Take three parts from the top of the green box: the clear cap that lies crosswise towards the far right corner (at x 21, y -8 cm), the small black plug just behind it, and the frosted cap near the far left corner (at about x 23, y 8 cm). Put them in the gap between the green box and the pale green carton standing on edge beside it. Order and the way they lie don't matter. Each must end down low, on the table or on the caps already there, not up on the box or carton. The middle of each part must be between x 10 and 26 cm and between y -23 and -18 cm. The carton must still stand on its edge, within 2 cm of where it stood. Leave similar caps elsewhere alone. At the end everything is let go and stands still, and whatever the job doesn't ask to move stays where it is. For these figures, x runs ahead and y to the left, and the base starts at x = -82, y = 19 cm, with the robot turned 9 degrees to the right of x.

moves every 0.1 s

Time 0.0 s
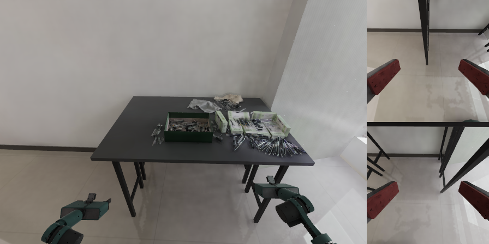C534 R600681372502568573600500497086e604642247 L398690360502567574600501497086e389645233 E504535

E675540
R502500499 E675540
L498500500 E629515
E558501
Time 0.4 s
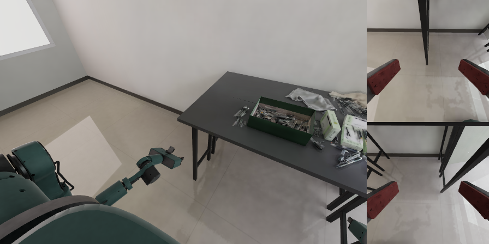C541 R657682299540568561583500445086e595643190 L478691394541567562583501445086e404646290 E533542

E512500
hold
hold
R499494499 L497492501498498501500
R498488497 L495484501496495501500
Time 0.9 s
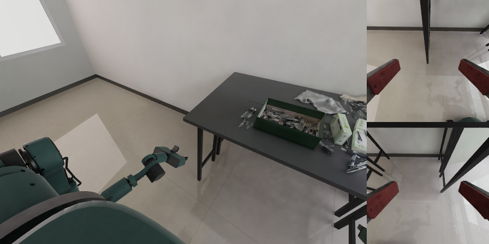C541 R659680292543568559581500441086e594642186 L483689395541569560582501443086e407646295 E535542

R497479495e517496488 L493473502494492501500
R496473493e523494485 L491465503491490502500
R496472492 L490461503491490502500
R496472493 L491461503491490502500
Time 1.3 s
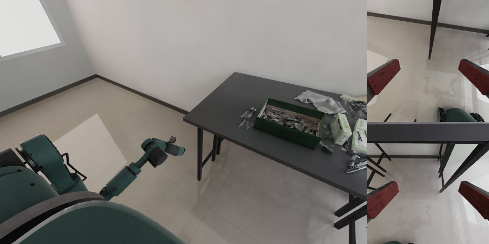C541 R659669284543569559581500441086e602641177 L481674392530577556590497456086e418645298 E535542

R496471493e520493491 L490461503491489503500
R495471493e525491490 L491461503492489502500
R496471492 L491461504492490502500
R496471493 L491460504491490502500
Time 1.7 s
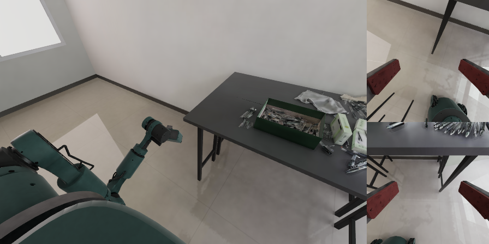C541 R657657281543569559581500441086e608638175 L477658393518586548596496471086e431640310 E535542

R496471493 L491460504491489502500
R496471493e520490498 L491460504491490502500
R495471493e522489498 L491460504492490502500
R496471493 L491459503492489502500
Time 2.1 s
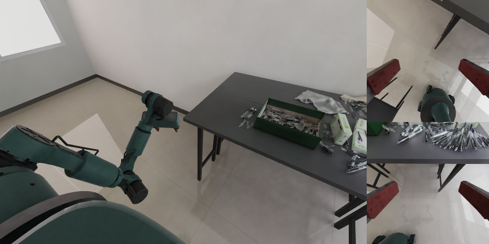C541 R655644278543569559581500441086e615635176 L472641394508592538599497488086e443630325 E535542

R496471493 L491460503491489502500
R496471493 L491460503491490502500
R496477495 L493468503494492502500
R497483497e513492502 L495476503496494501500
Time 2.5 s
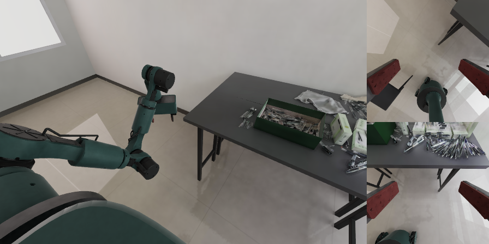C541 R653633275543569559581500441086e618633179 L469627395500596527600499501086e452618336 E535542

R499492498e510493499 L498487501498497500500
R501498499 L500496500
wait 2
B504498497
B509496493
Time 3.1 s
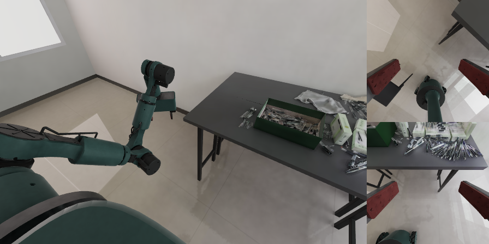C541 R653631275543568559581500441086e620632179 L468625395500596526600499503086e453615338 E535542

B513494491
B517493488
B517492487
B518492487
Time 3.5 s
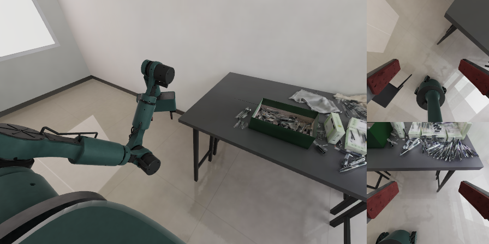C541 R655626277543568559581500441086e622627181 L470620397500596526600499503086e455610340 E535542

B517492487
B517492487
B517492487
B517492487
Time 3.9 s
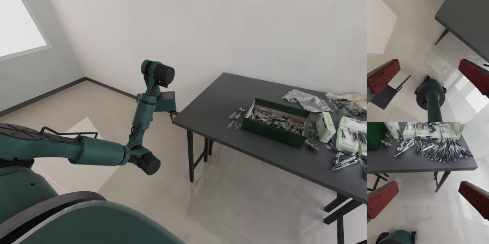C541 R655630280542568560582500442086e624630183 L468624396499596526600499505086e453614339 E535542

B518492487
B518493486
B518493486
B517492487
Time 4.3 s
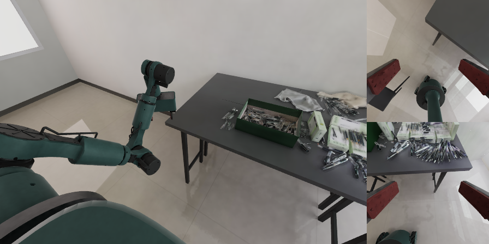C541 R654627274544568559580500440086e620627178 L471620396500596526600499502086e454610339 E535542

B517492487
B517492487
B517492487
B517492486
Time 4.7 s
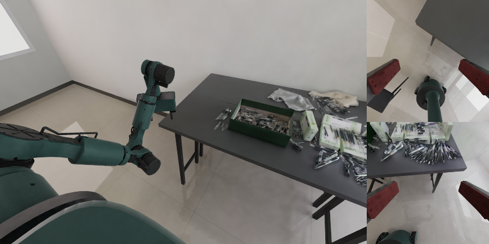C540 R655626280543568559581500441086e623626183 L469620398500596526600499504086e454610341 E535542

B517492487
B517492487
B518493487
B518493487
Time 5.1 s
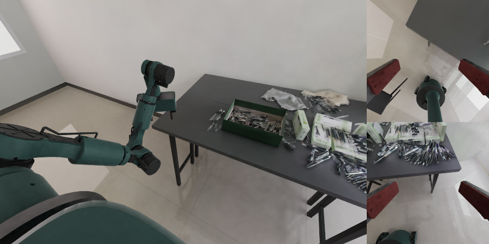C541 R653630277543568559580500441086e620630181 L469623398500596526600499503086e453614341 E535542

B518493486
B517492487
B517492487
B517492487
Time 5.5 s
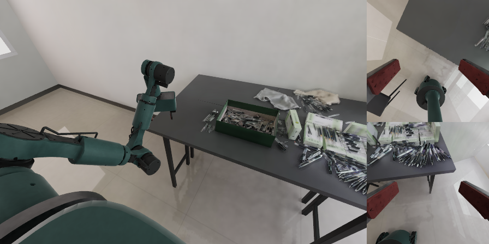C540 R653625279543568559581500441086e620625183 L468618399500596526600499503086e452608342 E535542

B517492486
B518492486
B518492487
B518492487
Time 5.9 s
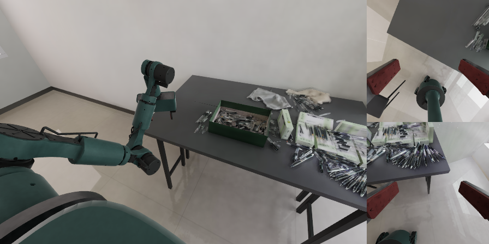C541 R653627277543568559580500441086e620627181 L469621397500596526600499503086e453611340 E535542

B517493487
B517493487
B517493486
B517492487
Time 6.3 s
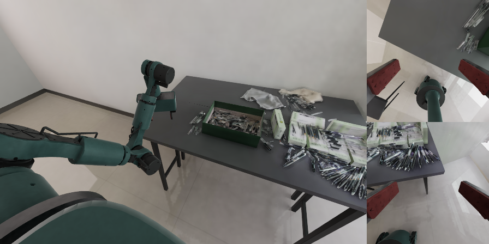C541 R655628280543568559581500441086e622628183 L469621399500596526600499504086e454612342 E535542

B518492487
B518492487
B518492486
B517492486
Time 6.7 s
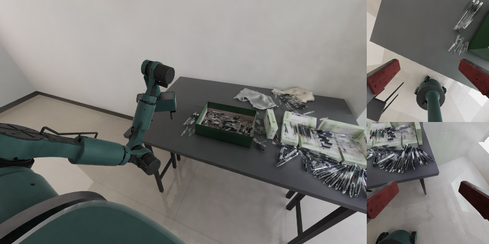C541 R654627278543568559581500441086e621627182 L469621398500596526600499503086e453611341 E535542

B517492487
B517493487
B517493487
B518493487
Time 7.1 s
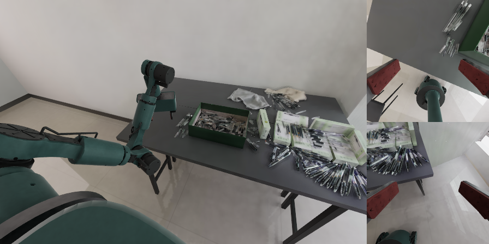C540 R654627280542568560581500442086e622628184 L468621398499596526600499504086e453611341 E535542

B518492487
B518492487
B517492487
B517493487
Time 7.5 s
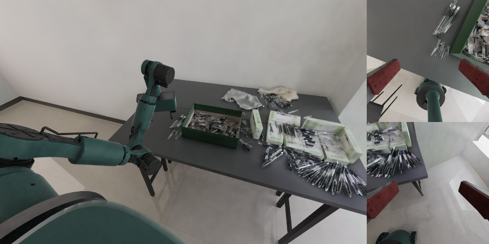C541 R652629275543568559580500441086e619629179 L468622396500596526600499503086e452613339 E535542

B517493487
B517493486
B518492486
B518492486
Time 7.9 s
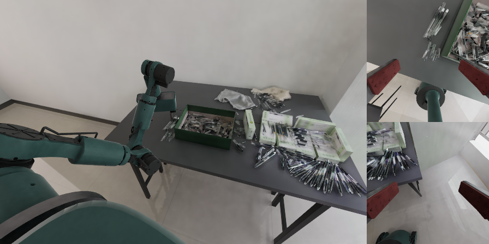C541 R655626278543568559581500441086e622626181 L470620398500596526600499503086e454610341 E535542

B518492487
B517493487
B517493487
B517493487
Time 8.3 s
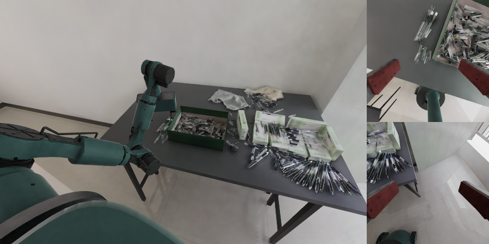C540 R653627277543568559581500441086e620627180 L468620397500596526600499503086e452611340 E535542

B517492487
B518492487
B518492487
B518493487
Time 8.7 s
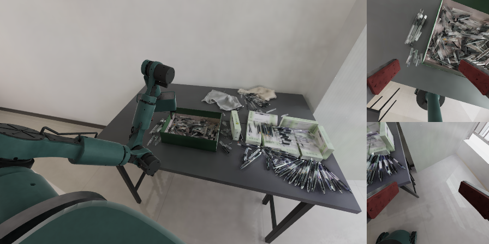C541 R654626276543568559580500441086e621626179 L470620396500596526600499503086e454610339 E535542

B518493487
B517493486
B517493486
B517493487
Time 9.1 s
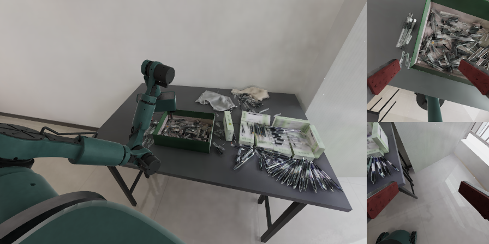C541 R652626277543568559581500441086e620627181 L467620397500596526600499504086e452610339 E535542

B517492487
B518492487
B518492487
B518493486
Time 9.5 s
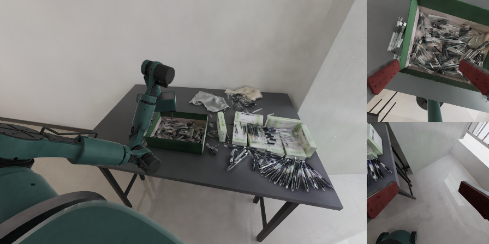C541 R656628274543568559580500440086e622629178 L472622395500596526600499502086e456612338 E535542

B518493487
B517493487
B517493487
B517493487
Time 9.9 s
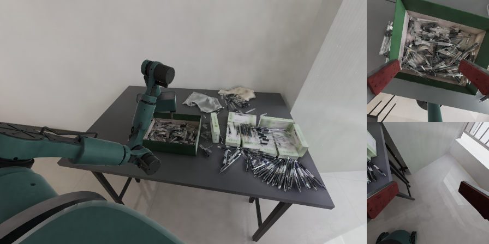C540 R653626278543568559580500441086e619626182 L468619399500596526600499503086e452609342 E535542

B517493487
B518492486
B518492486
B518492487
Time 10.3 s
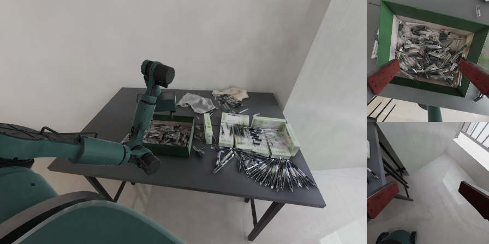C541 R652628278543568559581500441086e619628182 L467621398500596526600499503086e451612341 E535542

B518493487
B517493487
B517493487
B517493486
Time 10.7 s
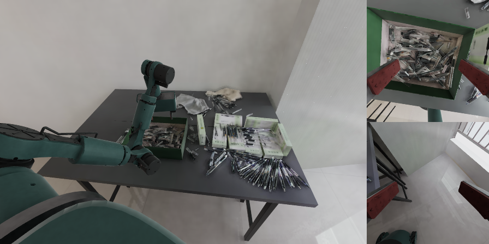C540 R656629281543568559581500441086e623629184 L471622400500596526600499503086e455612343 E535542

B513495490
B509497494
hold
hold
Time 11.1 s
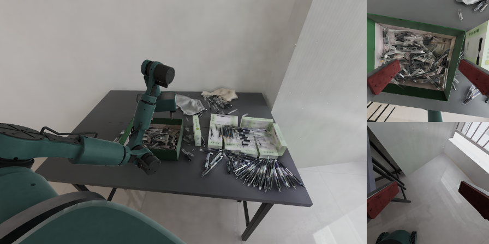C541 R655628275543568559581500441086e622628178 L469621394500596526600499504086e454611337 E535542

hold
hold
L501506503499500500460
L502511507500500500460
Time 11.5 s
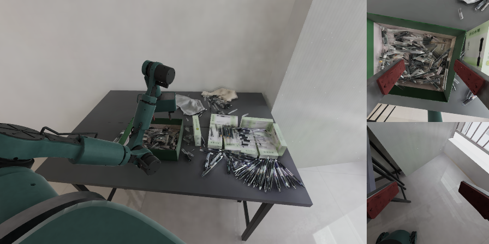C541 R655628275543568559581500441086e622628178 L470622394500597526600499504062e454612336 E535542

L502512507500500500460
L501512506500500500463
L500506504500500500476
L501507504500500500491
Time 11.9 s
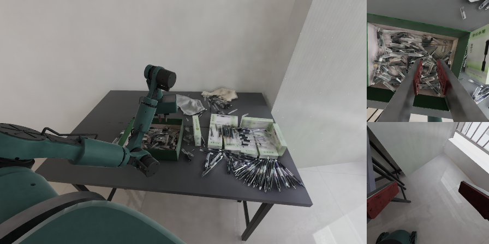C541 R655628275543568559581500441086e622628178 L470627397500597526600499504019e452613335 E535542

L502510506
L501512506
L501512507
L501512507
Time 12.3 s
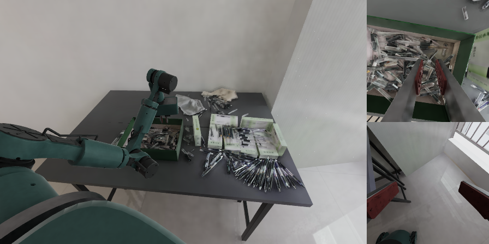C541 R655628275543568559581500441086e622628178 L471631399500597526600499504017e451615335 E535542

L501512506499499500500
L501510505
L501509505
L501509506
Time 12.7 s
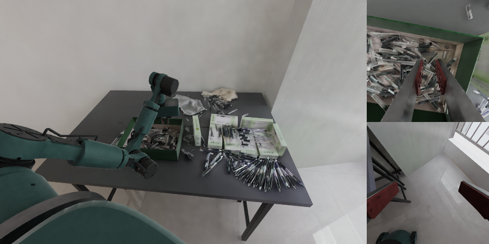C541 R655628275543568559581500441086e622628178 L471636402499597525600499504017e450615335 E535542

L501509505
L501508505
L501508504
L501507504
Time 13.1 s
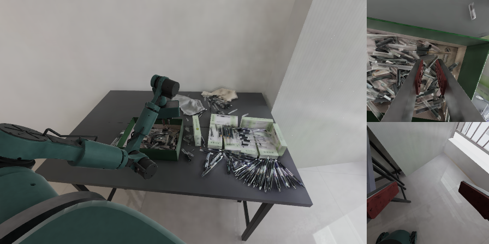C541 R655628275543568559581500441086e622628178 L472639404499597525600499504017e450616334 E535542

L501506504
L501505503
L501505502
L500504502
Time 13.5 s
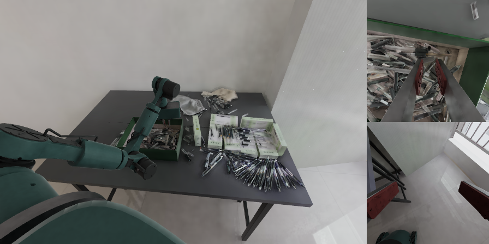C541 R655628275543568559581500441086e622628178 L472642406499597525600499504017e449616334 E535542

L500504502
L501504502
L501503502
L500503502
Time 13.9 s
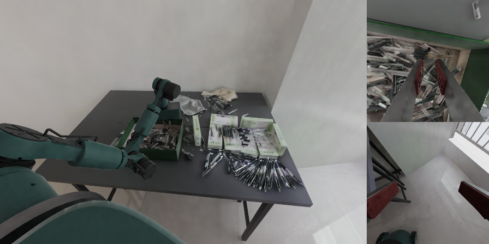C541 R655628275543568559581500441086e622628178 L472643406499597525600499504017e449616334 E535542

L500503502
L500503502
L500503502
L500503502
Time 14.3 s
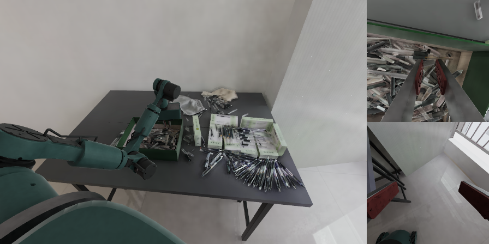C541 R655628275543568559581500441086e622628178 L472644407499597525600499504017e449616334 E535542

L500503502
L501503502
L501503501
L500503501
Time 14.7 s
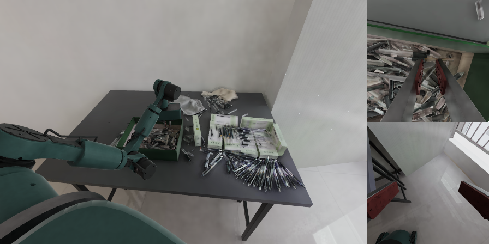C541 R655628275543568559581500441086e622628178 L472645408499597525600499504017e448617334 E535542

L500502501
hold
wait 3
L500502501
L500503501
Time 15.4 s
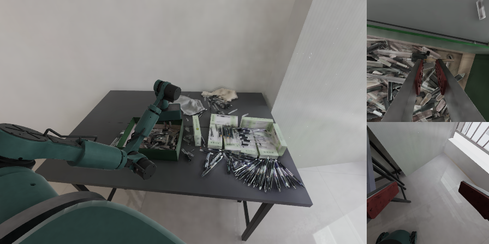C541 R655628275543568559581500441086e622628178 L473646408499597525600499504017e448617334 E535542

L499503501
L499503501500499501500
L500503502
L500502501
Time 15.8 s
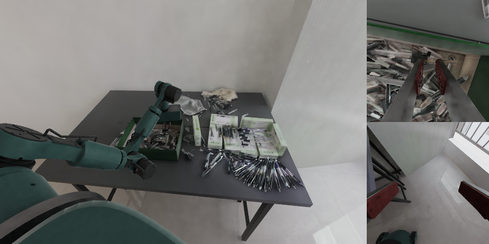C541 R655628275543568559581500441086e622628178 L472648409499597525600500505017e448617334 E535542

L500502501
L500503501
L500503501
L499503501
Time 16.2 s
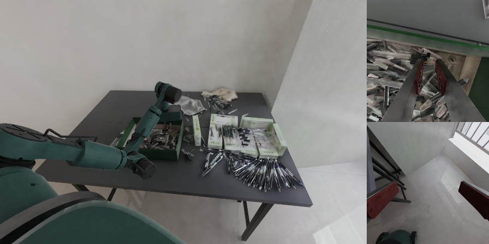C541 R655628275543568559581500441086e622628178 L472649409499597525600500505017e448617334 E535542

L499503501
L500502501
L500503501
L500504501
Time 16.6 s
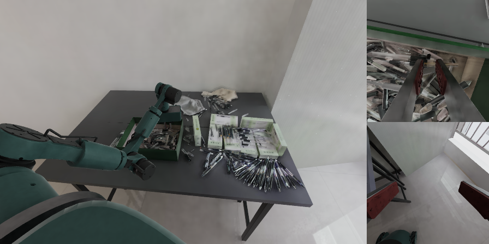C541 R655628275543568559581500441086e622628178 L472650410498597525600500505017e448617334 E535542

L500503500
L500503501
L500503501
L500503500
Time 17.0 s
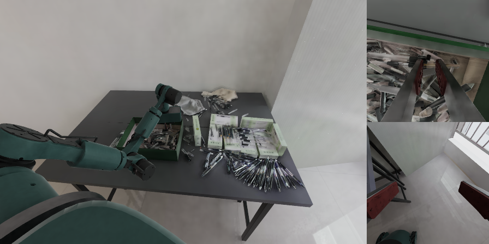C541 R655628275543568559581500441086e622628178 L472651410498597525600500505017e447618334 E535542

L499503501
L499503501
L500503501
L500503501
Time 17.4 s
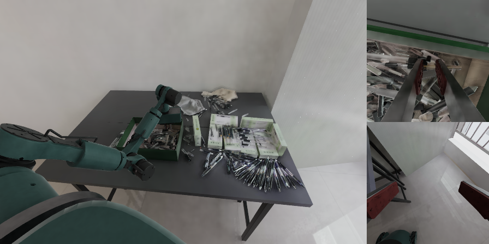C541 R655628275543568559581500441086e622628178 L472653410498597525600500505017e447618334 E535542

L500503501
L500503500
L500503500
L500503501
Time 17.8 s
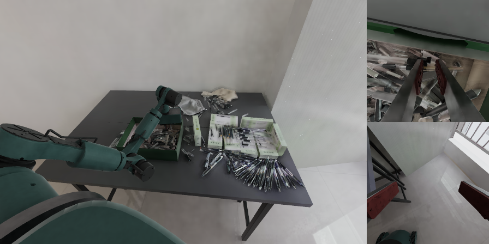C541 R655628275543568559581500441086e622628178 L472654411498597525600500505017e447618333 E535542

L500503501
L500503501
L499503501
L499503501
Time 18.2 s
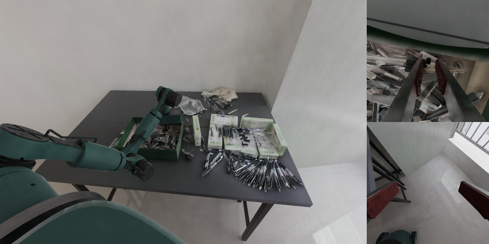C541 R655628275543568559581500441086e622628178 L472655411499597525600500505017e447618333 E535542

L500500500
L500500500
hold
L500500500
L500499499
L500499499
hold
L499500500500500500484
L499500500500500500484
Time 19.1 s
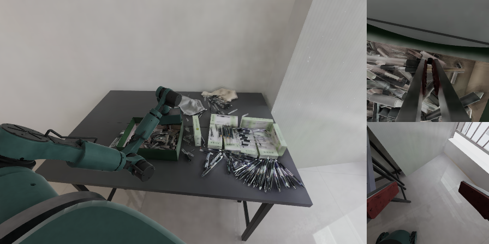C541 R655627275543568559581500441086e622628178 L472655411499597526600500506007e447618333 E535542

L500500500500500500494
L500500499500500500494
L500500500500500500494
hold
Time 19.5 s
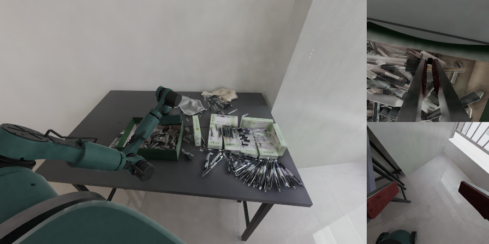C541 R655627275543568559581500441086e622628178 L472655411499597526600500506007e447618333 E535542

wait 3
L500491497
L501481495
L507477493
L513476491
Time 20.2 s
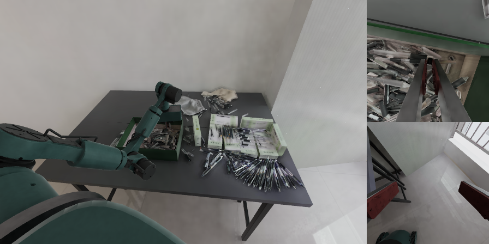C541 R655627275543568559581500441086e622628178 L474647408498597525600500506007e449617334 E535542

L513480492500504500494
L511484494499509500494
L509487495499513501494
L509488495499516501494
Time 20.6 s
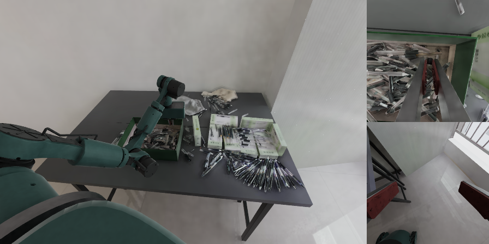C541 R655627275543568559581500441086e622628178 L479640405502597524599501490007e451614336 E535542

L509488495499517501494
L508488496499518501494
L509490495499518501494
L510490495499517501494
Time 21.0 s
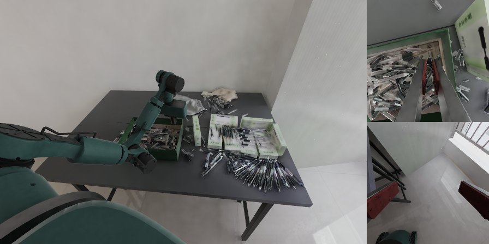C541 R655627275543568559581500441086e622628178 L482636403506598521593502463007e450612339 E535542

L511493494498517501494
L511496493499516501494
L507498496499510500494
L507500496499510500494
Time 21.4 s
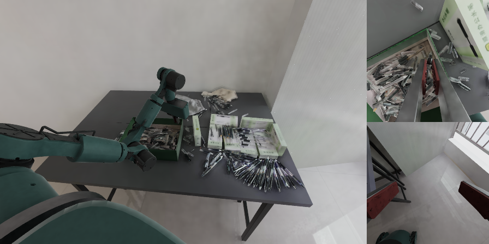C541 R655627275543568559581500441086e622628178 L487634401510598518583502444007e450610341 E535542

L511500494499514501494
L508500495499510501494
L508500495499510501494
L511500494499515501494
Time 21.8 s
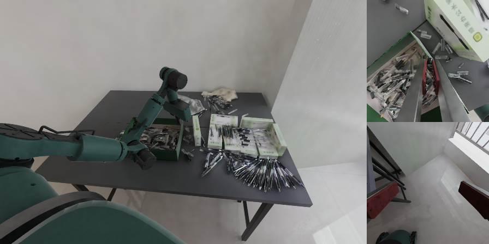C541 R655627275543568559581500441086e622628178 L491634398511598514571502430007e450609342 E535542

L508500496500510500494
L507500496500510500494
L510500493499515501494
L508500495499510501494
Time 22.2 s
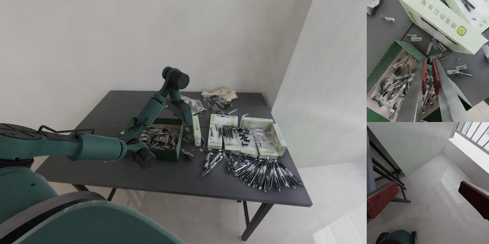C541 R655627275543568559581500441086e622628178 L494634396513599511558502419007e450608342 E535542

L508502496499510500494
L510503494499515500494
L507502496499510501494
L506505497499510501494
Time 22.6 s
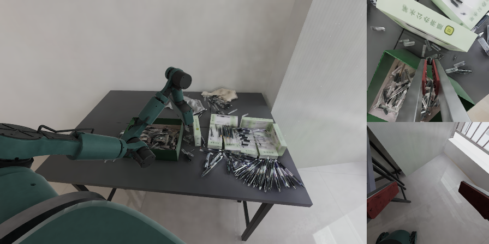C541 R655627275543568559581500441086e622628178 L497635394514599507542501409007e449607344 E535542

L507509496499515501494
L504507497499510500494
L502508499499510500494
L502512499499515501494
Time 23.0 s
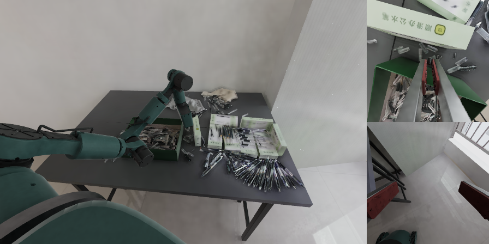C541 R655627275543568559581500441086e622628178 L499639393514599503523500403007e448607345 E535542

L501509499500510501494
L500509500500505500494
L500512500499506500494
L500512500499506501494
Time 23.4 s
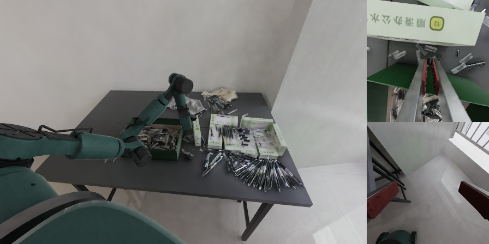C541 R655627275543568559581500441086e622628178 L499643393514599501512499401006e446607345 E535542

L500506500500503500494
L500505500
L500508500
L500509500
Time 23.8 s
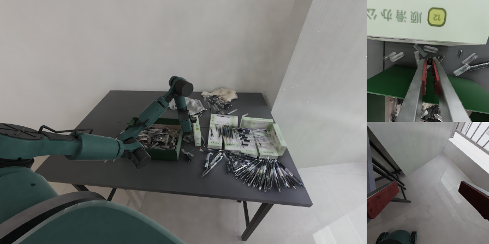C541 R655627275543568559581500441086e622628178 L500646393514599501511499401006e445608344 E535542

L499508500
L499507500
L500507500
L500506500
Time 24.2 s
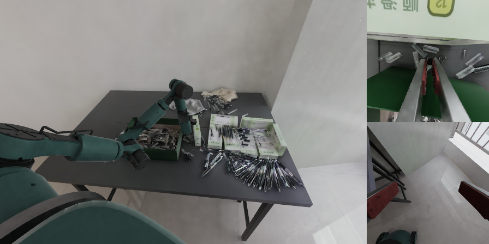C541 R655627275543568559581500441086e622628178 L499649393514599501511499401006e445610344 E535542

L500505500
L500505500
L500504500
L500503500
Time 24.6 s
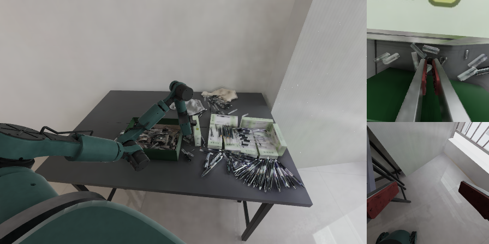C541 R655627275543568559581500441086e622628178 L499651393514599501511499401006e444610343 E535542

L500503500
L500504500
L500504500
L500503500
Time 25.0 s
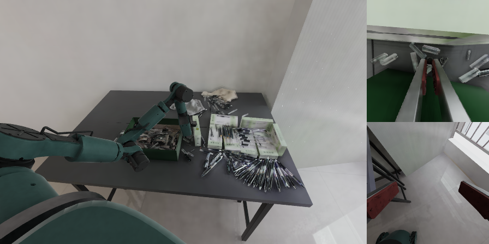C541 R655627275543568559581500441086e622628178 L500652393514599501511499401006e444611343 E535542

L500503500
L500504500
L500504500
L500504500
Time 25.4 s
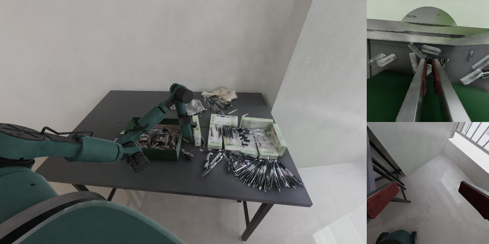C541 R655627275543568559581500441086e622628178 L500654393514599501511499401006e444611343 E535542

L500504500
L500503500
L499501500500500501514
L500500500500500501509
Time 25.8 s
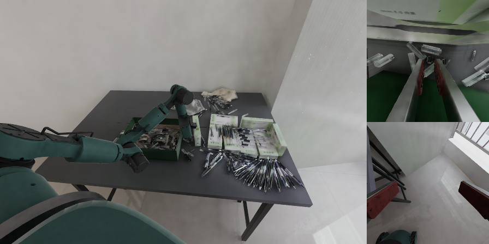C541 R655627275543568559581500441086e622628178 L499655392514599501511499401015e444612342 E535542

hold
hold
hold
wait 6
L500487501
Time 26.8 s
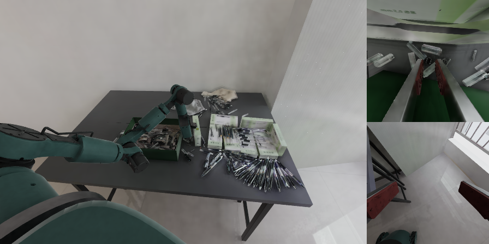C541 R655627275543568559581500441086e622628178 L499654393513599501511499401016e444611343 E535542

L499475500
L500466500500499498500
L501462500500498497500
L497469502501498496500
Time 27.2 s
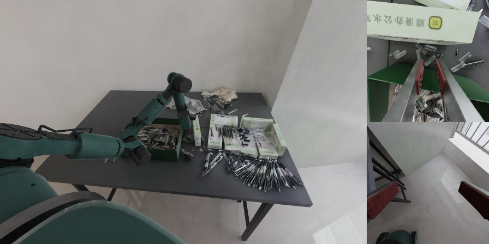C541 R655627275543568559581500441086e622628178 L499640393516599502512500401016e445607345 E535542

L493477504501498496500
L489488505500498497500
L488496505500498497500
L488498505501498497500
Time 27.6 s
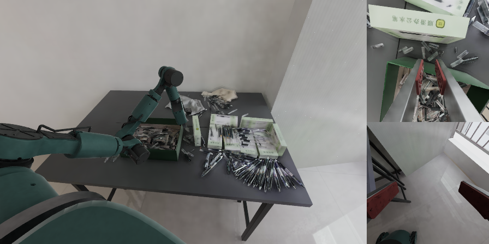C541 R655627275543568559581500441086e622628178 L495634395521598503516500401016e443607347 E535542

L490498504
L489500504500499499500
L488501505500498498500
L487501505500498497500
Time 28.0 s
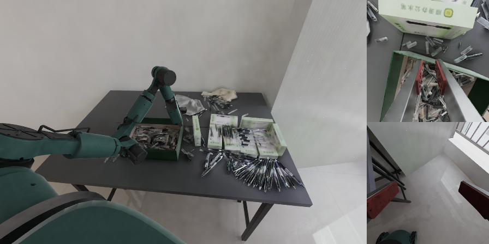C541 R655627275543568559581500441086e622628178 L490634397524597504518500402016e439608347 E535542

L487501505500499497500
L492502503
L493504503500499499500
L490506504501498498500
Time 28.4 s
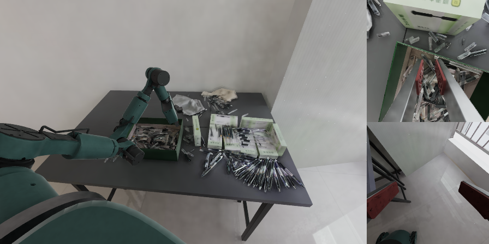C541 R655627275543568559581500441086e622628178 L486635399527596505519500402016e436610346 E535542

L488507504501498498500
L488507504500498498500
L489507504500498498500
L491506503
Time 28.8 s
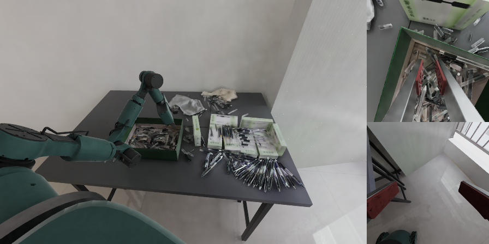C541 R655627275543568559581500441086e622628178 L481638400529595506522500403016e432613345 E535542

L492506503500499498500
L491507504
L491507504
L492506503500499499500
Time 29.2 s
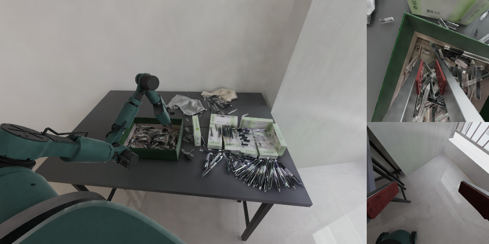C541 R655627275543568559581500441086e622628178 L477640402531595507523499403016e429614344 E535542

L493506502
L493506502500500499500
L494505502
L495504502500499499500
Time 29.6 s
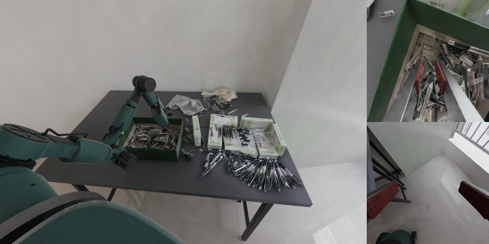C541 R655627275543568559581500441086e622628178 L475643403533594507524499403016e426616343 E535542

L495503502
L495504502
L497503502
L497503501
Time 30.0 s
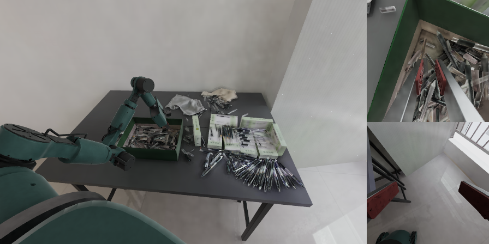C541 R655627275543568559581500441086e622628178 L473644404533594508525499403016e425616342 E535542

L497503501
L497502501
L497502501
L497502501
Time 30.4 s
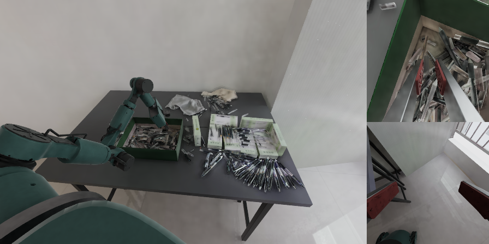C541 R655627275543568559581500441086e622628178 L472644404533594508525499403016e424616342 E535542

L497502501
L498502501
L498503501
L497503501
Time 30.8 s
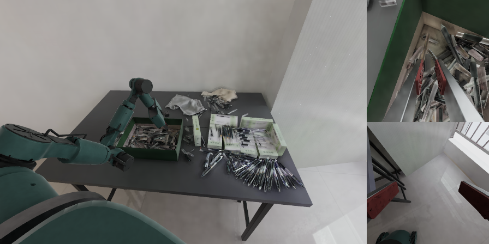C541 R655627275543568559581500441086e622628178 L470645405533594508525499403016e423617342 E535542

L497502501
L497502501
L498502500
hold
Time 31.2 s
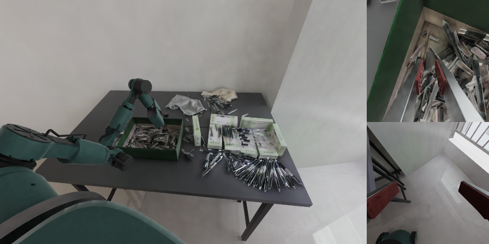C541 R655627275543568559581500441086e622628178 L469646405533594507525499403016e423617342 E535542

hold
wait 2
L500501501
L501503501501500499500
L501504501
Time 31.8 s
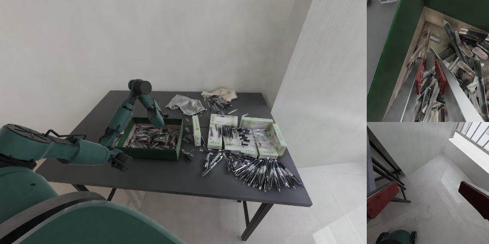C541 R655627275543568559581500441086e622628178 L470647405534594508525500403016e422617342 E535542

L501504500
L501504500
L500504501
L501504501
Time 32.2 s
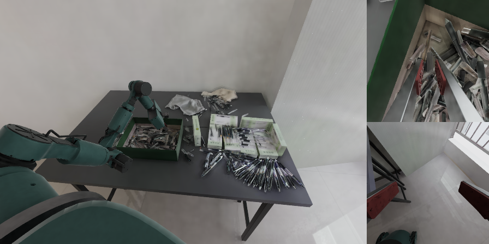C541 R655627275543568559581500441086e622628178 L470648406534594509525500403016e422618341 E535542

L501504501
L501504500
L501504500
L501503500
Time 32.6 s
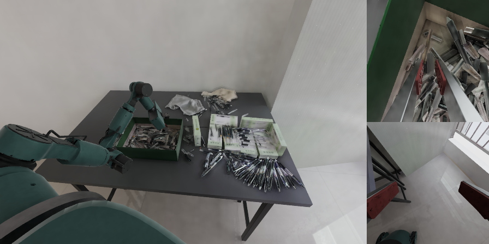C541 R655627275543568559581500441086e622628178 L470649406534594509525500403016e422618341 E535542

L501502501
L501503501
L501504500
L501504500
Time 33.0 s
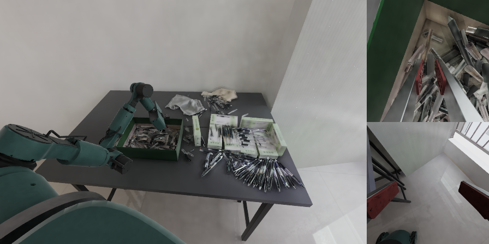C541 R655628275543568559581500441086e622628178 L471651406534594509525500403016e422618340 E535542

L501503500
L501503500
L501504501
L501504501
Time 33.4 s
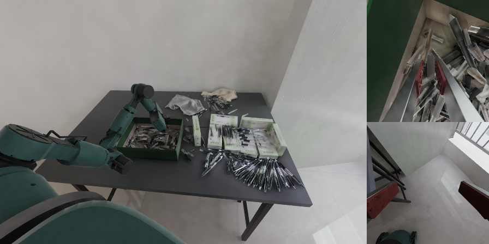C541 R655628275543568559581500441086e622628178 L471652406534594509525500403016e423619340 E535542

L501503500
L500503500
L500504500
L501504500
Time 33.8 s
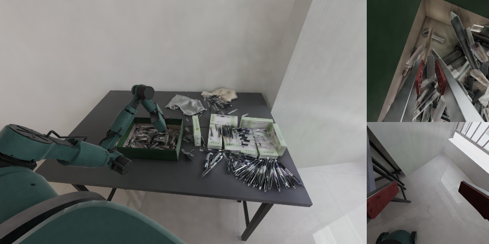C541 R655628275543568559581500441086e622628178 L471653406534594509525500403016e422619340 E535542

L501503501
L501503501
L501504500
L501504500
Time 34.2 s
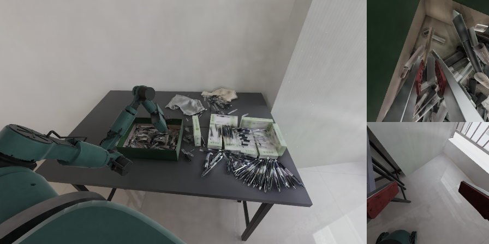C541 R655628275543568559581500441086e622628178 L472654407534594509525500403016e423619340 E535542

L501503500
L500500500
hold
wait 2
L500501500500500500484
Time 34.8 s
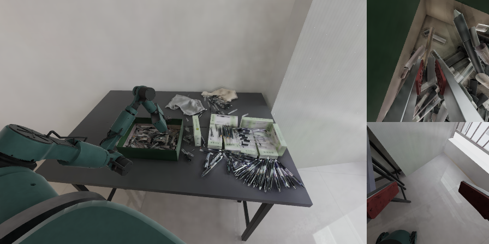C541 R655628275543568559581500441086e622628178 L472655407534594509525500403016e423619339 E535542

L500500500500500500484
L500500500500500500491
L500501500500500500491
L500500500500500500491
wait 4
L500491500
L500481500
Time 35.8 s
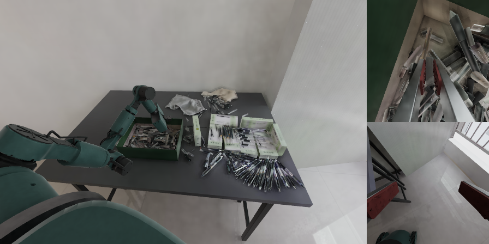C541 R655628275543568559581500441086e622628178 L472653406534594508525500403009e423618340 E535542

L507475500
L514472500
L519468500500501502491
L523465499499503504491
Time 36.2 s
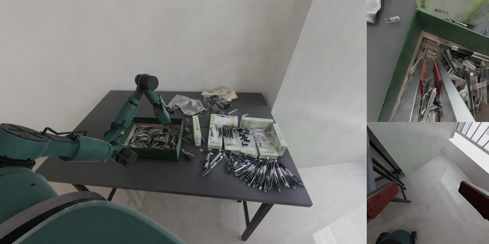C541 R655628275543568559581500441086e622628178 L478640406532594507523500403009e428612345 E535542

L522471500499503504491
L520478500500503503491
L517488500500502502491
L515496500500501502491
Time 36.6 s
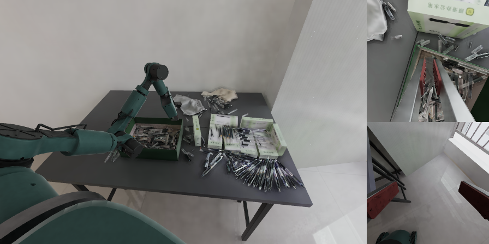C541 R655628275543568559581500441086e622628178 L486632406528596506520500402009e435605350 E535542

L514499500500501502491
L514499499499501502491
L511499499
L511500500500501501492
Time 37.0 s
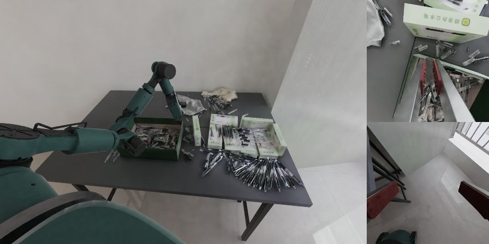C541 R655628275543568559581500441086e622628178 L491633406525597504518500402009e439602351 E535542

L513501500500502502492
L514500499
L514500499500501502492
L513500499
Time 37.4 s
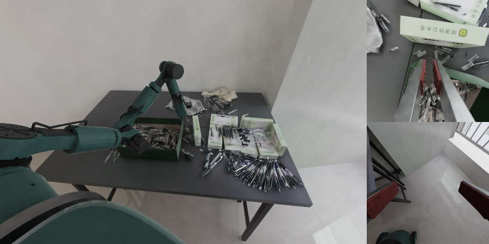C541 R655628275543568559581500441086e622628178 L497633405522597504516500401009e443599352 E535542

L511504500499501501492
L510509500499502502492
L510509499
L506505499500501501492
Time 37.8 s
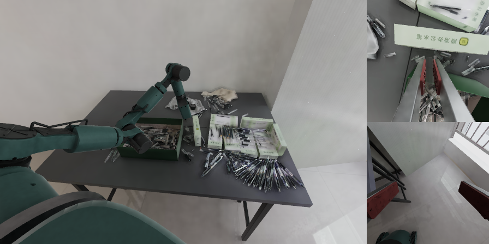C541 R655628275543568559581500441086e622628178 L501636405520598503515500401009e446598352 E535542

L502508500
L501512500500501502492
L501514500
L501514500499501501492
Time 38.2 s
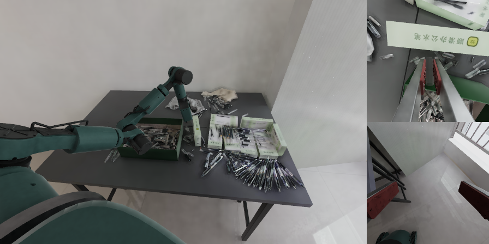C541 R655628275543568559581500441086e622628178 L502640406518598503514500401009e446598351 E535542

L501513499499501501492
L501507499
L500507500
L500509500
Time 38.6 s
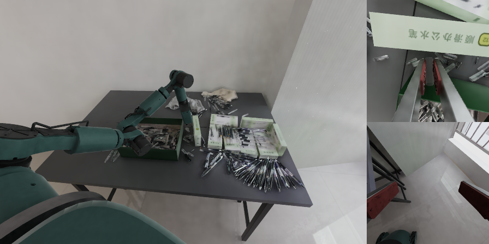C541 R655628275543568559581500441086e622628178 L502644405518598502513500401009e446599351 E535542

L500509499
L500508500
L500508500
L500507500
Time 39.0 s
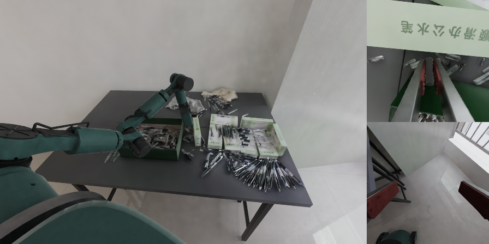C541 R655628275543568559581500441086e622628178 L502648405518598502513500401009e446601350 E535542

L500506500
L500505500
L501505500
L501505500
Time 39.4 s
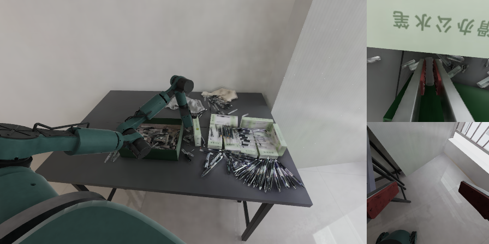C541 R655628275543568559581500441086e622628178 L502650406518598502513500401009e446601350 E535542

L500505499
L500503499
L500503500
L500503500
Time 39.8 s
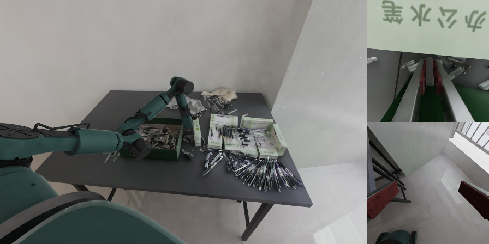C541 R655628275543568559581500441086e622628178 L502651405518598502513499401009e445602349 E535542

L500503500
L500504500
L500504499
L500504499
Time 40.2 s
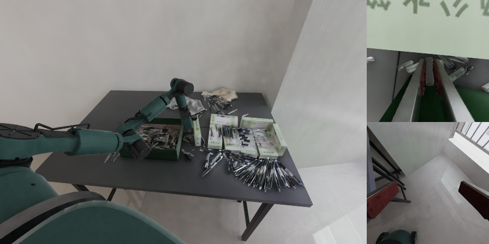C541 R655628275543568559581500441086e622628178 L502653405518598502513499401009e445602349 E535542

L500504500
L501503500
L501503500
L500502500
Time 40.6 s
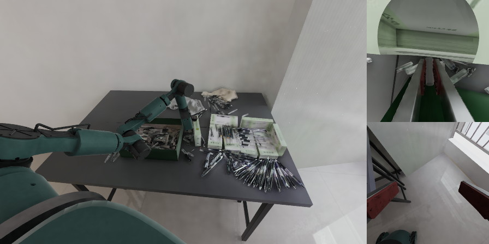C541 R655628275543568559581500441086e622628178 L502654405518598502513500401009e445603349 E535542

L500501500500501500514
L500501500500501500512
hold
hold
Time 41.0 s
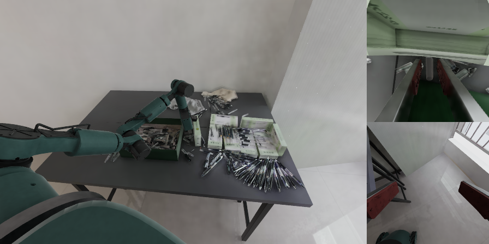C541 R655628275543568559581500441086e622628178 L502654405518598502512500401021e445603349 E535542

hold
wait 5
L500487499
L500473499
L501465501500499500518
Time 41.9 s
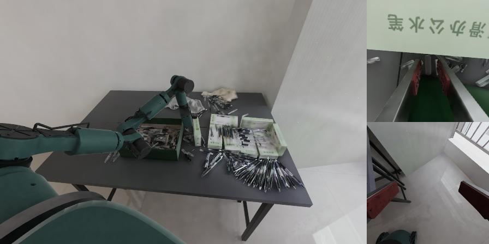C541 R655628275543568559581500441086e622628178 L502648405517598502512500401027e446601350 E535542

L501461501500499500518
L495468501500500500506
L490477501
L488488500500500501500
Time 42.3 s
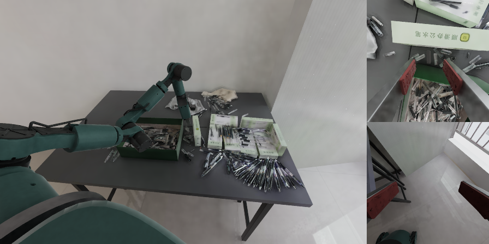C541 R655628275543568559581500441086e622628178 L499635405517599502512500401039e446596352 E535542

L486497500
L486499500500499501500
L486499500499499502500
L491500500
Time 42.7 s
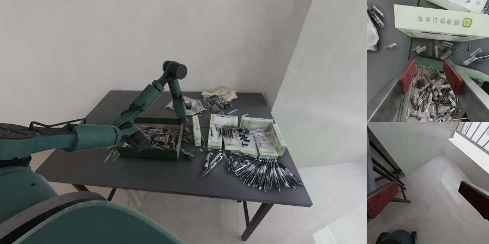C541 R655628275543568559581500441086e622628178 L494634405515599502513500401039e443597353 E535542

L491500501
L487500500
L486501500500500501500
L486501500
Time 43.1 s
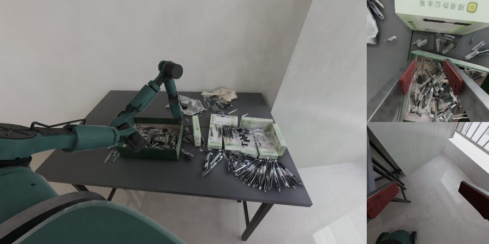C541 R655628275543568559581500441086e622628178 L489634405515599501513500401039e441598353 E535542

L486501500500500502500
L486502500
L486501500
L491501500
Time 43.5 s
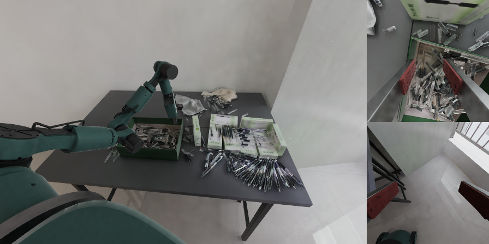C541 R655628275543568559581500441086e622628178 L483634406513599502513500401039e437600353 E535542

L491501500499499501500
L488501500
L486502500500500502500
L486502500
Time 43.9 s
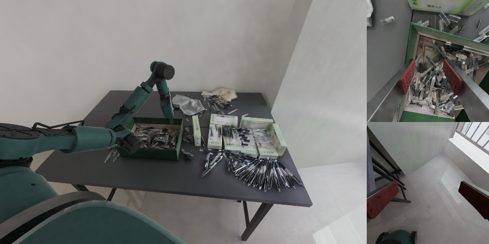C541 R655628275543568559581500441086e622628178 L478635405511599501513500401039e434601353 E535542

L486502500
L486502500500499501500
L486502500
L487502501499500501500
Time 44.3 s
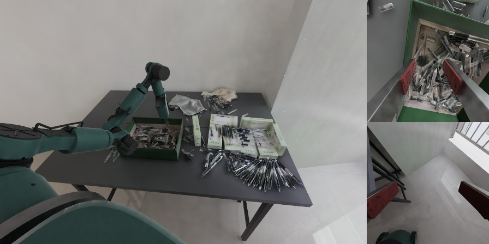C541 R655628275543568559581500441086e622628178 L472636406510600501514500401039e431602353 E535542

L487502500
L486502500500499502500
L486502500
L486502500
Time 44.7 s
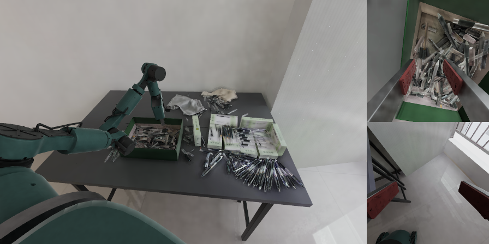C541 R655628275543568559581500441086e622628178 L466636406508600501515500401039e427603353 E535542

L486502500500500501500
L486502500
L486502500499500501500
L487502500
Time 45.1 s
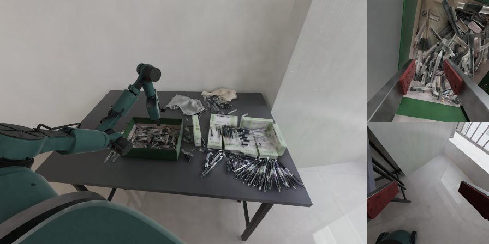C541 R655628275543568559581500441086e622628178 L460637406506600500515499401039e424604353 E535542

L487501500500500501500
L486502500500499502500
L486502500
L486502500
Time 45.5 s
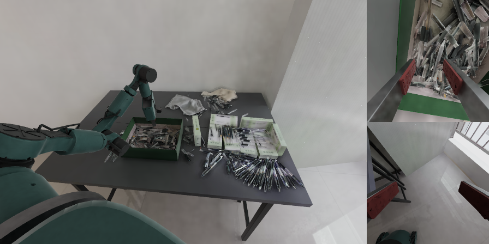C541 R655628275543568559581500441086e622628178 L455637406505600500515500401039e421605352 E535542

L486502500500500501500
L486502500
L486502500499500502500
L487502500
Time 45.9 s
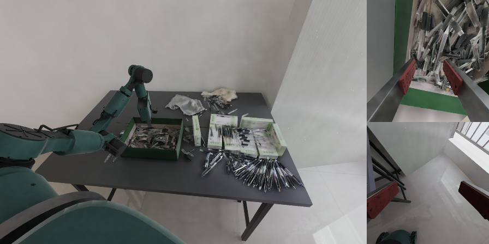C541 R655628275543568559581500441086e622628178 L449638406503600500515499401039e417605352 E535542

L487501500
L486502500500499501500
L486502500
L486502500
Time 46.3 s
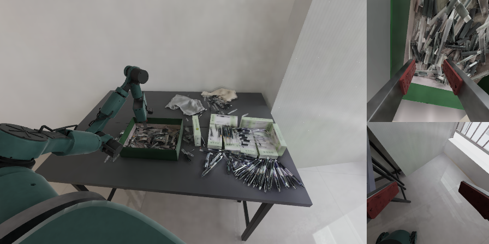C541 R655628275543568559581500441086e622628178 L443639406502600500516499401039e413606351 E535542

L486502500500500501500
L486502500
L486501500500500501500
L488501500
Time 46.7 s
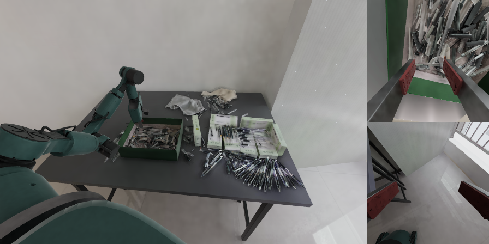C541 R655628275543568559581500441086e622628178 L437639406500600500516500401039e409606351 E535542

L489502500
L489503500
L490504500
L492503500
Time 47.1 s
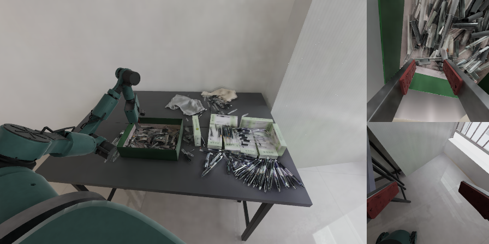C541 R655628275543568559581500441086e622628178 L432640406500600499516499401039e406607350 E535542

L493503500
L493502500
L493502499
L494502500
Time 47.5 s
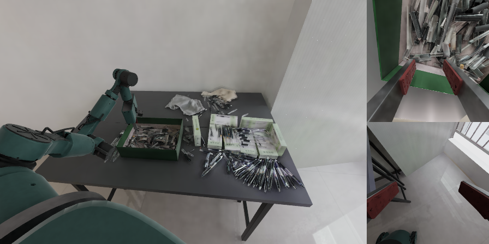C541 R655628275543568559581500441086e622628178 L429641406500600500516500401039e404607349 E535542

L495502500
L496501500
L497502500
L498503500
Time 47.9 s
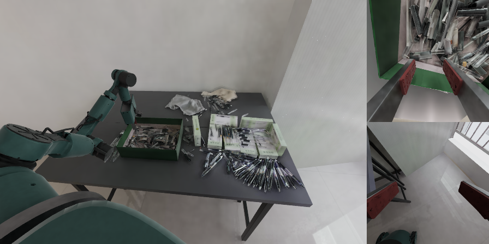C541 R655628275543568559581500441086e622628178 L428642406500600500516500401039e403607349 E535542

L498504500
L498504500
L498503500
L498503500
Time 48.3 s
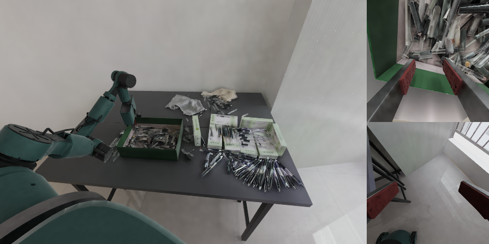C541 R655628275543568559581500441086e622628178 L427643406500600500516500401039e403608348 E535542

L498503500
L498503500
L498503500
L498503500
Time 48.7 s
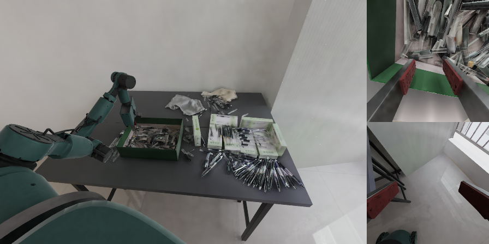C541 R655628275543568559581500441086e622628178 L426644406500600500516500401039e402609347 E535542

L498503500
L499503500
hold
hold
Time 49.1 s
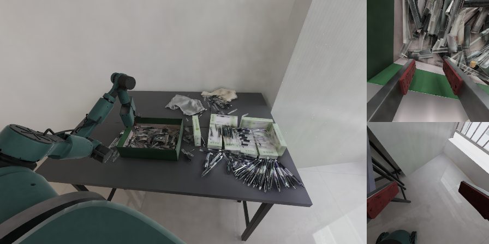C541 R655628275543568559581500441086e622628178 L426645406500600500516500401039e402609347 E535542

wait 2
L499501501
L499503501499501501500
L499503501499502501500
L498503501500502500500
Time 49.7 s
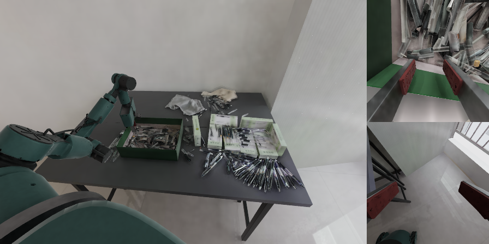C541 R655628275543568559581500441086e622628178 L426646406499600499514499401039e402609347 E535542

L498503502500502500500
L499504502500502500500
L499504501500502500500
L499503501
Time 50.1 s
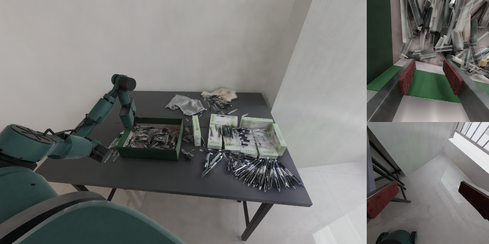C541 R655628275543568559581500441086e622628178 L425648407500600499511499401039e401609347 E535542

L499503501500501500500
L499503501
L499504500500501500500
L499504500
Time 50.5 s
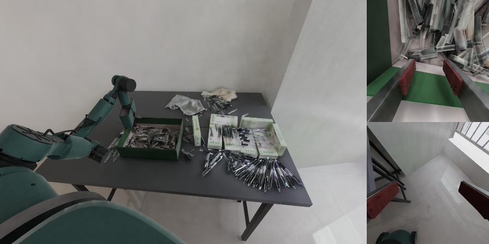C541 R655628275543568559581500441086e622628178 L425649407500600499510499400039e400609347 E535542

L499504501499501500500
L499503501
L499503500
L499503500
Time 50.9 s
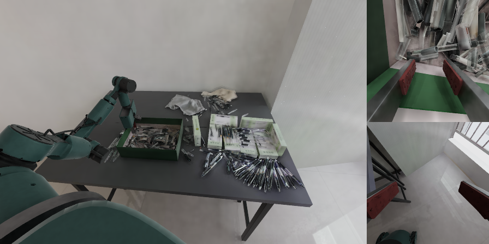C541 R655628275543568559581500441086e622628178 L424650407500600498509498400039e400609347 E535542

L500504500
L500504500
L499503500
L499503500
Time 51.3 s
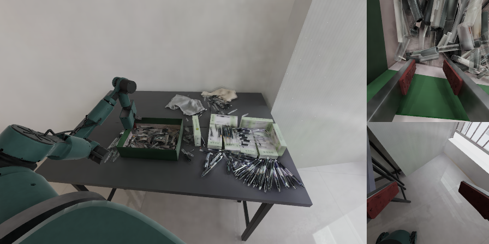C541 R655628275543568559581500441086e622628178 L424651407500600498509499400039e400609346 E535542

L500504500
L500504500
L500504500
L500504500
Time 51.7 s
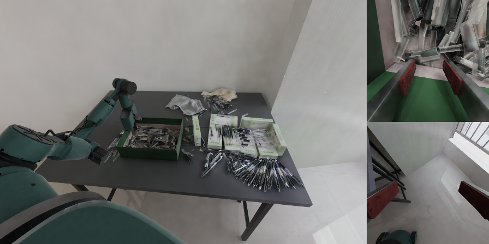C541 R655628275543568559581500441086e622628178 L424653407500600499509499400039e400610346 E535542

L499504500
L499503500
L500503500
L500504501
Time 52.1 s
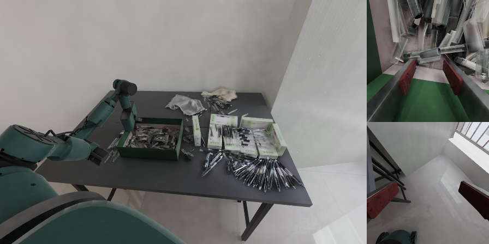C541 R655628275543568559581500441086e622628178 L424654407500600499509499400039e400610346 E535542

L500504500
L499503500
L499503500
L500503500
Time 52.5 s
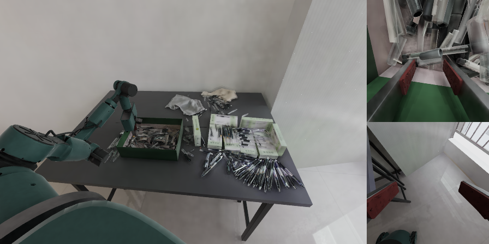C541 R655628275543568559581500441086e622628178 L424655407500600499509499400039e400611345 E535542

L500504500
L500504500
L500503500
L500500500
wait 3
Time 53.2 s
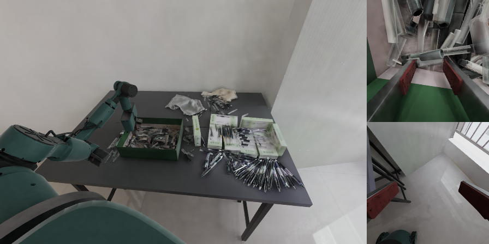C541 R655628275543568559581500441086e622628178 L424656407500600499509499400039e400611345 E535542

L500501500500500500482
L500501500500500500482
L500501499500500500489
L499501500500500500489
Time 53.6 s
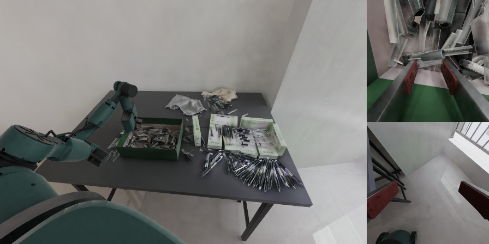C541 R655628275543568559581500441086e622628178 L424656408500600500509500400032e400611345 E535542

L500501500500500500489
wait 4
L498500499
L497499499
L497500498
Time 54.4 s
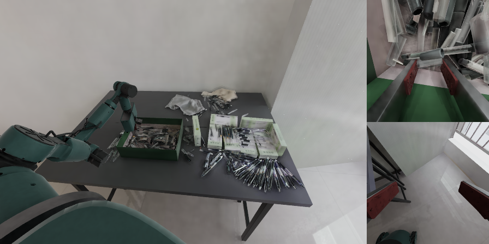C541 R655628275543568559581500441086e622628178 L424656407500600500509500400032e399611345 E535542

L497500498
L498491499
L499483500
L503479500
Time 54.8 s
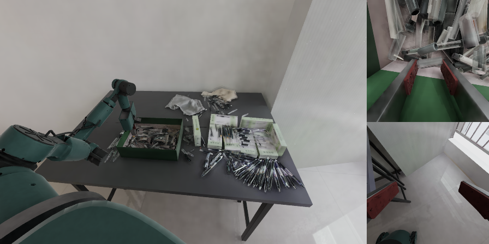C541 R655628275543568559581500441086e622628178 L423653406500600499508499400032e399610345 E535542

L507478499
L516474496
L524471494
L524476495
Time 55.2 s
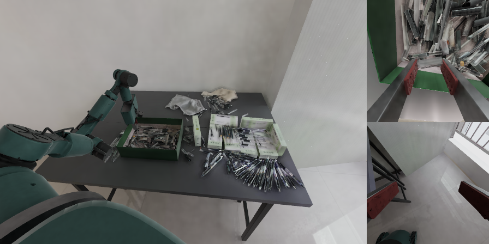C541 R655628275543568559581500441086e622628178 L431640405499600499509499400032e404607349 E535542

L521481495
L517489496
L514496497
L514498496500500499490
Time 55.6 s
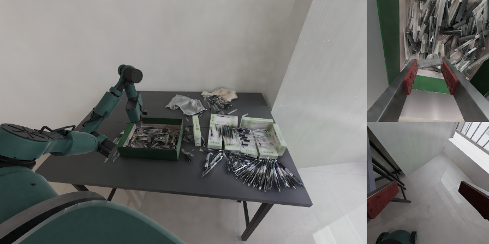C541 R655628275543568559581500441086e622628178 L438636403500600499509499400032e409606351 E535542

L514498496500500498490
L513498497
L513498497500501499490
L513499497
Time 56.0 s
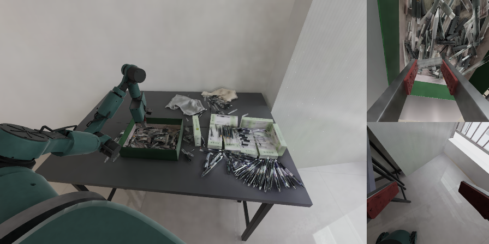C541 R655628275543568559581500441086e622628178 L444635401502600499508499400032e412606351 E535542

L513500497
L513500496500500499490
L513499496
L513500496500500498490
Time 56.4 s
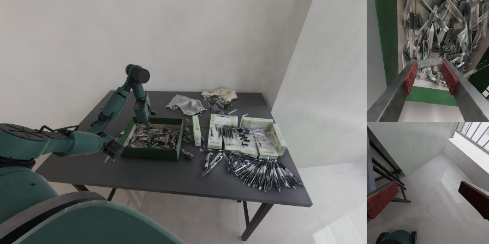C541 R655628275543568559581500441086e622628178 L449635399503600499508499400032e415607351 E535542

L514500497
L514500497
L512499497500501499490
L511499497
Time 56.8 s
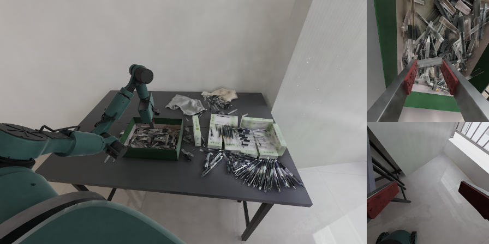C541 R655628275543568559581500441086e622628178 L455635398505600499507498400032e419607351 E535542

L513500497
L514500496500500499490
L513500496
L513500497500500498490
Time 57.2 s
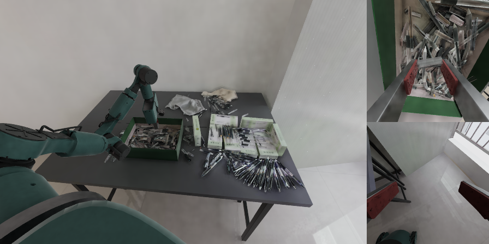C541 R655628275543568559581500441086e622628178 L461635396506600499506498400032e422607351 E535542

L514499497
L513499496
L512500497500501499490
L512500497
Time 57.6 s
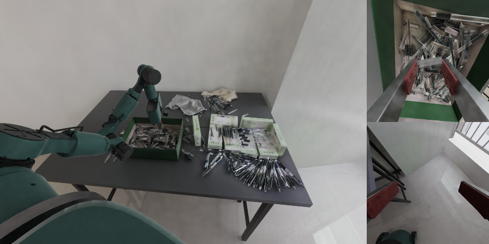C541 R655628275543568559581500441086e622628178 L466634395508600499506498400032e425608350 E535542

L513500497
L513500497500500499490
L514499497
L514499497500500498490
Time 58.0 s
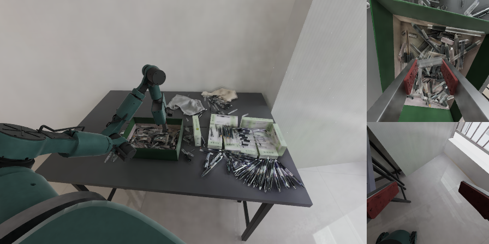C541 R655628275543568559581500441086e622628178 L472634393510600499505498400032e429607350 E535542

L513500496
L513500496
L512500497501501499490
L512500497
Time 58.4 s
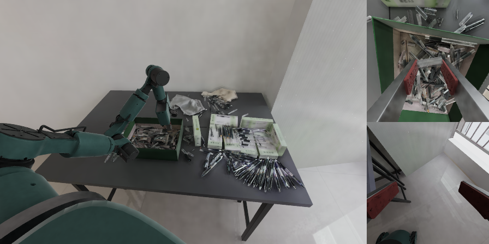C541 R655628275543568559581500441086e622628178 L477634392511599499505499400032e432608349 E535542

L513500497500500499490
L514500497
L513500497500500499490
L513500496
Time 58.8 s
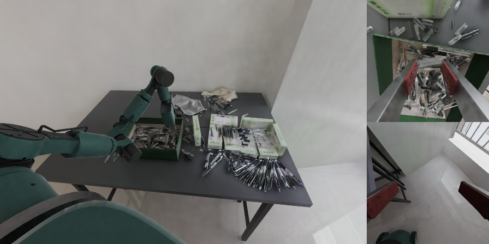C541 R655628275543568559581500441086e622628178 L483634390513599499505499400032e435608349 E535542

L514500496500500498490
L514500497
L511500497
L511500497500501499490
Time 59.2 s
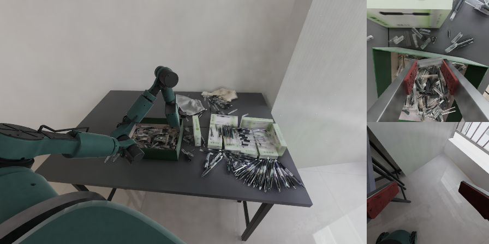C541 R655628275543568559581500441086e622628178 L488634389515599499504499400032e438607348 E535542

L513500497
L514500497
L514500497500500499490
L513501496
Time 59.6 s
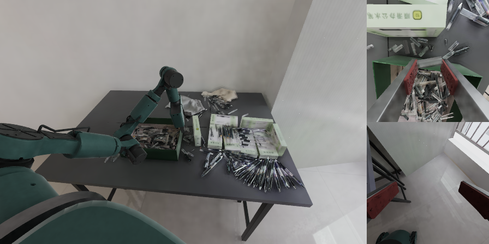C541 R655628275543568559581500441086e622628178 L494634387516599499504498400032e441607347 E535542

L511501497500500499490
L510504498
L510507497
L511508497
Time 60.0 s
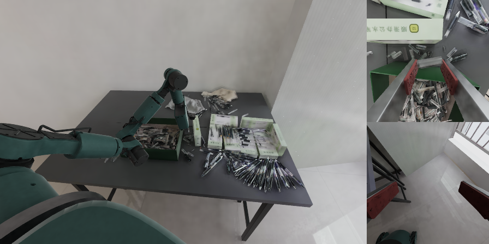C541 R655628275543568559581500441086e622628178 L499635386517599499503499400032e444607346 E535542

L507505498
L503508499
L502513500
L501514500
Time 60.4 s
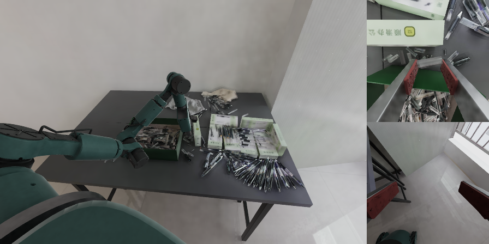C541 R655628275543568559581500441086e622628178 L501639386517599499504499400032e444609345 E535542

L501514500
L501511499
L500510499
L500510500
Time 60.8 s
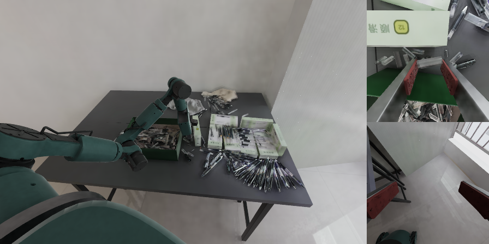C541 R655628275543568559581500441086e622628178 L501644385517599499504499400032e443611344 E535542

L500510500
L500509500
L500508500
L500507501
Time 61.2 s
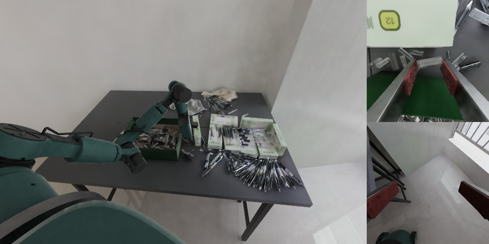C541 R655628275543568559581500441086e622628178 L501647385517599499504498400032e442612343 E535542

L500507501
L500506500
L499505500
L499505500
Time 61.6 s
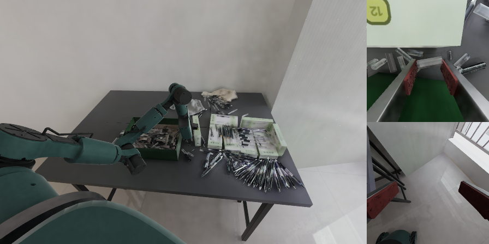C541 R655628275543568559581500441086e622628178 L501650385517599499504498400032e442613342 E535542

L500504500
L500503500
L500503500
L500504500
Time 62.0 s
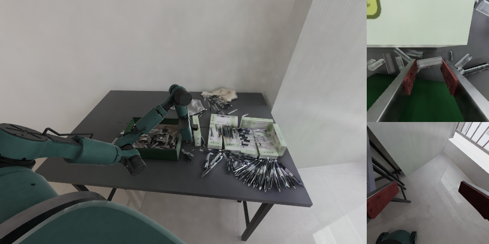C541 R655628275543568559581500441086e622628178 L501651385517599499504498400032e441614342 E535542

L500504501
L500504500
L500504500
L500504500
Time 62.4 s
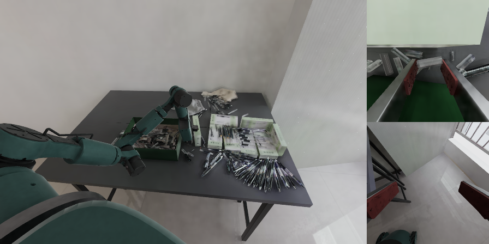C541 R655628275543568559581500441086e622628178 L501653385517599499504498400032e441614341 E535542

L500504500
L500504501
L500504500
L500502500
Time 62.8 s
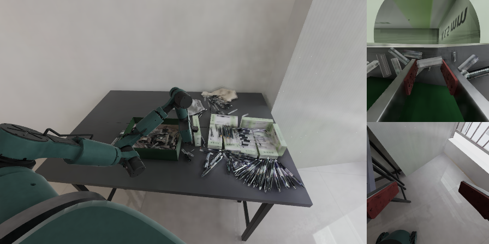C541 R655628275543568559581500441086e622628178 L501654385517599499504498400032e441615341 E535542

L500501500500500499514
L500501500500500499509
hold
hold
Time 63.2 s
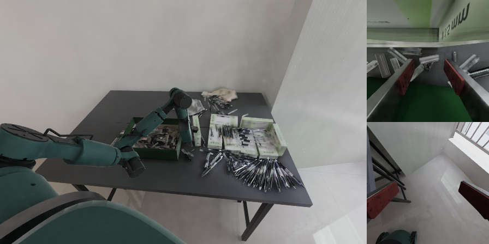C541 R655628275543568559581500441086e622628178 L501655385517598499504498400041e441615341 E535542

hold
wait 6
L500487500
L500475500
L501465501
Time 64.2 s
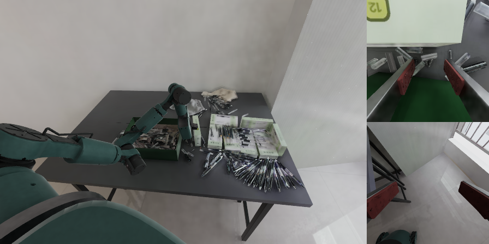C541 R655628275543568559581500441086e622628178 L501648385517599499503499400041e442612343 E535542

L500458501
L497460505
L494464508
L489466513501500500540
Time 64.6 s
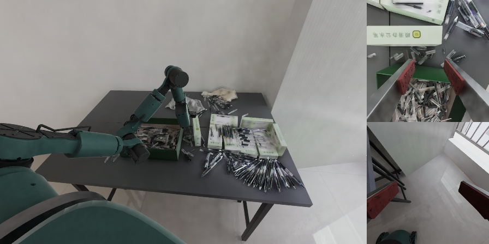C541 R655628275543568559581500441086e622628178 L500633387518598499503499400041e445605347 E535542

L485467518501500500540
L487474516500500500530
L490480512500500500511
L495489506
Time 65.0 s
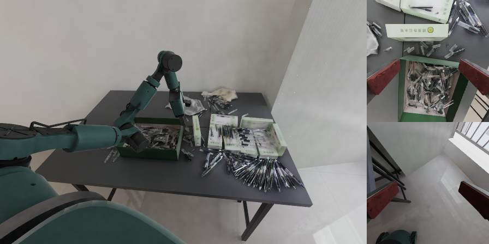C541 R655628275543568559581500441086e622628178 L494621394518598500503499400085e443597353 E535542

L499497502
hold
hold
hold
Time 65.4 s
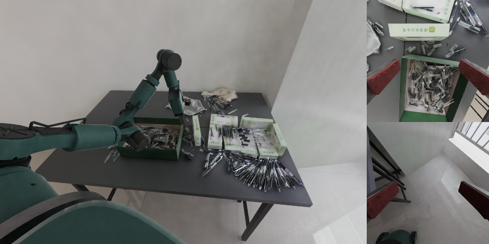C541 R655628275543568559581500441086e622628178 L494620394517598500504500400085e443596353 E535542

hold
hold
hold
hold
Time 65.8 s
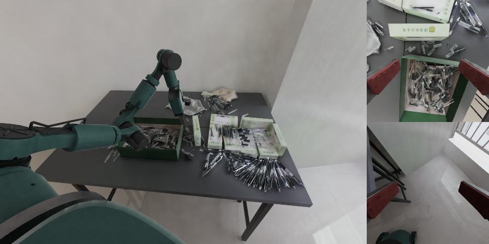C541 R655628275543568559581500441086e622628178 L494620394517598500504499400085e443596353 E535542

hold
hold
hold
hold
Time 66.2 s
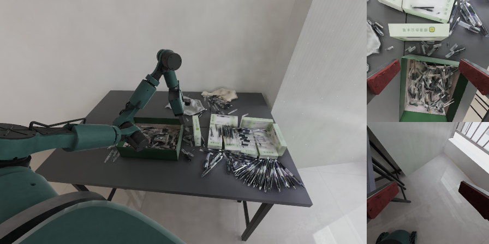C541 R655628275543568559581500441086e622628178 L494620394517598500504499400085e443596353 E535542

done
